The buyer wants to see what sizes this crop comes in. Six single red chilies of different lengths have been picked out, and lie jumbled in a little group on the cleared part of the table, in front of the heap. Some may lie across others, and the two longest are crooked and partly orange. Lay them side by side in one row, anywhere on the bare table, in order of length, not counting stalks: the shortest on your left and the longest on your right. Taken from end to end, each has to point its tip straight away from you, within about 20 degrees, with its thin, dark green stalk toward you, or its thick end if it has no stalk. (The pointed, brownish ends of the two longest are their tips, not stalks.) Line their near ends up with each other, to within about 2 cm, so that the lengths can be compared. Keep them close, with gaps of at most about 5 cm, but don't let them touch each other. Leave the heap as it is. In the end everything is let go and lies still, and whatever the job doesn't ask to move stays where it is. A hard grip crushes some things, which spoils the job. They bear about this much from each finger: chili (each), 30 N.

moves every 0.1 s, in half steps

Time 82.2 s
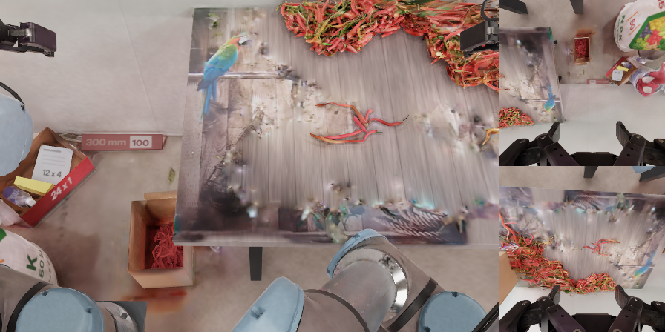C562 R590641372498588548400498498087 L411641375502587549400501502087

R500506503498504499460
R499512504497510500460
R496542519492536501460
R492572534484560501490
R487610550476592505460
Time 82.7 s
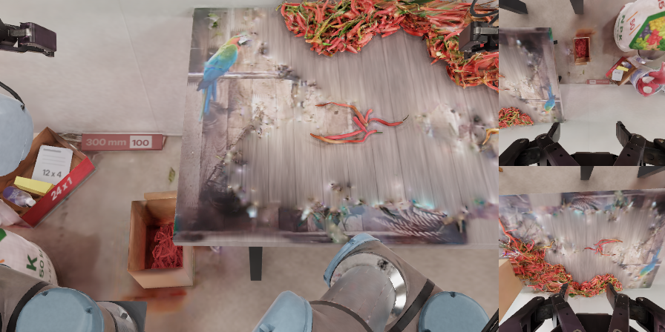C562 R589645374503590544401498510057 L411641375502587549400501502087

R488598546479582504466
R484622558477602508480
R481640566475618514483
R476664575471638518488
R472682584472652524500
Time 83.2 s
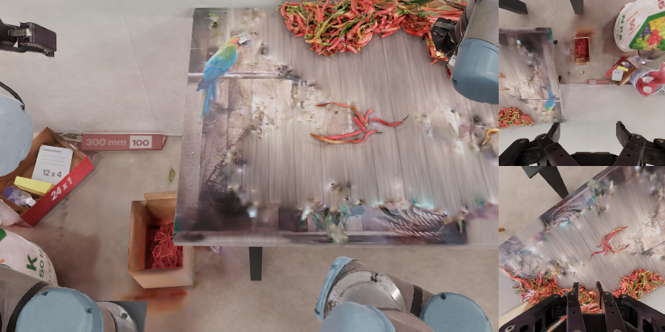C562 R587664383516595526421497561030 L411641375502587549400501502087

R468692589473662530500
R468700593476670535500
R465710596481676538500
R466700592488668539500
R468686586492656537500
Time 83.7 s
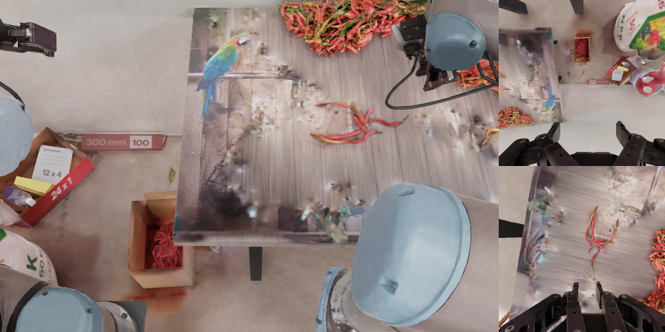C562 R583690395511599504487498599030 L411641375502587549400501502087

R474646568496622529500
R483606550499588522500
R490564530499554514500
R495536516500530507500
R497520508499516504500
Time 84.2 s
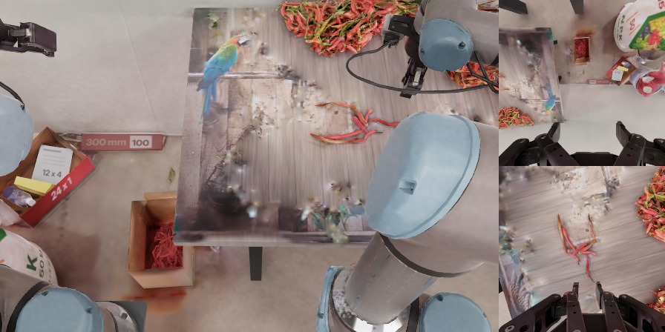C562 R580705403501600500531500595030 L411641375502587549400501502087

R499510504499508502500
R499506502
hold
hold
hold
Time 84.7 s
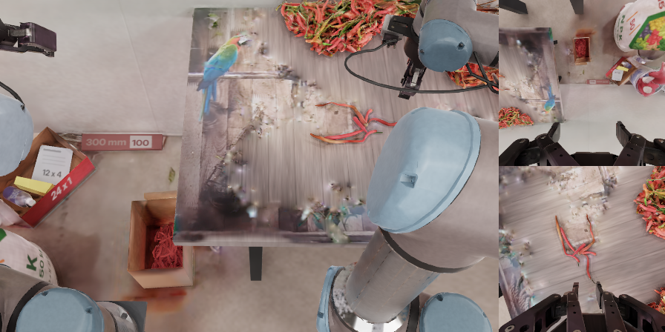C562 R580706403500600499534501594030 L411641375502587549400501502087

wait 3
R499504502
R499508502
R496532505
R492556507
R487590510500502500500
R484614515
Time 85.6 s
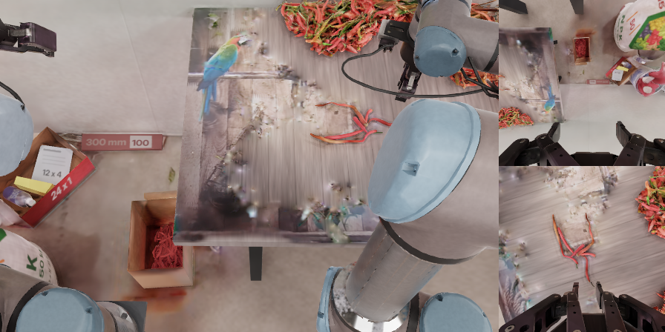C562 R579712404500600500534500594030 L411641375502587549400501502087

R481620516500504500500
R481618516
R484594511
R490570507
R493544502
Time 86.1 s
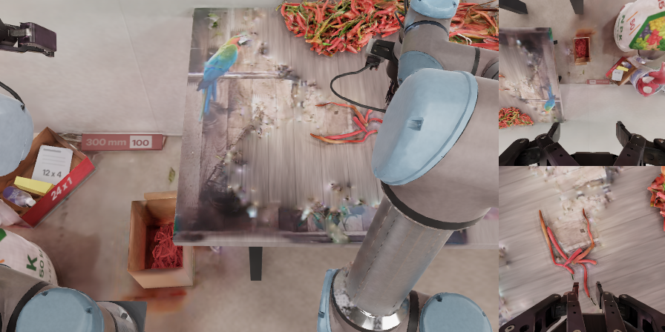C562 R577727407500600500535500594030 L411641375502587549400501502087

R497526500
R498514499
R500508497
R500504497
hold
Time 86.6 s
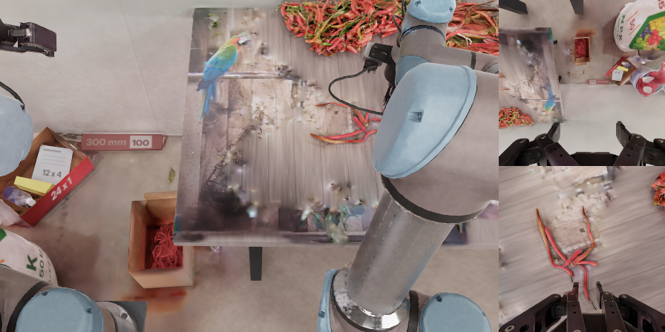C562 R577730407500600500535500594030 L411641375502587549400501502087

hold
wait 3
R500508500500502500490
R500518500500504500490
R500534500500504500490
R500546500
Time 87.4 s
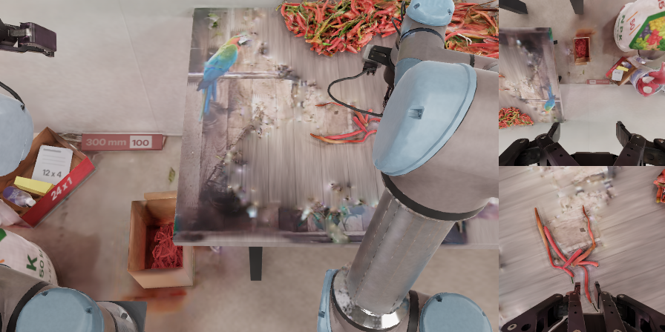C562 R577732406500600500536500593023 L411641375502587549400501502087

R500556500500504500495
R500560500
R500556500
R500552503
R500542503
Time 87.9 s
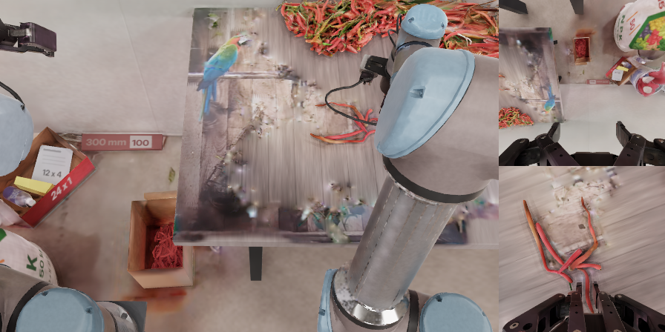C562 R577740406500600500538500593020 L411641375502587549400501502087

R500532503
R500522500
R500512500
R500506500
hold
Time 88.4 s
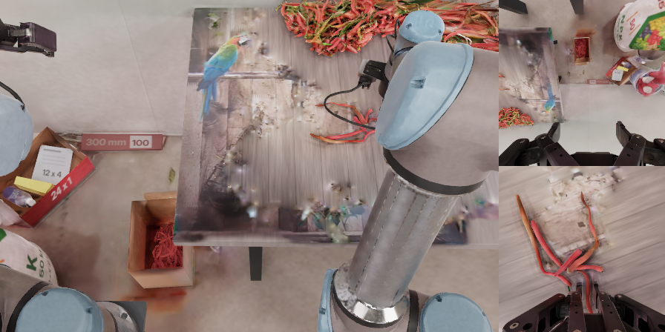C562 R577743406500600500538500593020 L411641375502587549400501502087

hold
hold
R500502500500502500487
R500502500500502500487
R500502500500502500487
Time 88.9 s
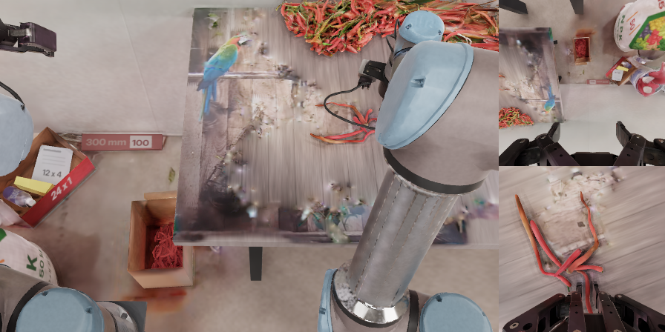C562 R577743406500600500538500592017 L411641375502587549400501502087

hold
R500502500500500500494
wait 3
R500492500
R500484500
R500464500
R500446500
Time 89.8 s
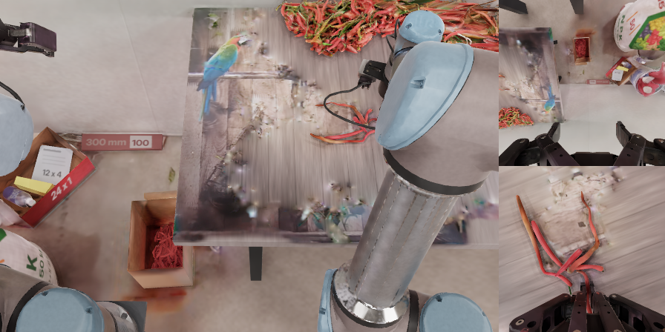C562 R577742406500600499538501592007 L411641375502587549400501502087

R499430492502512501500
R497422480502524501500
R490430450501558498500
R484438421501588498500
R478458389500620500500
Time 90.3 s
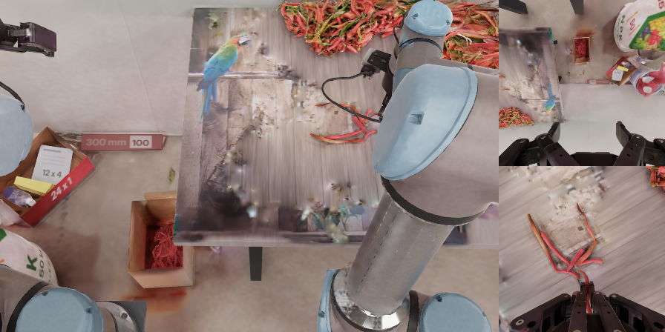C562 R576732401500600500556500583007 L411641375502587549400501502087

R475474366500644500500
R473486352500658500500
R471494346500666500500
R472506357501656498500
R474516368501642498500
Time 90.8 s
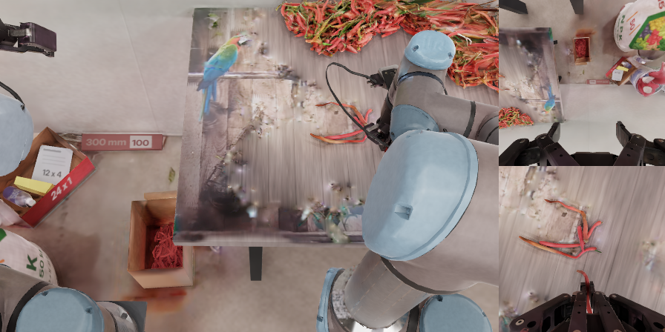C562 R571730380500600500598500518007 L411641375502587549400501502087

R482526401501608498500
R487532428500578500500
R492530457500548500500
R496526475500526500500
R498518489500514500500
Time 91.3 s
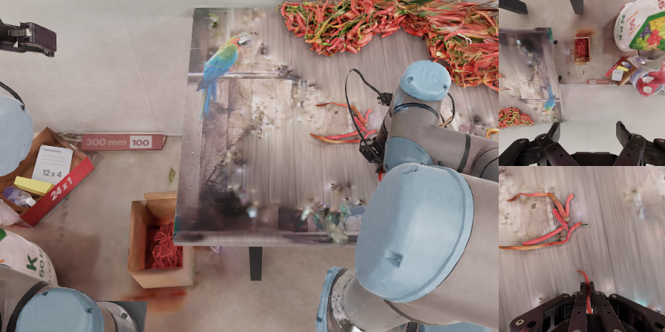C562 R569735369500600500598500479007 L411641375502587549400501502087

R499512494500506500500
R501506498
hold
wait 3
R500508500
R500514500
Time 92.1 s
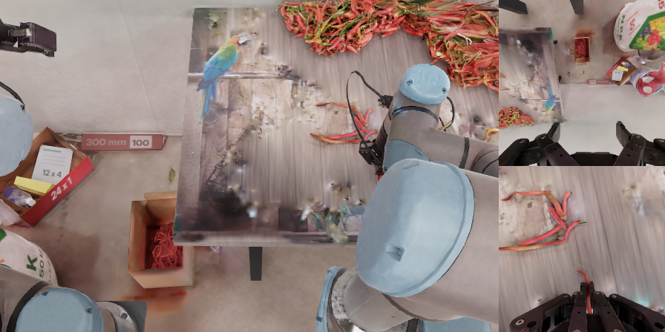C562 R569736369500600500597500477007 L411641375502587549400501502087

R500526500
R500534500
R500536500
R500538500
R500532500
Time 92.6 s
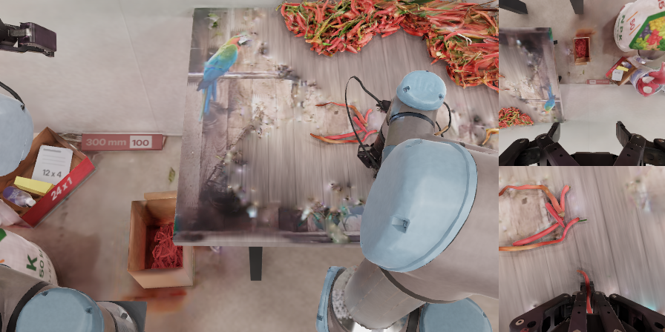C562 R570741369500600500597500477007 L411641375502587549400501502087

R498526499
R498516499
R498510499
R500506500
hold
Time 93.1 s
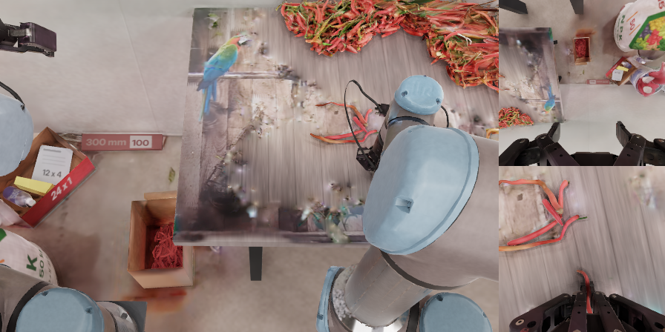C562 R570743369500600500597500477007 L411641375502587549400501502087

hold
hold
hold
hold
R500498500500500500513
R500498500500500500513
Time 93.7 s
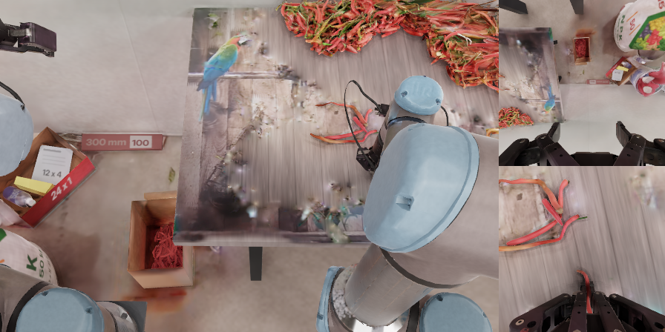C562 R570743369500600500597500477007 L411641375502587549400501502087

R500494500500500500513
R500490500500500500513
R500472500500500500506
R499456502
R498440509501492498500
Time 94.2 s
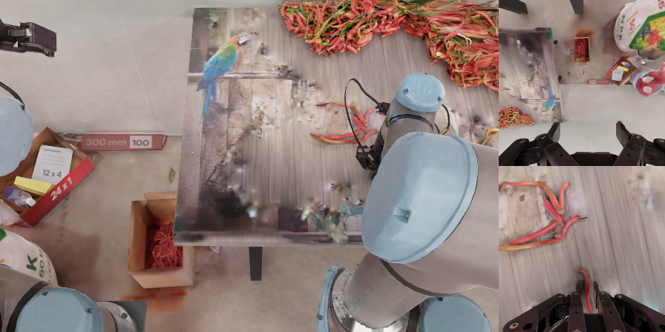C562 R569741369500600499597500477020 L411641375502587549400501502087

R496430515501486498500
R489432544501456498500
R484436571500428500500
R475454606500392500500
R469470634500364500500
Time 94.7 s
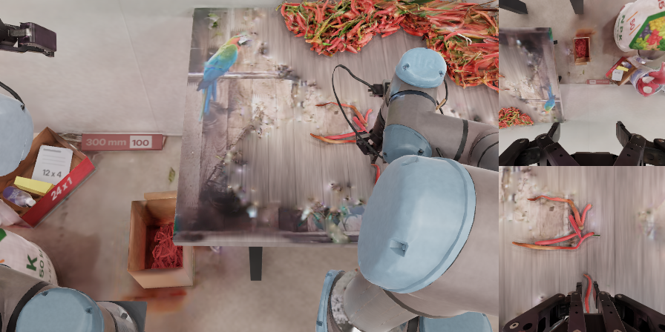C562 R568732376500600500600500504020 L411641375502587549400501502087

R462484654500342500500
R458492666500330500500
R457496670500326500500
R458500673499324502500
R460500660499338502500
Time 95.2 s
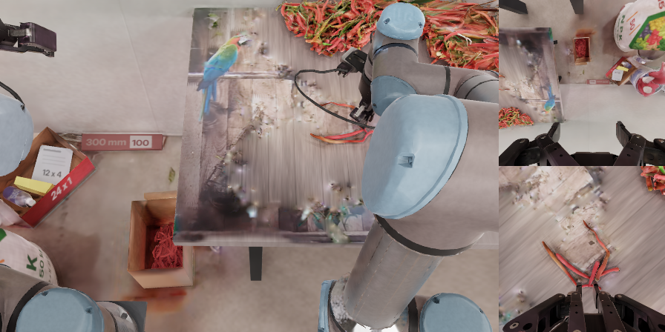C562 R562730401501600500561500579020 L411641375502587549400501502087

R464502645499352502500
R471502608500388500500
R478502579500420500500
R487500548500452500500
R492500527500472500500
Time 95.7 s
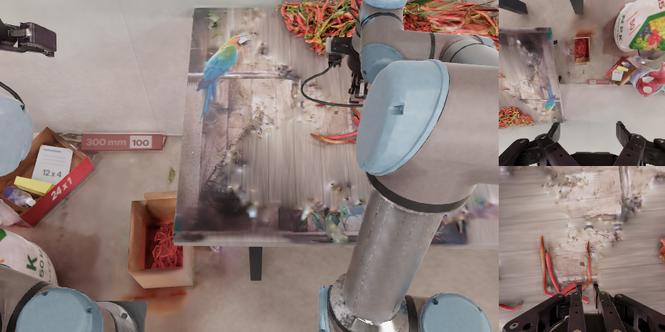C562 R558730416500600500510500599020 L411641375502587549400501502087

R496500515500486500500
R497500508500494500500
R498500503
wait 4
R500510500
R500518500
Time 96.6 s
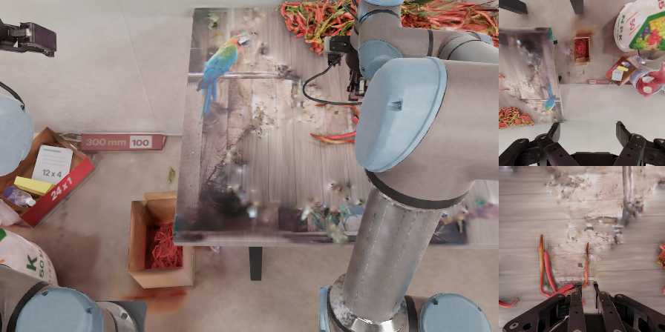C562 R558730417500600500506500600020 L411641375502587549400501502087

R500534500
R500546500
R498554499
R498560499
R498556499
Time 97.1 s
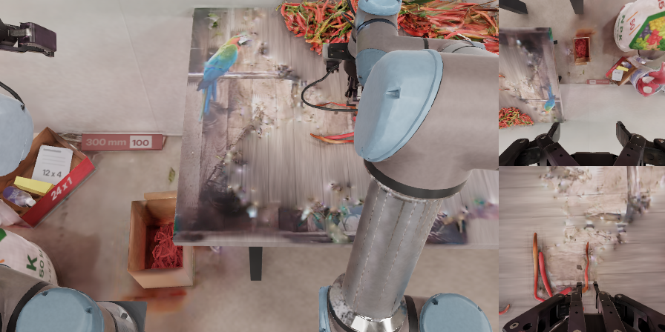C562 R558737418500600500506500600020 L411641375502587549400501502087

R498552499
R498542499
R500532500
R501522498
R501514498
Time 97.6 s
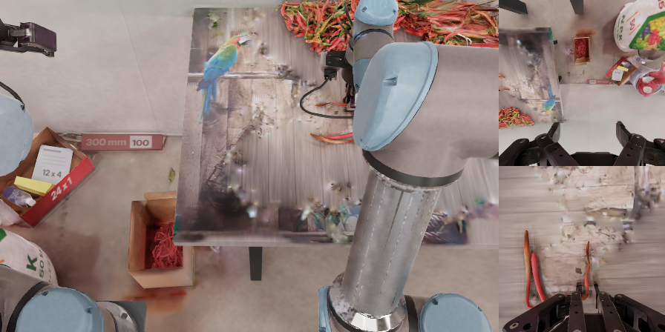C562 R557743418500600500506500600020 L411641375502587549400501502087

R501508498
R501504498
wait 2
R500500503
R501500508
R502500521
R502498534
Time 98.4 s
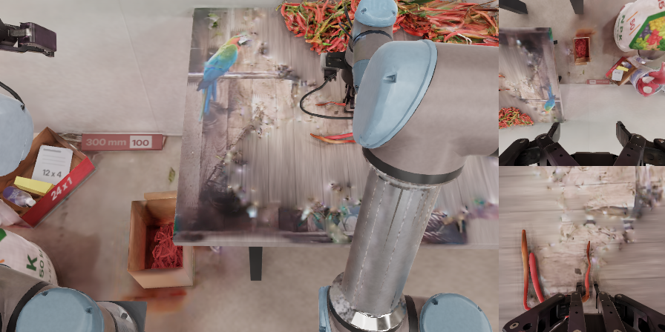C562 R558744418500600500506500600020 L411641375502587549400501502087

R502498547
R502498554
R502498557
R501498556
R501498548
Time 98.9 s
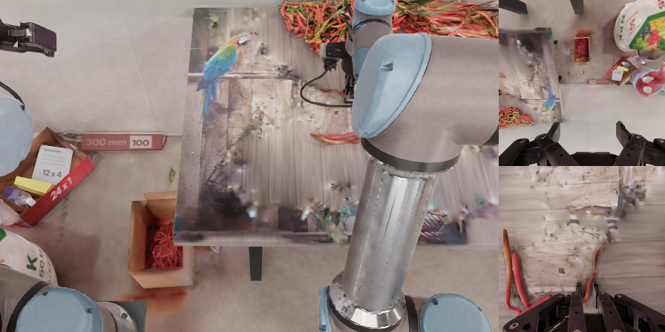C562 R558744426500600500506500600020 L411641375502587549400501502087

R500498540
R500498527
R500498517
R498498509
R499498504
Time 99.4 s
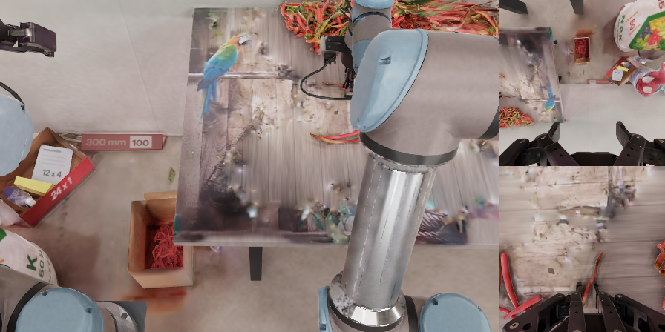C562 R558744430500600500506500600020 L411641375502587549400501502087

hold
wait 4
R500492500
R500484500
R500466500
R500446500
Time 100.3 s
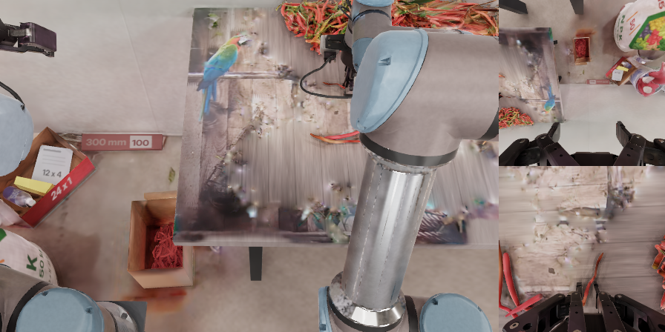C562 R558742430500600499506501600020 L411641375502587549400501502087

R501434498502488501500
R502426494502476501500
R506434485502440501500
R511444476500410500500
R515460466500376500500
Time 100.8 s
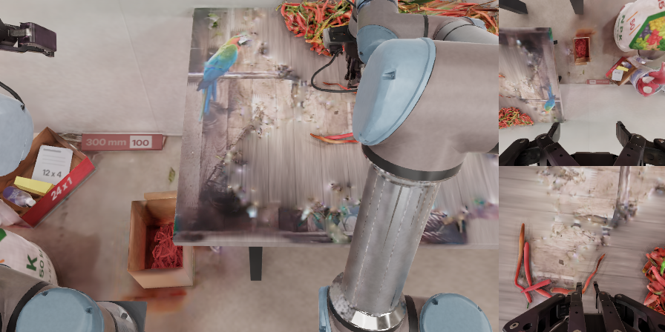C562 R559733428500600500485500599020 L411641375502587549400501502087

R520476457500354500500
R520486453500338500500
R523492450500330500500
R522496454500340500500
R520498457500352500500
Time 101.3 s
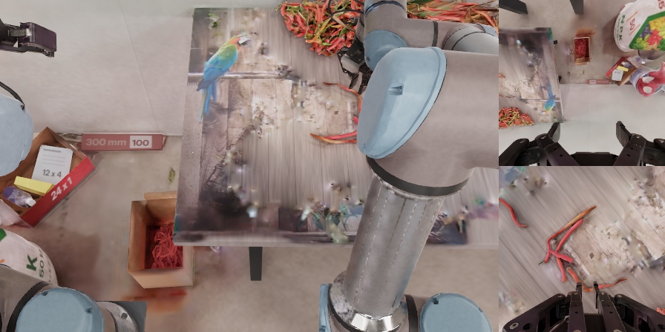C562 R561730422500600500419500558020 L411641375502587549400501502087

R515498466500386500500
R512498477500418500500
R508498486500450500500
R506498492500472500500
R504498495500486500500
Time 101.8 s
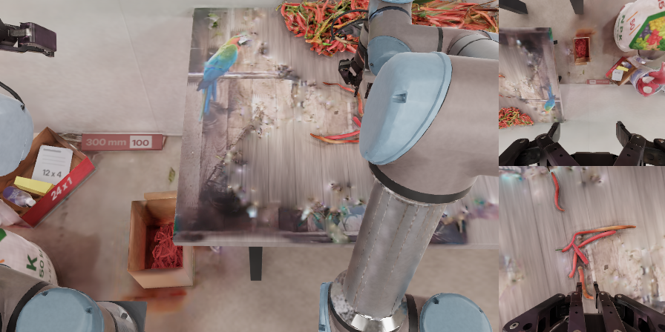C562 R563730418500600499402500520020 L411641375502587549400501502087

hold
hold
hold
hold
hold
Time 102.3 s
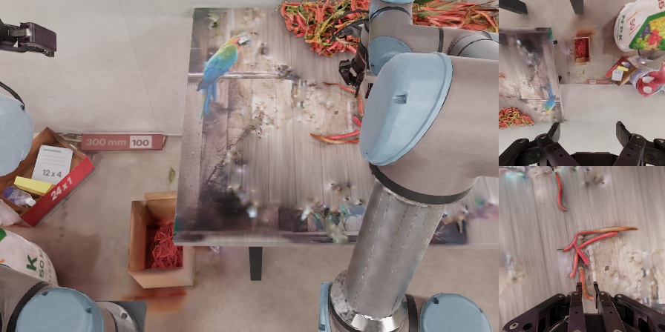C562 R563730418500600499402500518020 L411641375502587549400501502087

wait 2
R502510501
R503520502500496500500
R508536506500492500500
R510550507500488500500
R511558508500486500500
R511562508500486500500
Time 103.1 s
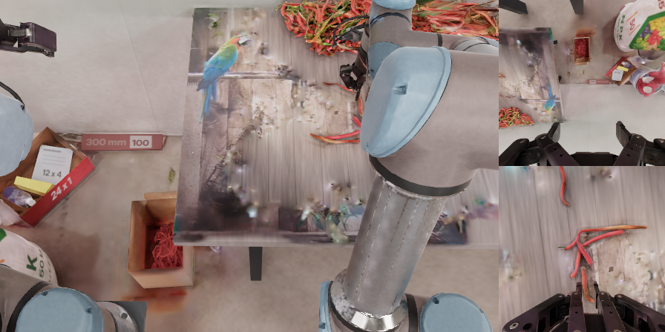C562 R564735419500600500401500514020 L411641375502587549400501502087

R508558506500488500500
R506554505500492500500
R503544502
R502536501
R500524500
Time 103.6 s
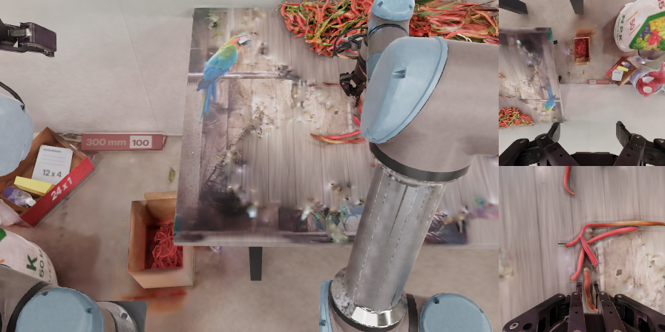C562 R565742419500600500400500510020 L411641375502587549400501502087

R500516500
R500510500
R500506500
R500504500
hold
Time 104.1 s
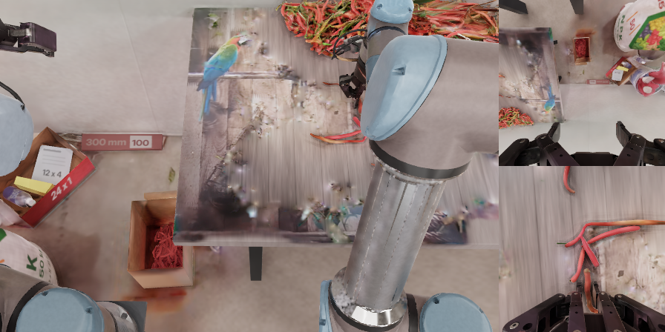C562 R565743419500600500400500510020 L411641375502587549400501502087

hold
hold
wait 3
R500500500500500500488
R500500500500500500488
R500500500500500500488
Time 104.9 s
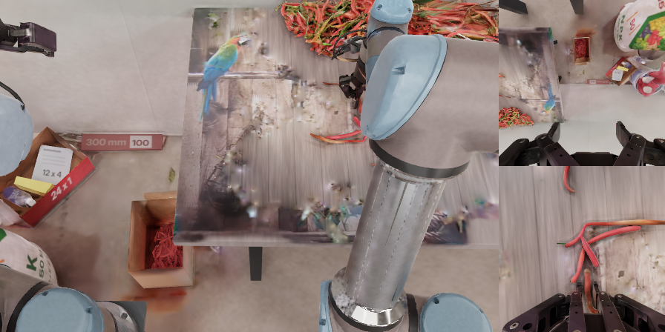C562 R565744419500600500400500510017 L411641375502587549400501502087

hold
R500500500500500500495
hold
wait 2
R500492500
R500484500
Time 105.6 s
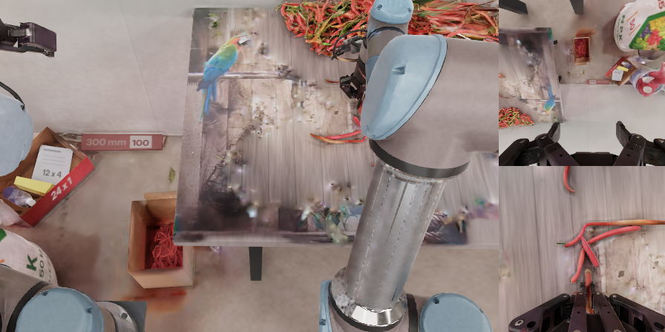C562 R565744419500600500400500510009 L411641375502587549400501502087

R500464500
R499446502
R506432489502504501500
R512424477502508501500
R530430440502520501500
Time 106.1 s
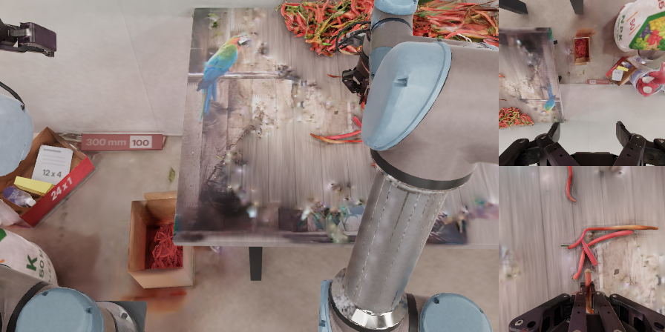C562 R566736418500600500401500511009 L411641375502587549400501502087

R544440405500530500500
R561460368500540500500
R570474343500548500500
R579486324500552500500
R582494317501556498500
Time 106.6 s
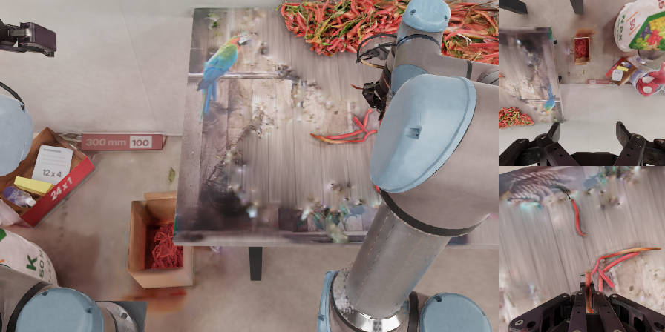C562 R575730399500600500405500531009 L411641375502587549400501502087

R585498314500556500500
R584502311500556500500
R577510328500552500500
R570518343500548500500
R550528383501536498500
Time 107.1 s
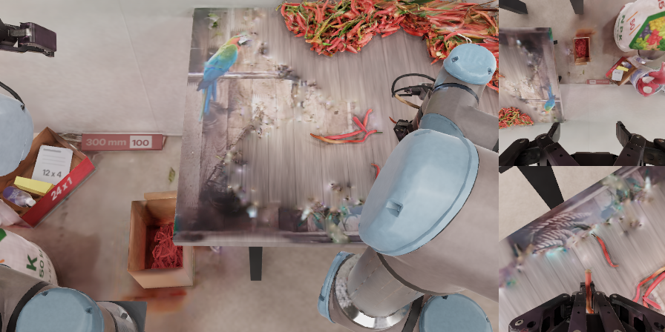C562 R588731372500600500417500556009 L411641375502587549400501502087

R535534416501526498500
R521532448501516498500
R512528471500510500500
R506520485
R503512492
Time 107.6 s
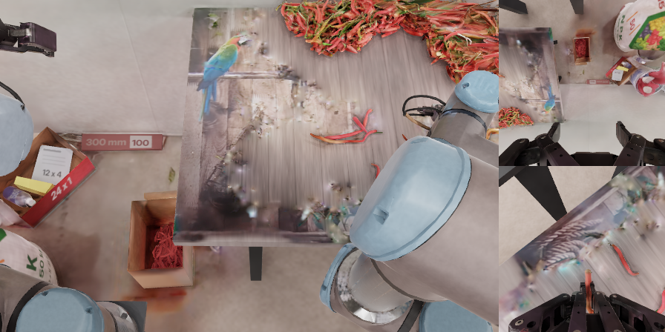C562 R591735364500600500422500563009 L411641375502587549400501502087

R502508497
R501504498
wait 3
R500508500500498500500
R502514501
R504526501500494500500
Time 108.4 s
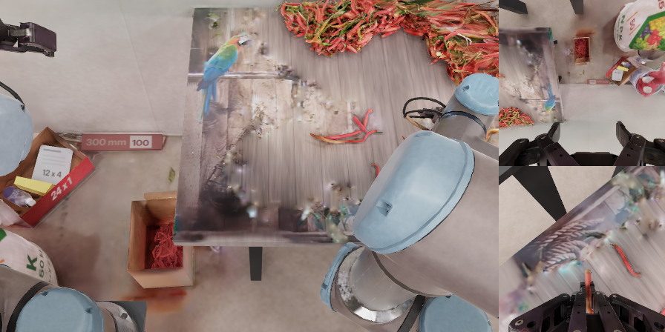C562 R591737364500600500422500563009 L411641375502587549400501502087

R504534501500492500500
R504536501500492500500
R504538501500494500500
R503530500
R503524500
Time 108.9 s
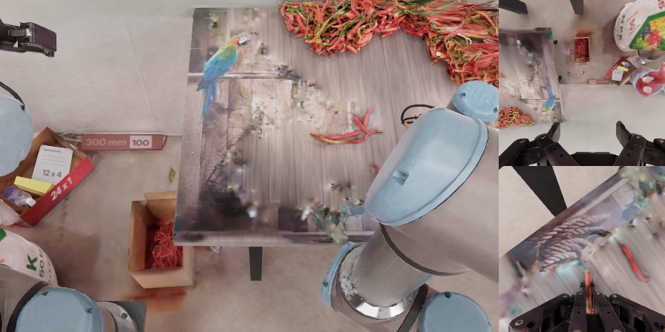C562 R592742364500600500421500561009 L411641375502587549400501502087

R500516500
R500510500
R500506500
hold
hold
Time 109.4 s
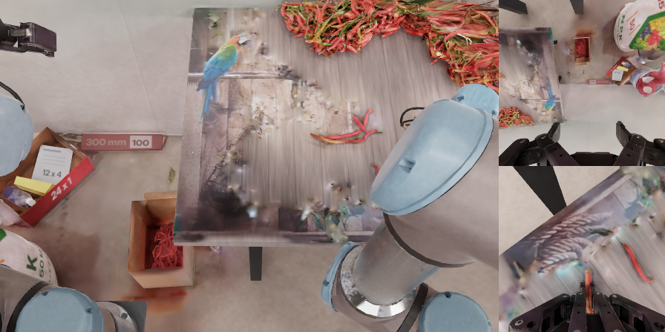C562 R592743364500600500420500561009 L411641375502587549400501502087

hold
hold
hold
R500498500500500500514
R500498500500500500514
R500494500500500500514
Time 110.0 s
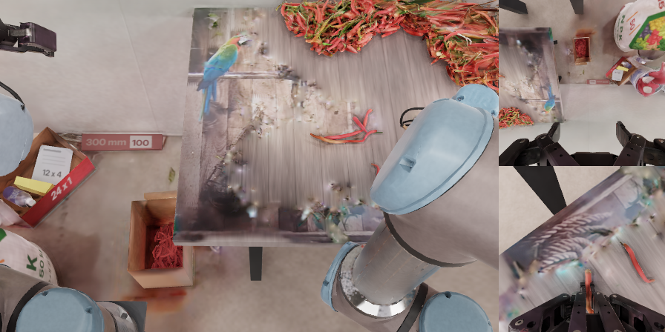C562 R592744364500600500420500560012 L411641375502587549400501502087

R500490500500500500514
R500472500500500500506
R502456501
R497440508501496498500
R492430514501492498500
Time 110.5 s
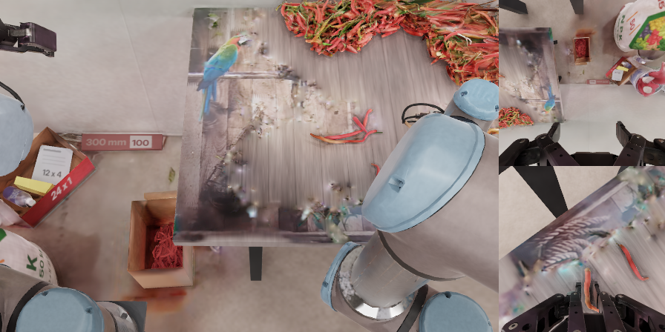C562 R592739364500600500420500560022 L411641375502587549400501502087

R474432541501474498500
R456438565500458500500
R434454598500436500500
R416470622500418500500
R403484640500406500500
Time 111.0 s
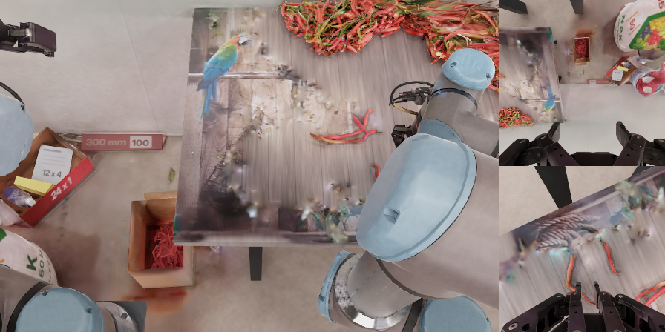C562 R585731374500600500408500539022 L411641375502587549400501502087

R393492650500400500500
R389498654500396500500
R387500658500396500500
R396500645500404500500
R404502631500412500500
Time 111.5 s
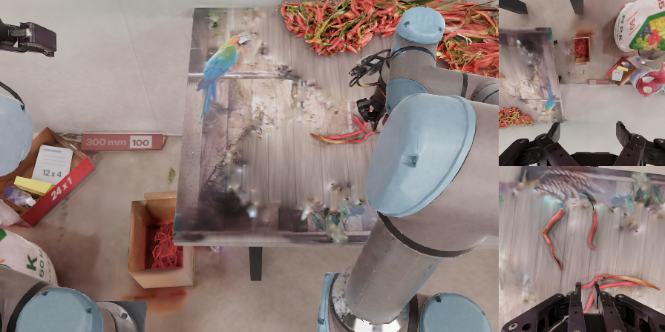C562 R569730397500600500401500487022 L411641375502587549400501502087

R428502599500434500500
R447502570500452500500
R468500543500470500500
R482500524500484500500
R490500513500492500500
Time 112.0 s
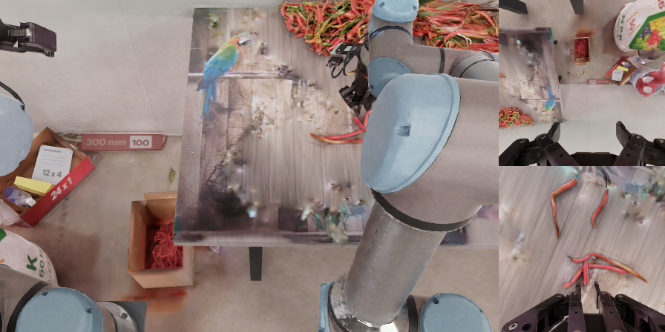C562 R561730407500600500407500463022 L411641375502587549400501502087

R497500508
R499500504
hold
hold
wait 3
R498508499500500500494
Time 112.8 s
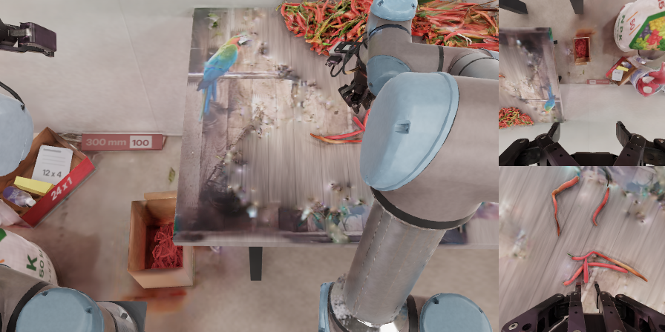C562 R561730408500600500407500462022 L411641375502587549400501502087

R498516499500500500494
R498528499500500500494
R498538499
R498544499
R497546498
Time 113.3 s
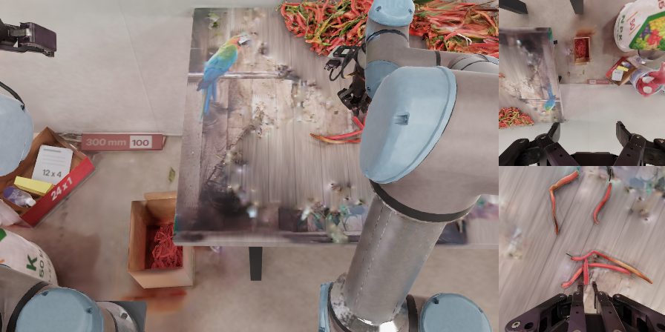C562 R561734408500600500407500462016 L411641375502587549400501502087

R498544499
R498542499
R500534497
R500526497
R500516497
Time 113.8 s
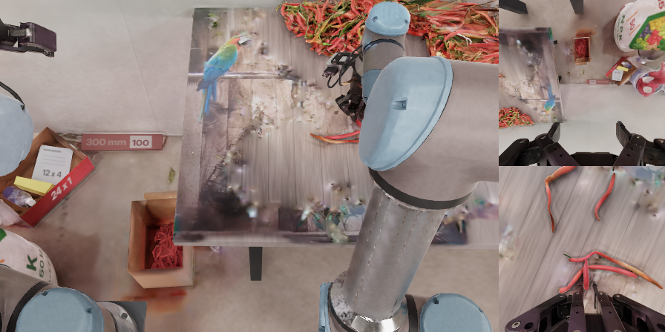C562 R561740408500600500407500462016 L411641375502587549400501502087

R500510497
R500506497
R500504497
hold
R500502500
R500504500
hold
R500504500
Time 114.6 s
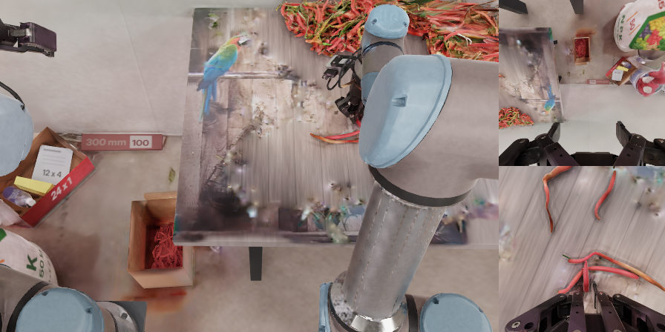C562 R561741408500600500407500462016 L411641375502587549400501502087

hold
R500504500
R500504500
R500504500
R500504500
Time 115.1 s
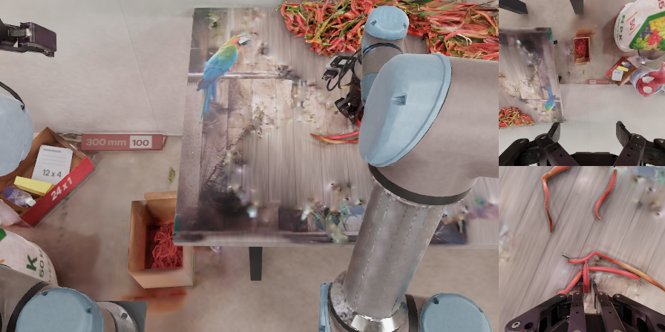C562 R561742408500600500407500462016 L411641375502587549400501502087

R500504500
R500504500
R500504500
R500504500
R500504500
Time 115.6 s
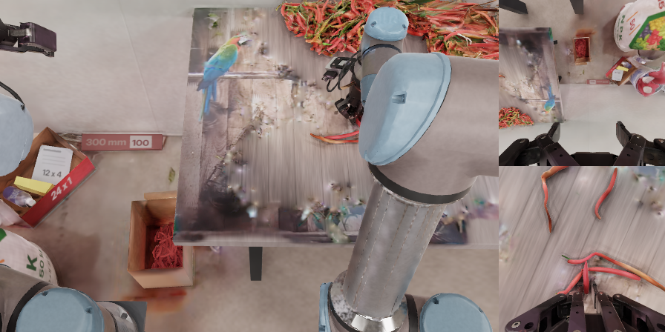C562 R561742408500600500407500462016 L411641375502587549400501502087

R500504500
R500504500
R500504500
R500504500
R499504502
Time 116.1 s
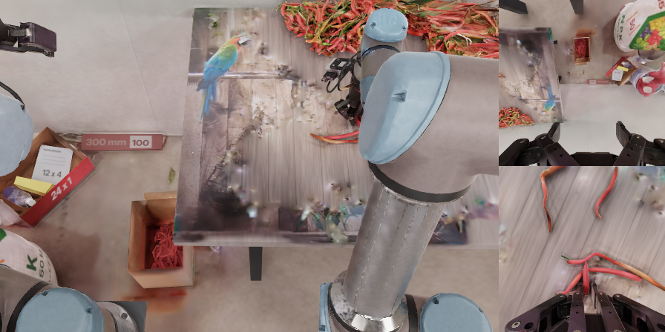C562 R561743408500600500407500462016 L411641375502587549400501502087

R499504502
hold
hold
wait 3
R502498501500498500492
R502498501500498500492
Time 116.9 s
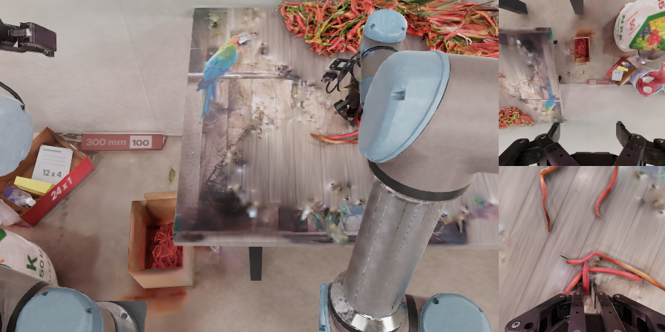C562 R560744408500600500407500462016 L411641375502587549400501502087

R502498501500498500491
hold
hold
hold
hold
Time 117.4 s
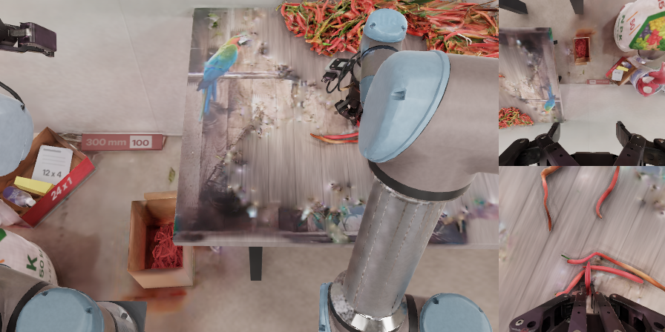C562 R561744408500600500408500461008 L411641375502587549400501502087

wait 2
R500492500
R500484500
R500466500
R500450500
R498436493500488500500
R496426485500478500500
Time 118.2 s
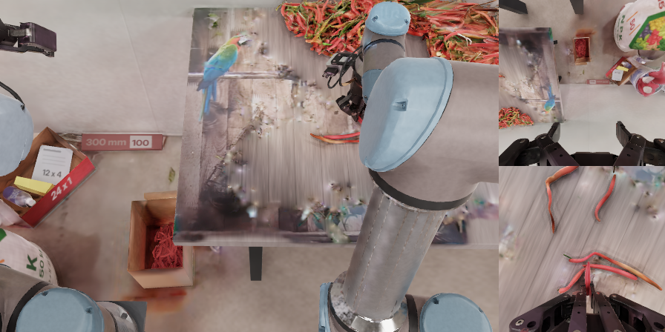C562 R561738408500600500408500460008 L411641375502587549400501502087

R492434464500444500500
R489442444500414500500
R485462424500382500500
R481478408500358500500
R480490400500344500500
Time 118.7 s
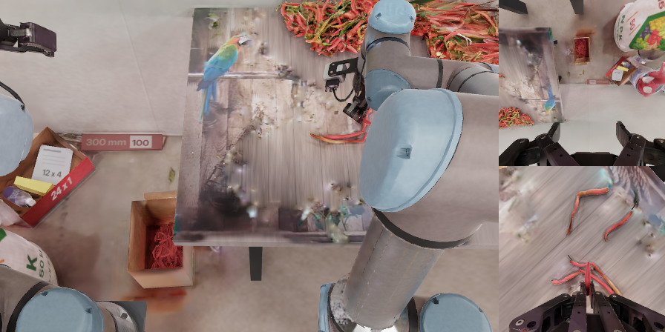C562 R559730399500600500436500423008 L411641375502587549400501502087

R479496394500334500500
R479498392500330500500
R477500390500328500500
R478500389500328500500
R478502389500326500500
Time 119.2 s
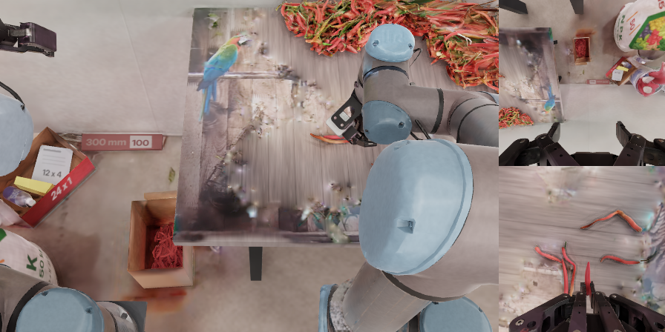C562 R556730383500600500519500402008 L411641375502587549400501502087

R478502389500326500500
R478502389500326500500
R478504389500326500500
R477504390500326500500
R480512400500342500500
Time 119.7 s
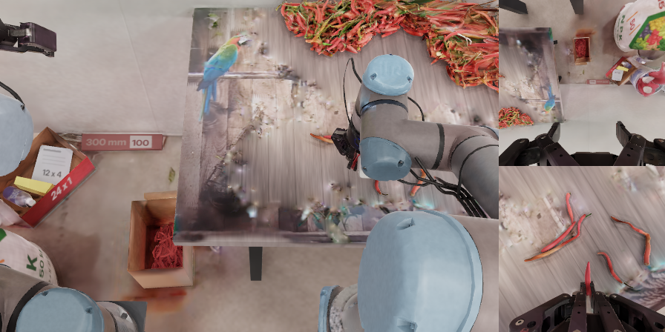C562 R553730367500600500588500453008 L411641375502587549400501502087

R481520408500356500500
R486530429500390500500
R488536449500422500500
R493534470500452500500
R494530481500474500500
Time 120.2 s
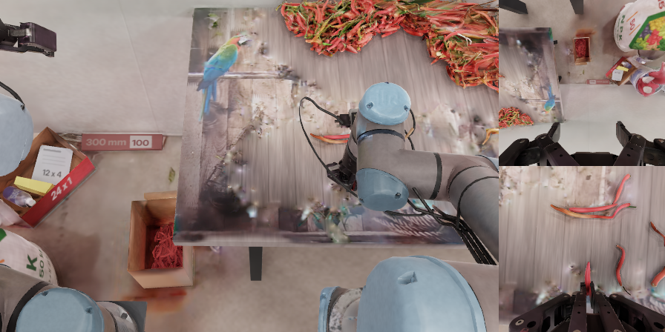C562 R551733358500600500600500506008 L411641375502587549400501502087

R497522490499486502500
R498516493499494502500
R498510496
R500506497
R498504499
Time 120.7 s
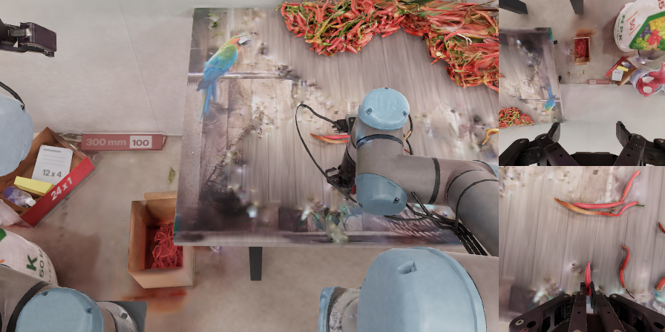C562 R551736357500600500600500510008 L411641375502587549400501502087

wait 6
R500508500
R501514498500498500500
R501526498
R501534498500496500500
R503536500
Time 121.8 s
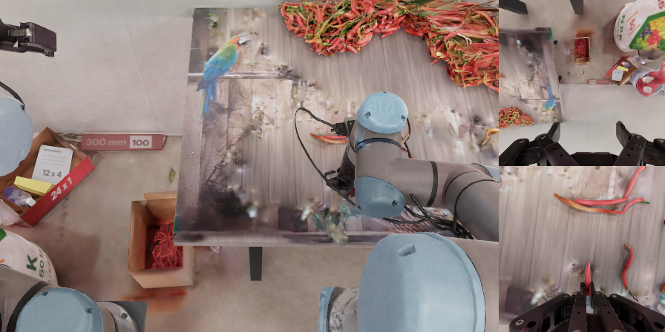C562 R551739356500600500599500511008 L411641375502587549400501502087

R503538500
R503530500
R503524500
R502516501
R502510501
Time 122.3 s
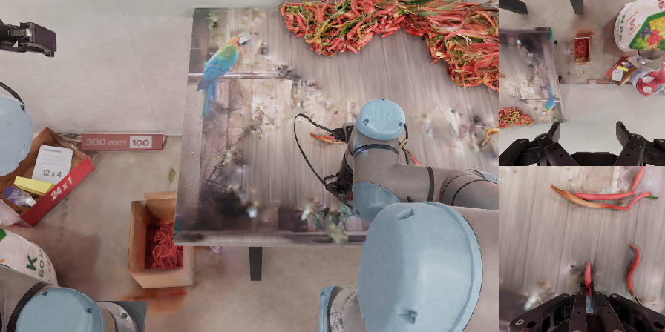C562 R551743356500600500599500512008 L411641375502587549400501502087

R500506500
hold
hold
hold
hold
hold
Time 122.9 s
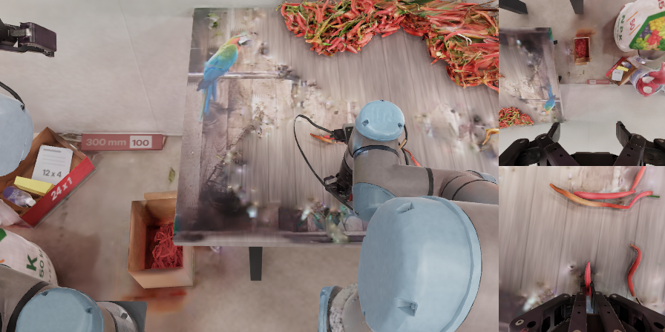C562 R551744356500600500599500512008 L411641375502587549400501502087

R500498500500498500513
R500498500500498500513
R500494500500498500513
R500490500500498500513
R502472501501500498506
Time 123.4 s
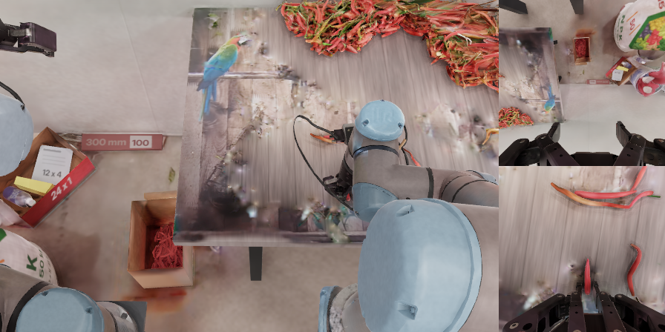C562 R551743356500600499599500512021 L411641375502587549400501502087

R500458503
R503442510
R505430516500504500500
R515432546500512500500
R525436574500518500500
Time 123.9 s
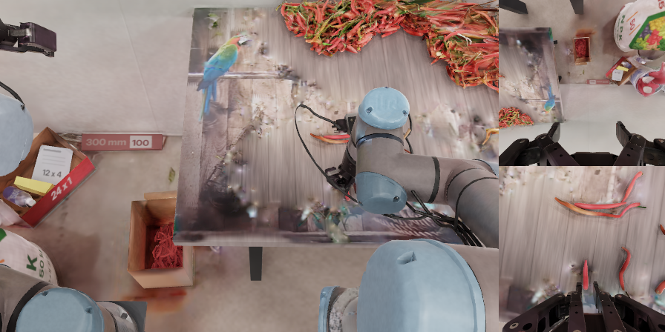C562 R552735358500600500599500511021 L411641375502587549400501502087

R537454610500528500500
R546470639500534500500
R551484658500540500500
R556492672500542500500
R557498678500544500500
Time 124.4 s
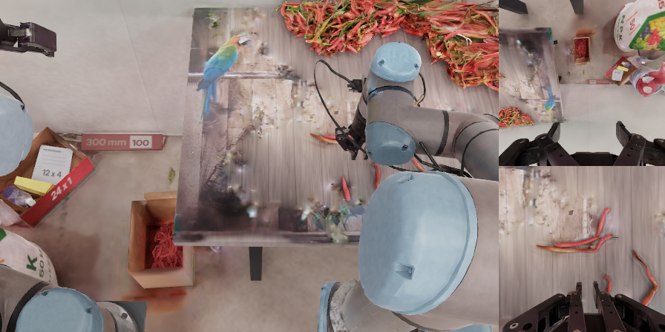C562 R558730379500600500600500494021 L411641375502587549400501502087

R558500679500544500500
R554500665500540500500
R549502652500536500500
R538502613500528500500
R529502582500520500500
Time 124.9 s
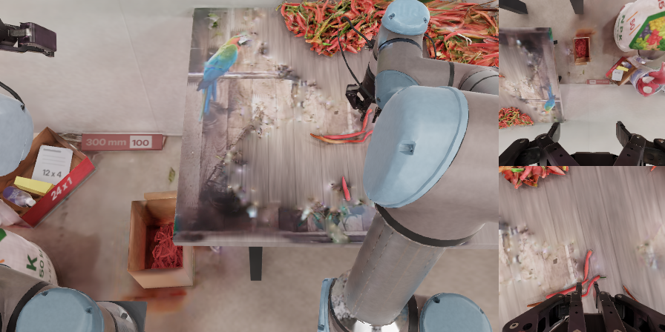C562 R565730402500600500597500474021 L411641375502587549400501502087

R517502550500512500500
R511500528500508500500
R506500515
R504500508
R502500504
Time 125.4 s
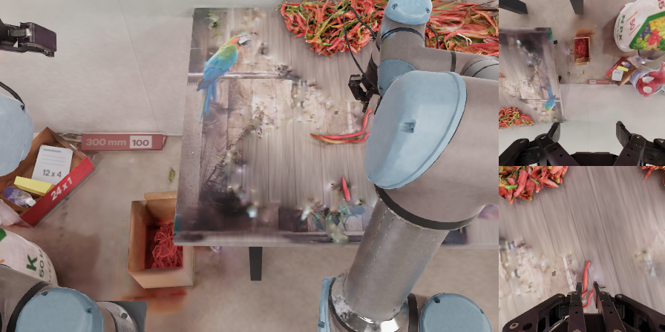C562 R567730406500600500596500470021 L411641375502587549400501502087

hold
hold
hold
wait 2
R498510499500500500510
R498520499500500500510
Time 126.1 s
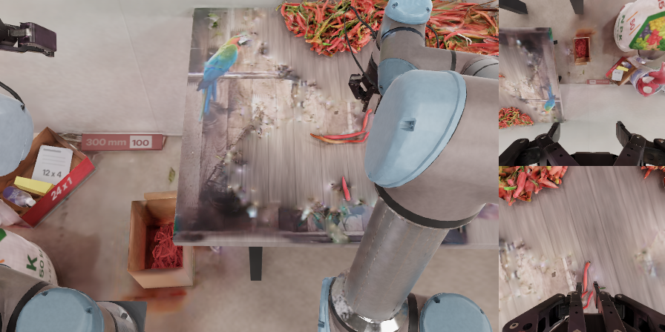C562 R567730407500600500595500470021 L411641375502587549400501502087

R498534499500500500510
R497548498500500500510
R495556496
R495560496
R495556496
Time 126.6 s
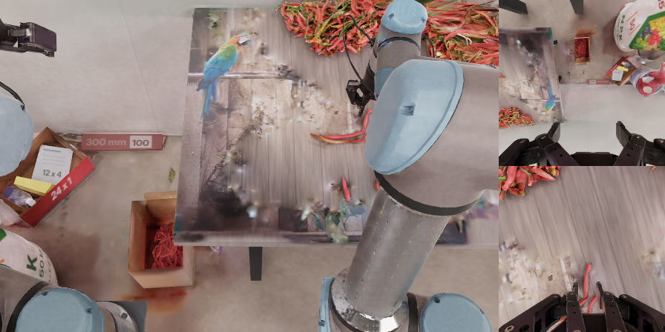C562 R567737407500600500595500470031 L411641375502587549400501502087

R495552496
R497542498
R498532496
R500522497
R500514497
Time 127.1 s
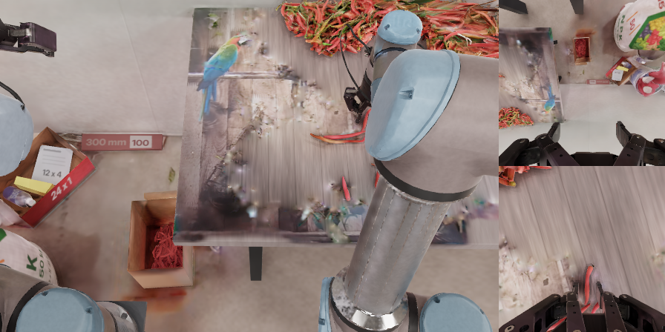C562 R567743407500600500595500470031 L411641375502587549400501502087

R498508499
R498504499
hold
hold
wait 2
R498500499500502500476
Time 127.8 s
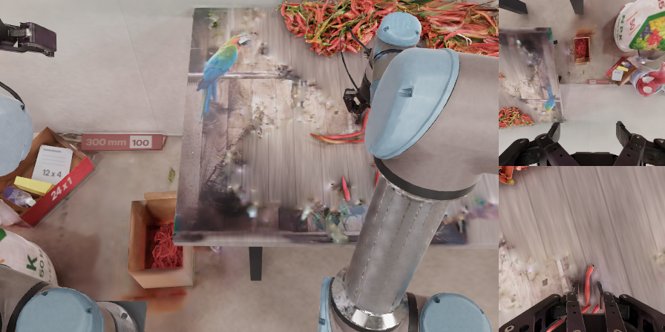C562 R567744406500600500595500470031 L411641375502587549400501502087

R500500500500502500476
R500500500500502500476
hold
R500500500500500500485
hold
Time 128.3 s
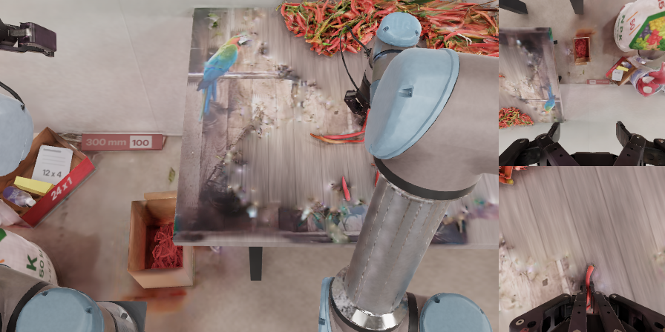C562 R567744406500600500595500469007 L411641375502587549400501502087

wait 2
R500492500
R500484500
R500464500
R502446501
R501432496501512498500
R498424489501524498500
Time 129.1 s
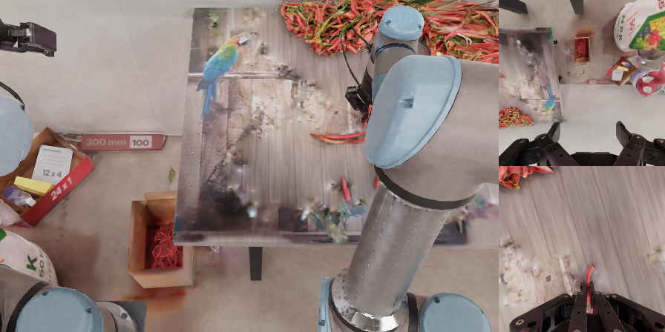C562 R567739406500600499595500468007 L411641375502587549400501502087

R496430469501560498500
R492440451500590500500
R489458432500624500500
R485474416500646500500
R484486408500662500500
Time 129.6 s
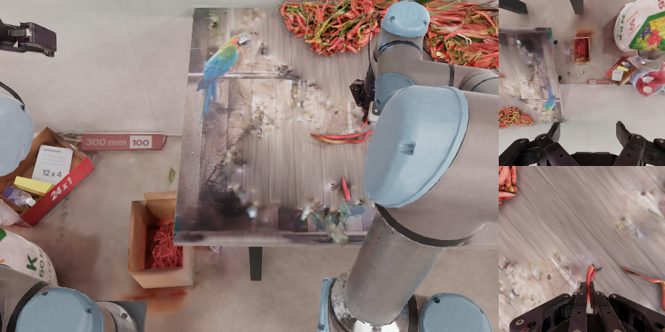C562 R565731398500600500569500427007 L411641375502587549400501502087

R483492402500670500500
R484496401500676500500
R483498400500678500500
R483498400500680500500
R484498398500682500500
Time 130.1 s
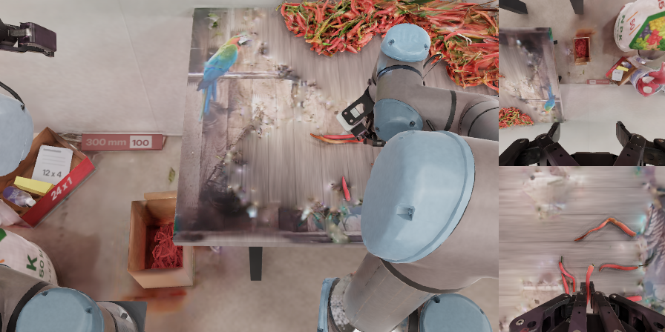C562 R563730384500600500487500401007 L411641375502587549400501502087

R482500397500684500500
R482502397500686500500
R483510402500672500500
R484518411500660500500
R487528430500624500500
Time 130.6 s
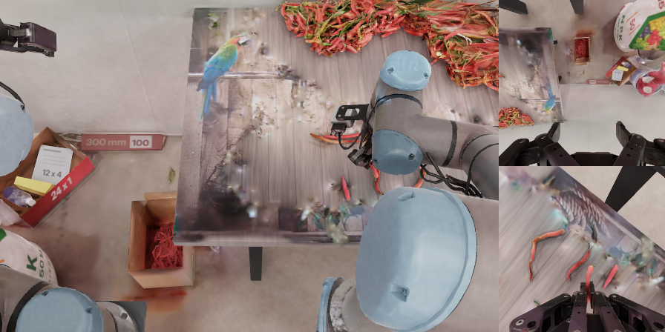C562 R560731370500600500416500446007 L411641375502587549400501502087

R492534451500588500500
R494532471500554500500
R498528483500530500500
R499520492500516500500
R498512496500508500500
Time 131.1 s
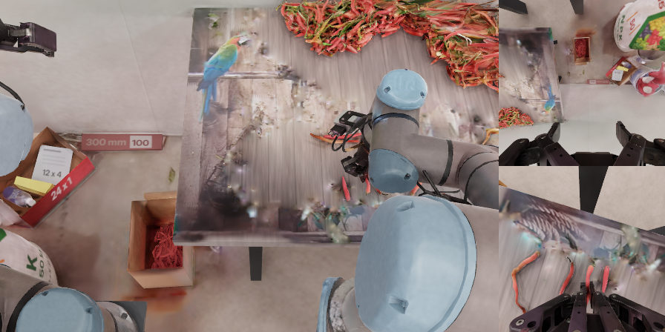C562 R559735365500600500404500473007 L411641375502587549400501502087

R500508497
hold
hold
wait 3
R500506500
R500514500
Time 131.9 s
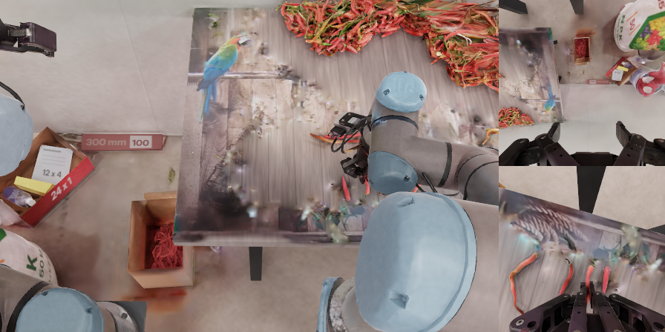C562 R559736365500600500403500475007 L411641375502587549400501502087

R499524502
R499532502
R499536502
R499538502
R500532500
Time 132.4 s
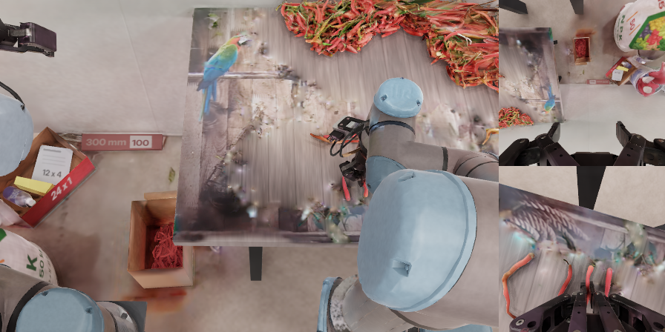C562 R559741365500600500403500475007 L411641375502587549400501502087

R500526500
R500516500
R500510500
R500504500
hold
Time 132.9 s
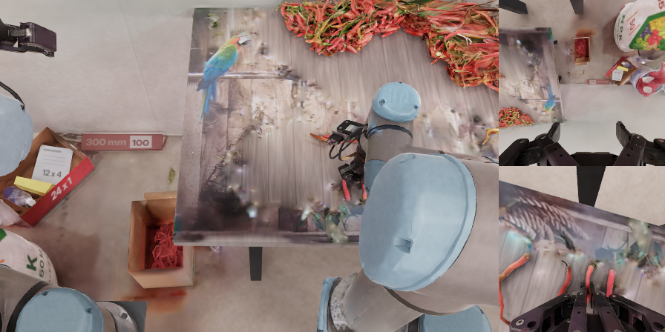C562 R559743365500600500403500475007 L411641375502587549400501502087

hold
hold
R500500500500498500513
R500500500500498500513
R500496500500498500513
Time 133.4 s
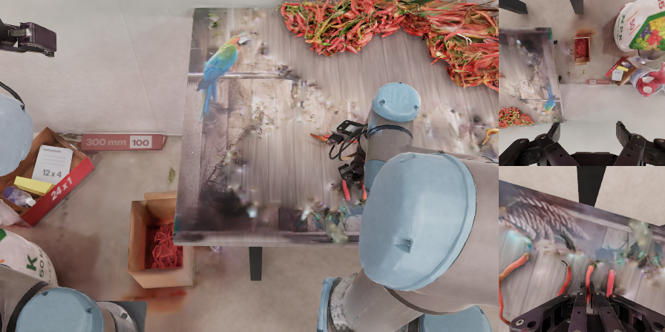C562 R559743365500600500403500474011 L411641375502587549400501502087

R500490500500500500513
R500474500500500500506
R499456502
R500440507500506500500
R500428510500512500500
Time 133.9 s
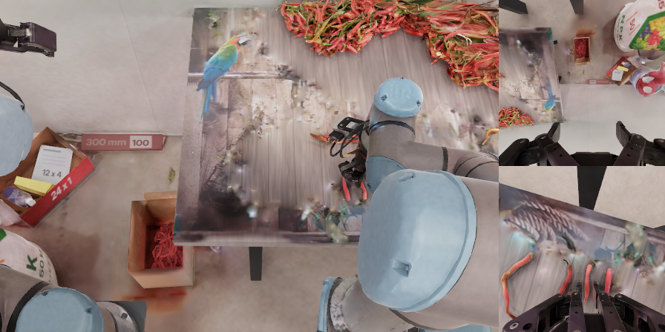C562 R559739365500600500403500475020 L411641375502587549400501502087

R500432530500538500500
R500436547500564500500
R500454573501596498500
R500468590501620498500
R500482603500638500500
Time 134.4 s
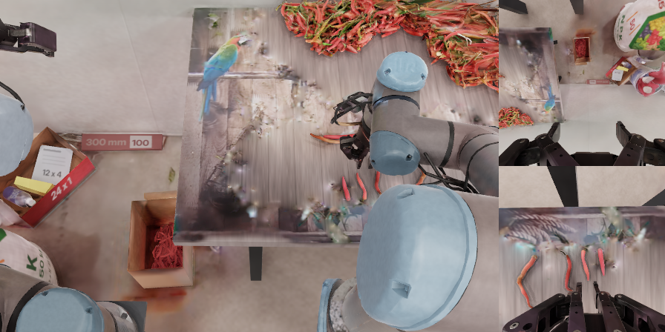C562 R559731373500600500401500511020 L411641375502587549400501502087

R502492611500648500500
R501496616500654500500
R500498617500656500500
R500498607500644500500
R500500597500630500500
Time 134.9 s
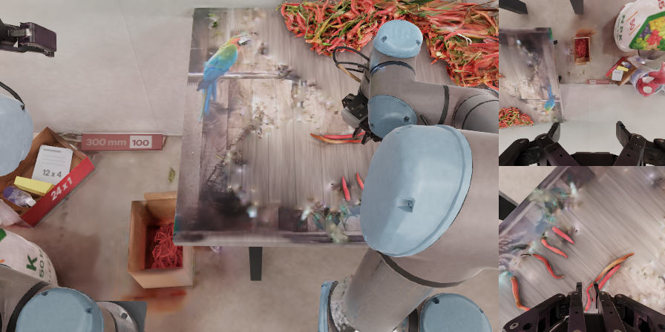C562 R560730389500600500437500578020 L411641375502587549400501502087

R499500574500598500500
R500500553500570500500
R500500533500542500500
R498500519500524500500
R498498509500512500500
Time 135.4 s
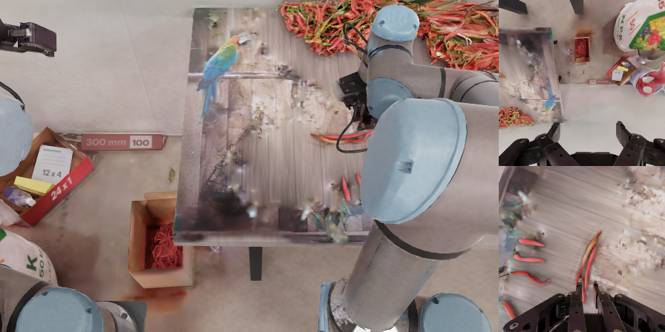C562 R560730397500600500468500595020 L411641375502587549400501502087

R498498506500506500500
hold
hold
hold
hold
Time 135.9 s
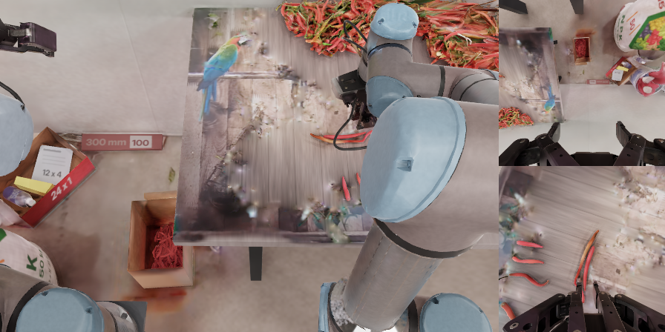C562 R559730398500600500470500596020 L411641375502587549400501502087

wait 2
R501508498500502500494
R500516497500506500494
R498528499500512500494
R497538498500516500490
R497544498500518500500
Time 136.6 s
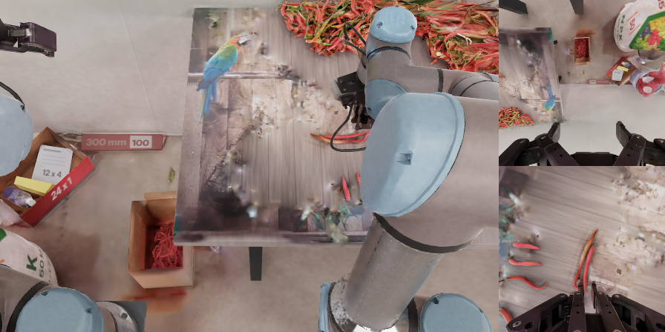C562 R559733398500600500474500597014 L411641375502587549400501502087

R497548498500518500500
R500546497500514500500
R500542497500510500500
R500534497500506500500
R500526497
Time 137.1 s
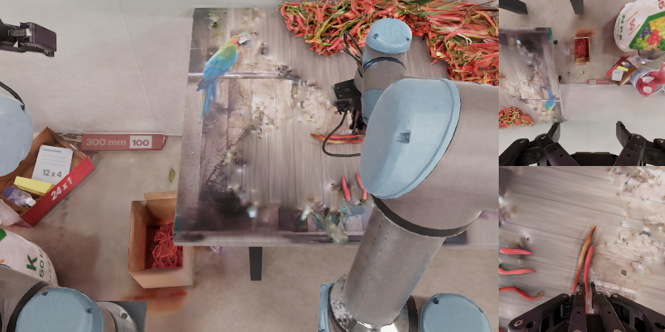C562 R559739398500600500480500598010 L411641375502587549400501502087

R500518500
R500512500
R500508500
R501504498
hold
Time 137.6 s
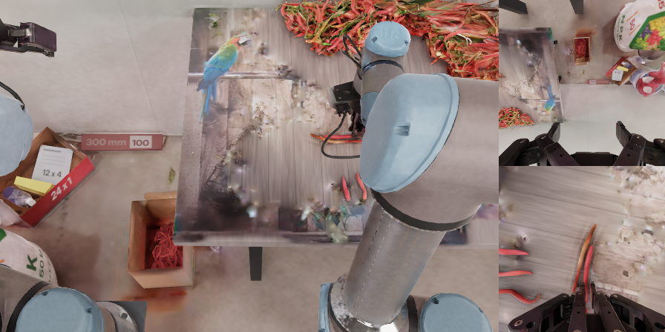C562 R559741398500600500481500598010 L411641375502587549400501502087

hold
R501502498
R500502500
R500502500
R500504500
hold
R500504500
R500504500
R500504500
R500504500
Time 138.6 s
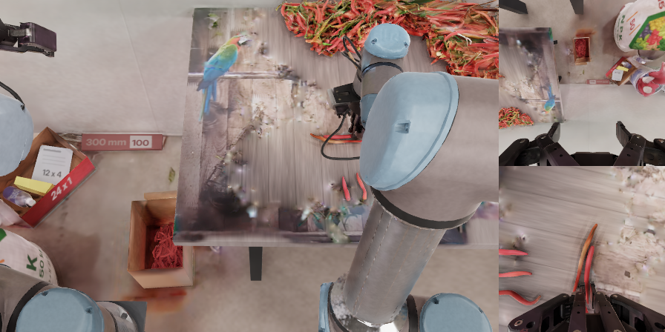C562 R559742397500600500481500598010 L411641375502587549400501502087

R500504500
R500504500
R500504500
R500504500
R500504500
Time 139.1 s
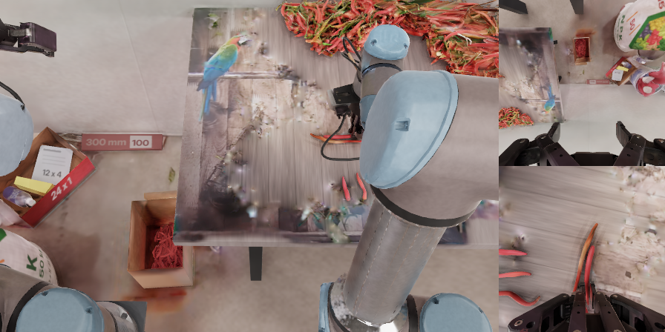C562 R559742397500600500481500598010 L411641375502587549400501502087

R500504500
R500504500
R499504502
R499504502
R499504502
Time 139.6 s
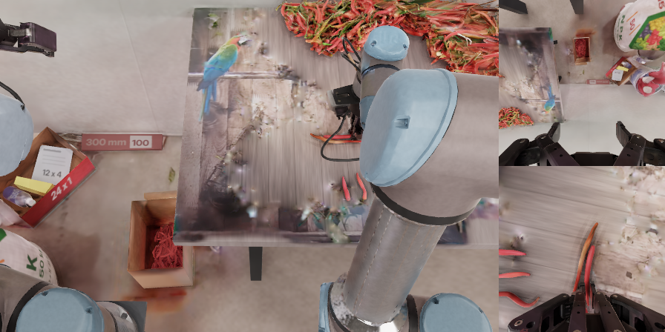C562 R559743397500600500481500598010 L411641375502587549400501502087

R500504500
hold
hold
hold
hold
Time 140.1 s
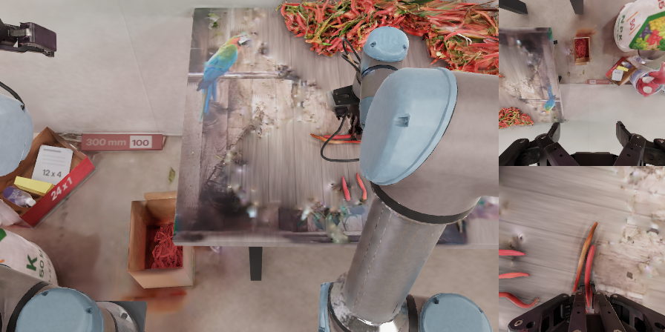C562 R559744397500600500481500598010 L411641375502587549400501502087

hold
hold
R500500500500500500505
R500500500500500500505
R500500500500500500505
R500500500500500500505
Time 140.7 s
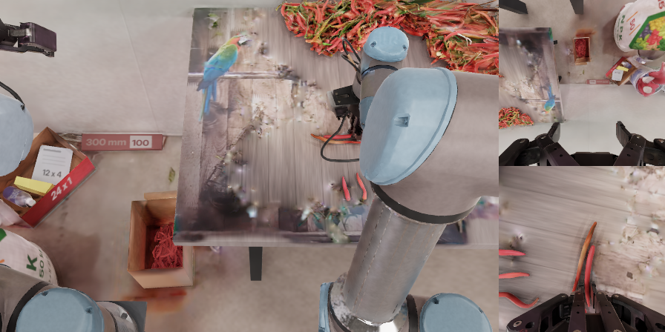C562 R559744397500600500481500598014 L411641375502587549400501502087

hold
hold
hold
hold
R500500500500500500491
R500500500500500500491
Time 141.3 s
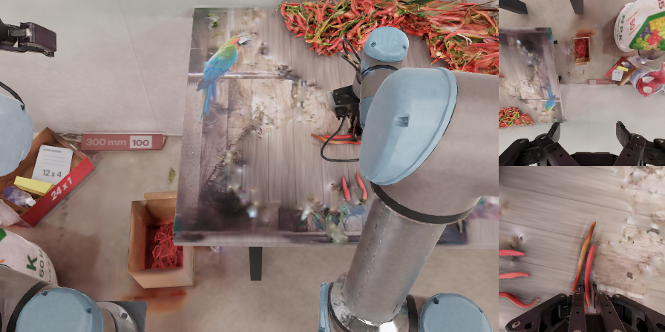C562 R559744397500600500481500598015 L411641375502587549400501502087

R500500500500500500491
hold
hold
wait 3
R500492500
R500484500
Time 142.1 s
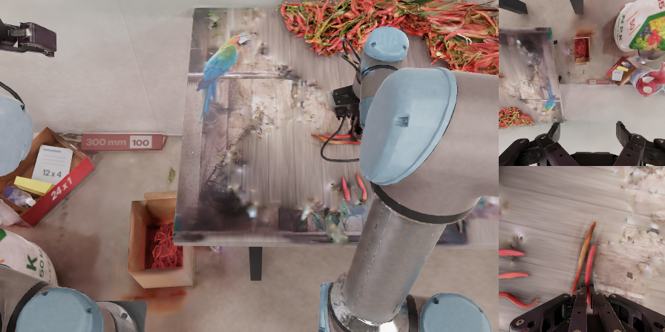C562 R559744397500600500481500598007 L411641375502587549400501502087

R500466500
R499446502
R505432496500488500500
R510424490500474500500
R527430470500438500500
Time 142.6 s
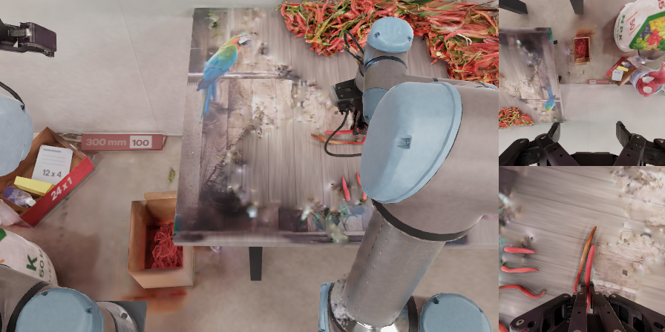C562 R560736396500600499477501597007 L411641375502587549400501502087

R542440454500404500500
R556458435500370500500
R566474419500344500500
R573486412500328500500
R578494406502318501500
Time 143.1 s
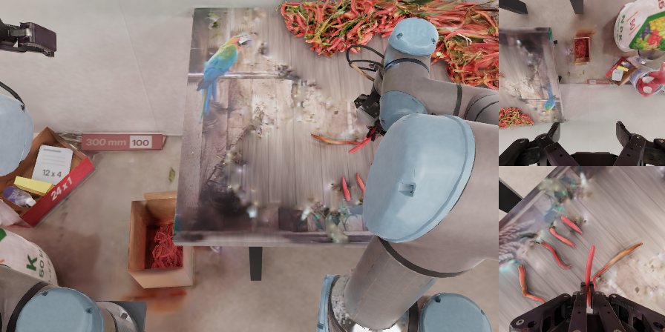C562 R567730388500600500424500565007 L411641375502587549400501502087

R574506411502324501500
R573516412500330500500
R560526427500360500500
R548534443501390498500
R532534461500424500500
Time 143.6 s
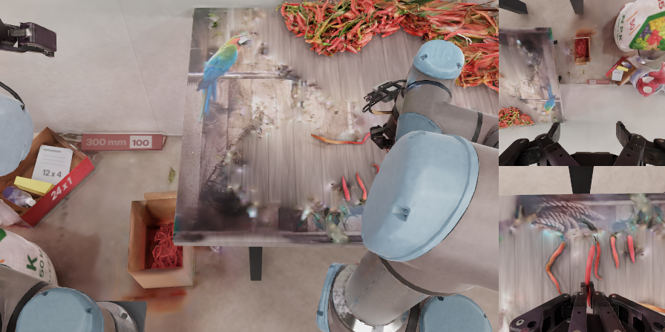C562 R576733377500600500400500499007 L411641375502587549400501502087

R520530477500456500500
R508520489500478500500
R505514494500490500500
R502508497
R501504498
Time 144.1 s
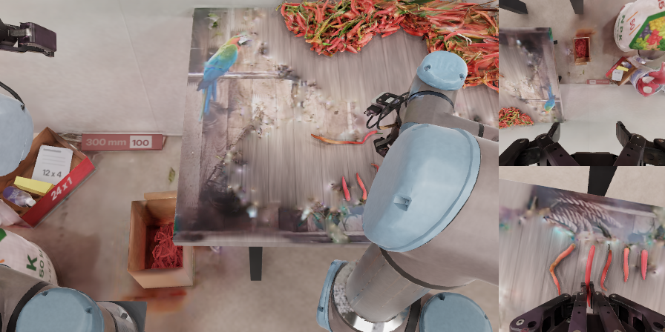C562 R578736375500600500401500485007 L411641375502587549400501502087

hold
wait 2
R500506500
R502514501
R502524501
R502534501500502500500
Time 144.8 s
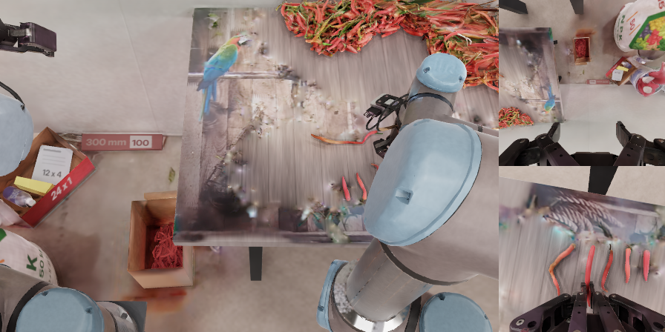C562 R578737375500600500401500485007 L411641375502587549400501502087

R502536501
R500538500
R500532500
R500526500
R500516500
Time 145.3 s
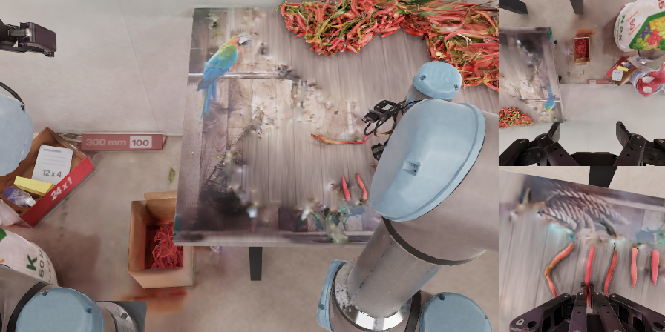C562 R578743375500600500401500485007 L411641375502587549400501502087

R500510500
R500504500
hold
hold
hold
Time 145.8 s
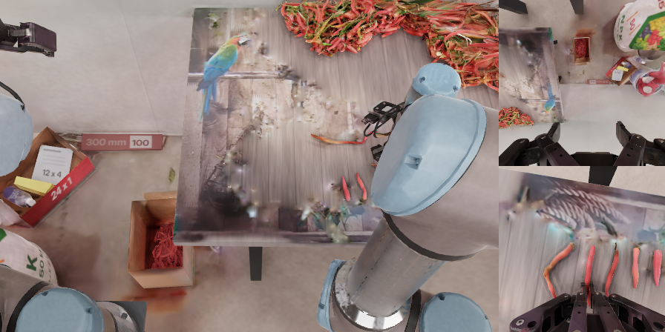C562 R578743375500600500401500486007 L411641375502587549400501502087

R500500500500502500513
R500500500500502500513
R500496500500502500513
R500490500500500500513
R500474500500500500507
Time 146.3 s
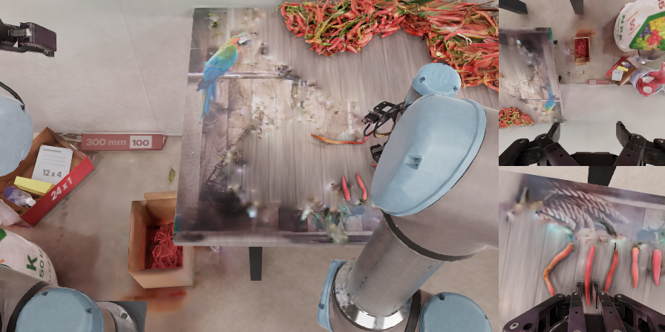C562 R578743375500600500401500486020 L411641375502587549400501502087

R500456500
R494440505500494500500
R488428509500486500500
R460430523500460500500
R434436535501434498500
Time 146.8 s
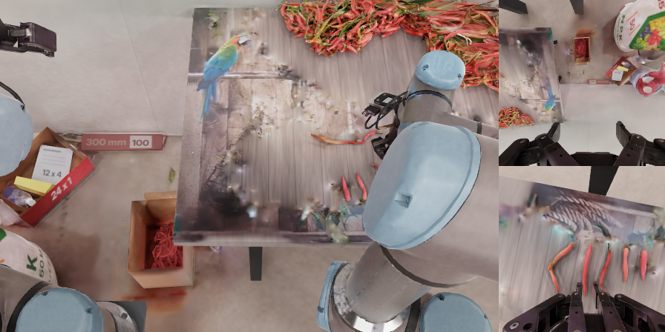C562 R576735376500600499402500480020 L411641375502587549400501502087

R399454552503400500500
R372468564502374501500
R352482574500356500500
R341490578500346500500
R349496574500354500500
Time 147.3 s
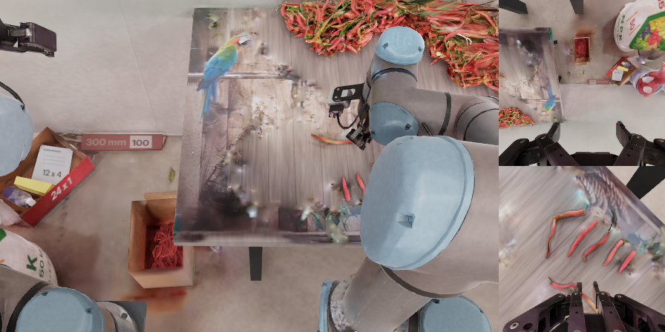C562 R558730385500600500433500426020 L411641375502587549400501502087

R361498568500364500500
R394498551500396500500
R422500537500426500500
R452500521500454500500
R473500512500474500500
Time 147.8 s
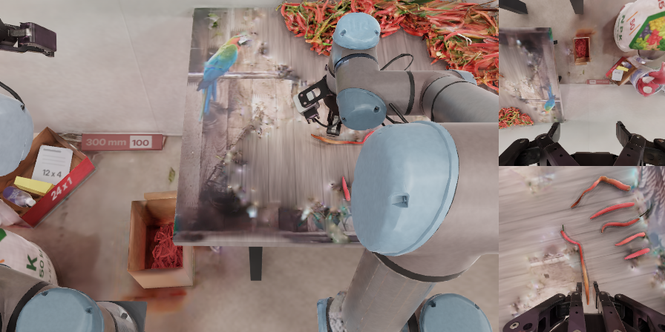C562 R543730393500600500477500403020 L411641375502587549400501502087

R485498506500486500500
R493498502500494500500
R496498502
hold
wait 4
R500510500500498500510
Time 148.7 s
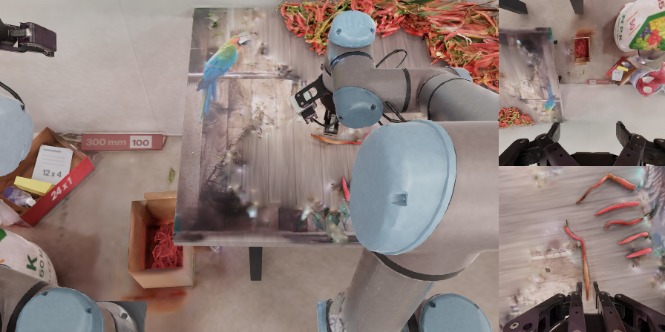C562 R541730393500600500482500402020 L411641375502587549400501502087

R501520498500496500510
R501534498500490500510
R501546496500486500510
R499554494500484500500
R499558494500484500500
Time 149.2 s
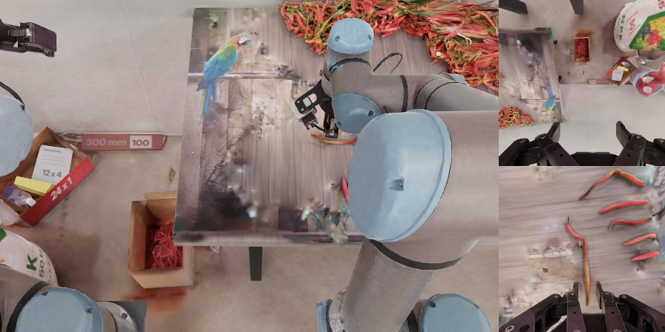C562 R541735393500600500487500401030 L411641375502587549400501502087

R498556496500488500500
R500552497500492500500
R500542497
R500532497
R500520497
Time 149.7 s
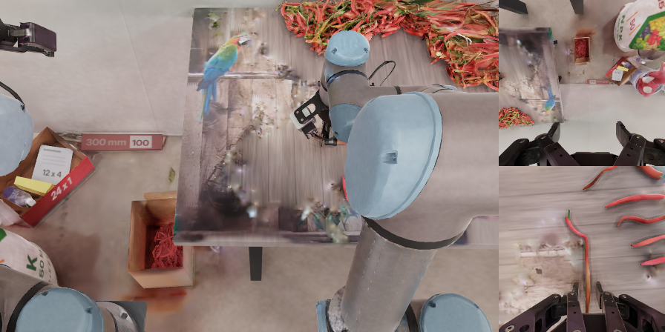C562 R541742393500600500491500400030 L411641375502587549400501502087

R501512498
R501508498
R501504498
hold
hold
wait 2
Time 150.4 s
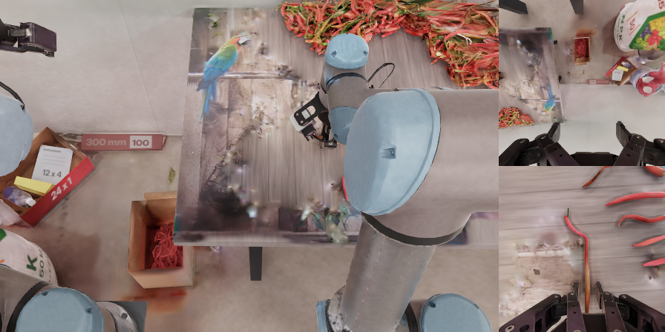C562 R541743393500600500491500400030 L411641375502587549400501502087

R500500500500500500477
R500500500500500500477
R500500500500500500477
hold
R500500500500500500486
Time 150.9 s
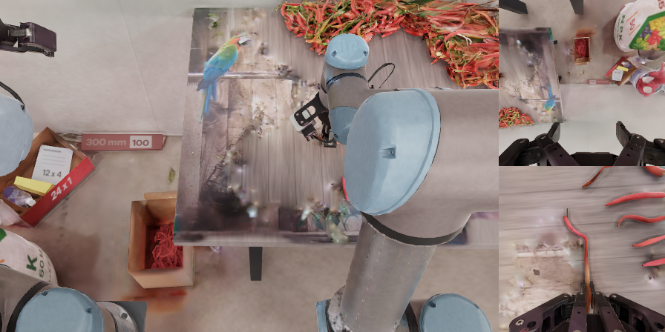C562 R541743393500600500491500400008 L411641375502587549400501502087

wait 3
R500492500
R500484500
R500464500
R500446503
R515432504500512500500
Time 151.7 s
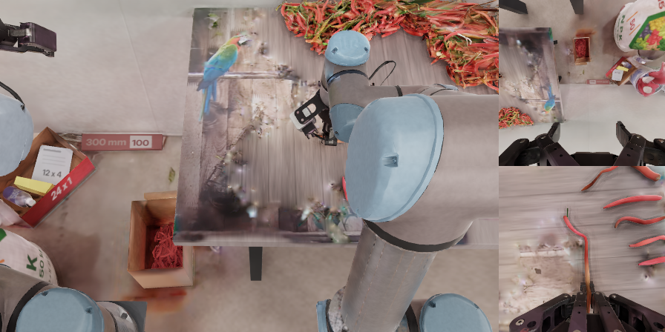C562 R541740393500600499491499400007 L411641375502587549400501502087

R529424502500522500500
R572432501500552500500
R610440500501580498500
R651458498501608498500
R681474498501630498500
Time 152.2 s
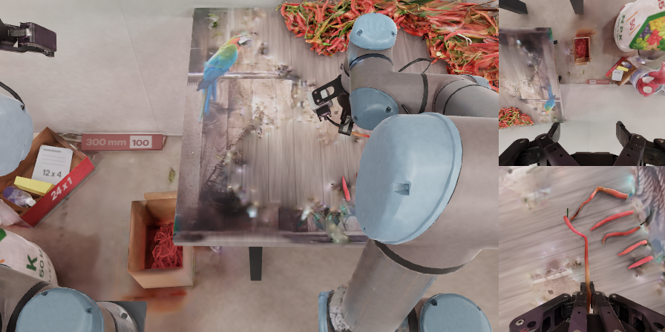C562 R553731393500600500462500408007 L411641375502587549400501502087

R699486494500644500500
R709492495500652500500
R715498494500656500500
R715500494500656500500
R698508493500644500500
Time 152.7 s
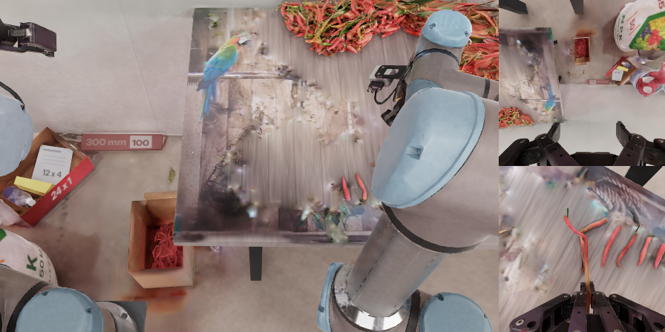C562 R584730392500600500408500461007 L411641375502587549400501502087

R681516496500630500500
R637526498500598500500
R598532499502570501500
R560532500502542501500
R532528501502524501500
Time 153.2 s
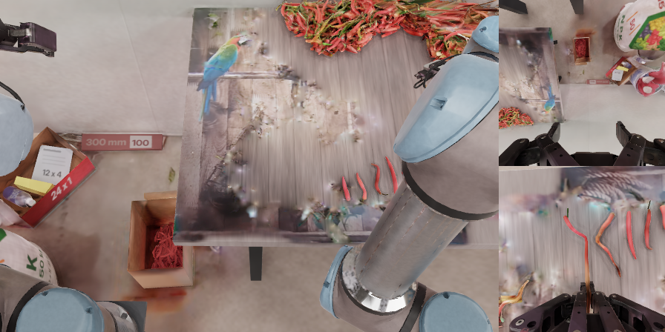C562 R604734392500600500400500509007 L411641375502587549400501502087

R514520501500512500500
R506512499500506500500
R503506500
hold
hold
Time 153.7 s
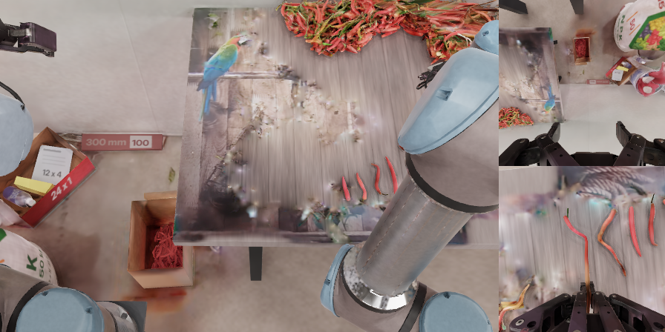C562 R605736392500600500401500513007 L411641375502587549400501502087

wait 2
R500508500
R499516502
R499526502
R499534502
R499536502
R499538502
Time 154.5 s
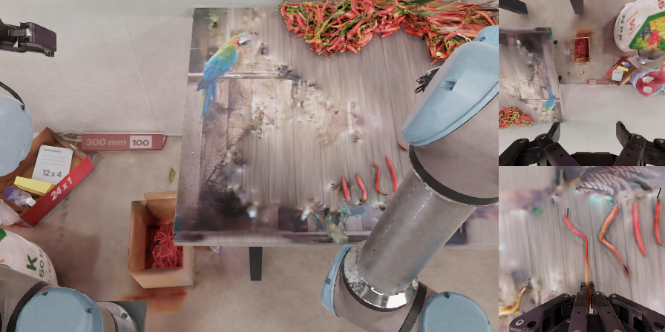C562 R606739392500600500401500513007 L411641375502587549400501502087

R499532502
R499526502
R499516502
R499510502
R499504502
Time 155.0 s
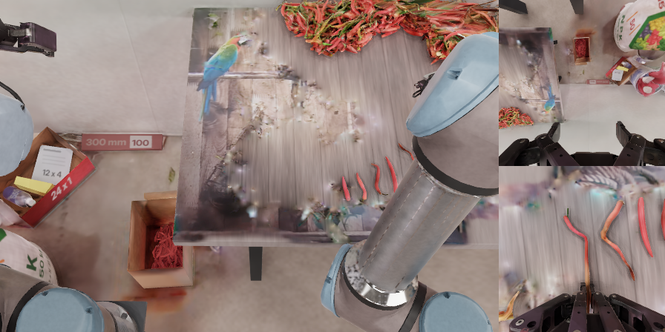C562 R606743392500600500401500513007 L411641375502587549400501502087

hold
hold
R498500499500500500513
R500500500500500500513
R500494500500500500513
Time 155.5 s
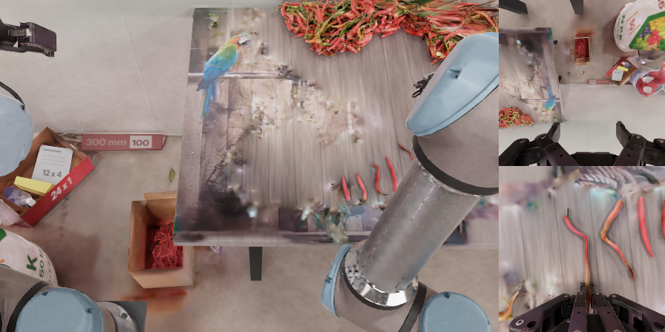C562 R606743392500600500401500513011 L411641375502587549400501502087

R500490500500500500513
R500470500500500500506
R500452500
R498424503
R493404502
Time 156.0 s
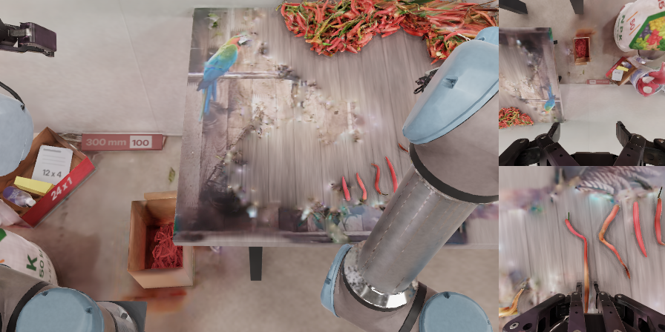C562 R605739392500600500401500513020 L411641375502587549400501502087

R478382506
R466370509
R446364512
R432362517
R428374516
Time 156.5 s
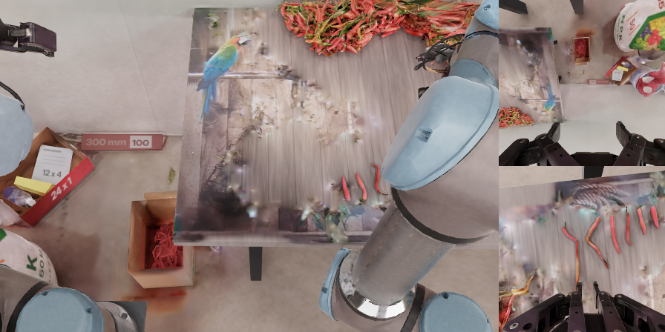C562 R599720394500600500401500513020 L411641375502587549400501502087

R431386516
R446412512
R461434508
R475458506
R486474505
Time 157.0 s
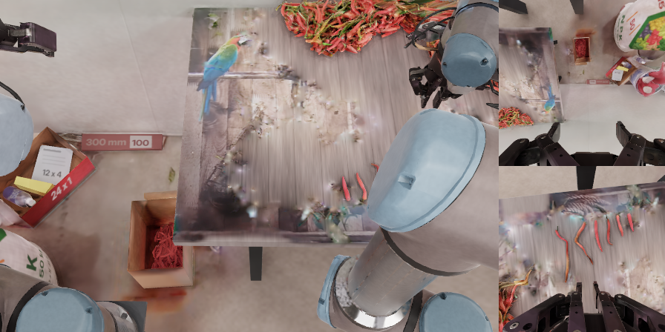C562 R592708395500600499401500513020 L411641375502587549400501502087

R493484502
R496490502
R499494502
R500496500
hold
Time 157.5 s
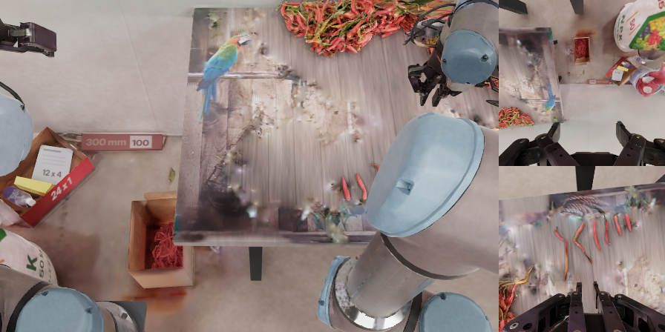C562 R591707396500600500401500513020 L411641375502587549400501502087

hold
hold
hold
hold
hold
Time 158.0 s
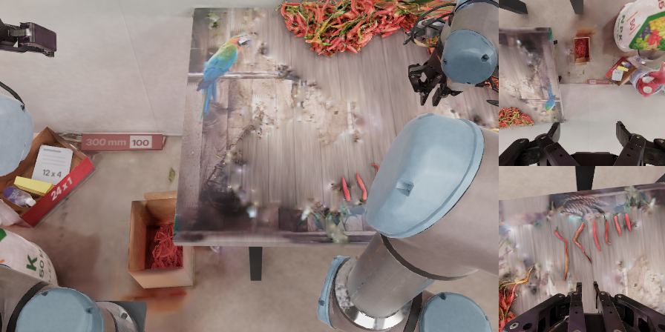C562 R591706396500600500401500513020 L411641375502587549400501502087

hold
hold
hold
hold
hold
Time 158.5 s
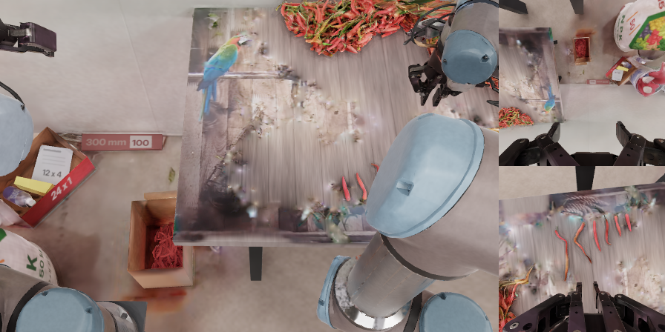C562 R591706395500600500401500513020 L411641375502587549400501502087

hold
hold
hold
hold
hold
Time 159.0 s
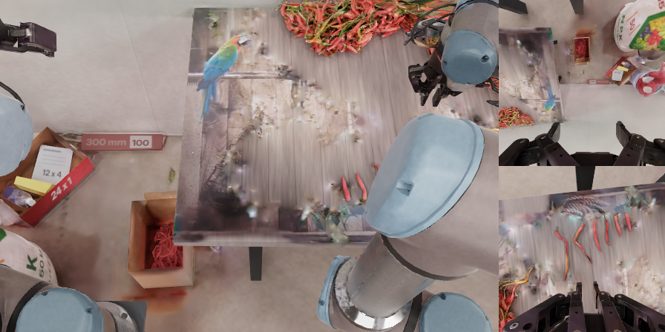C562 R591707395500600500401500513020 L411641375502587549400501502087

done
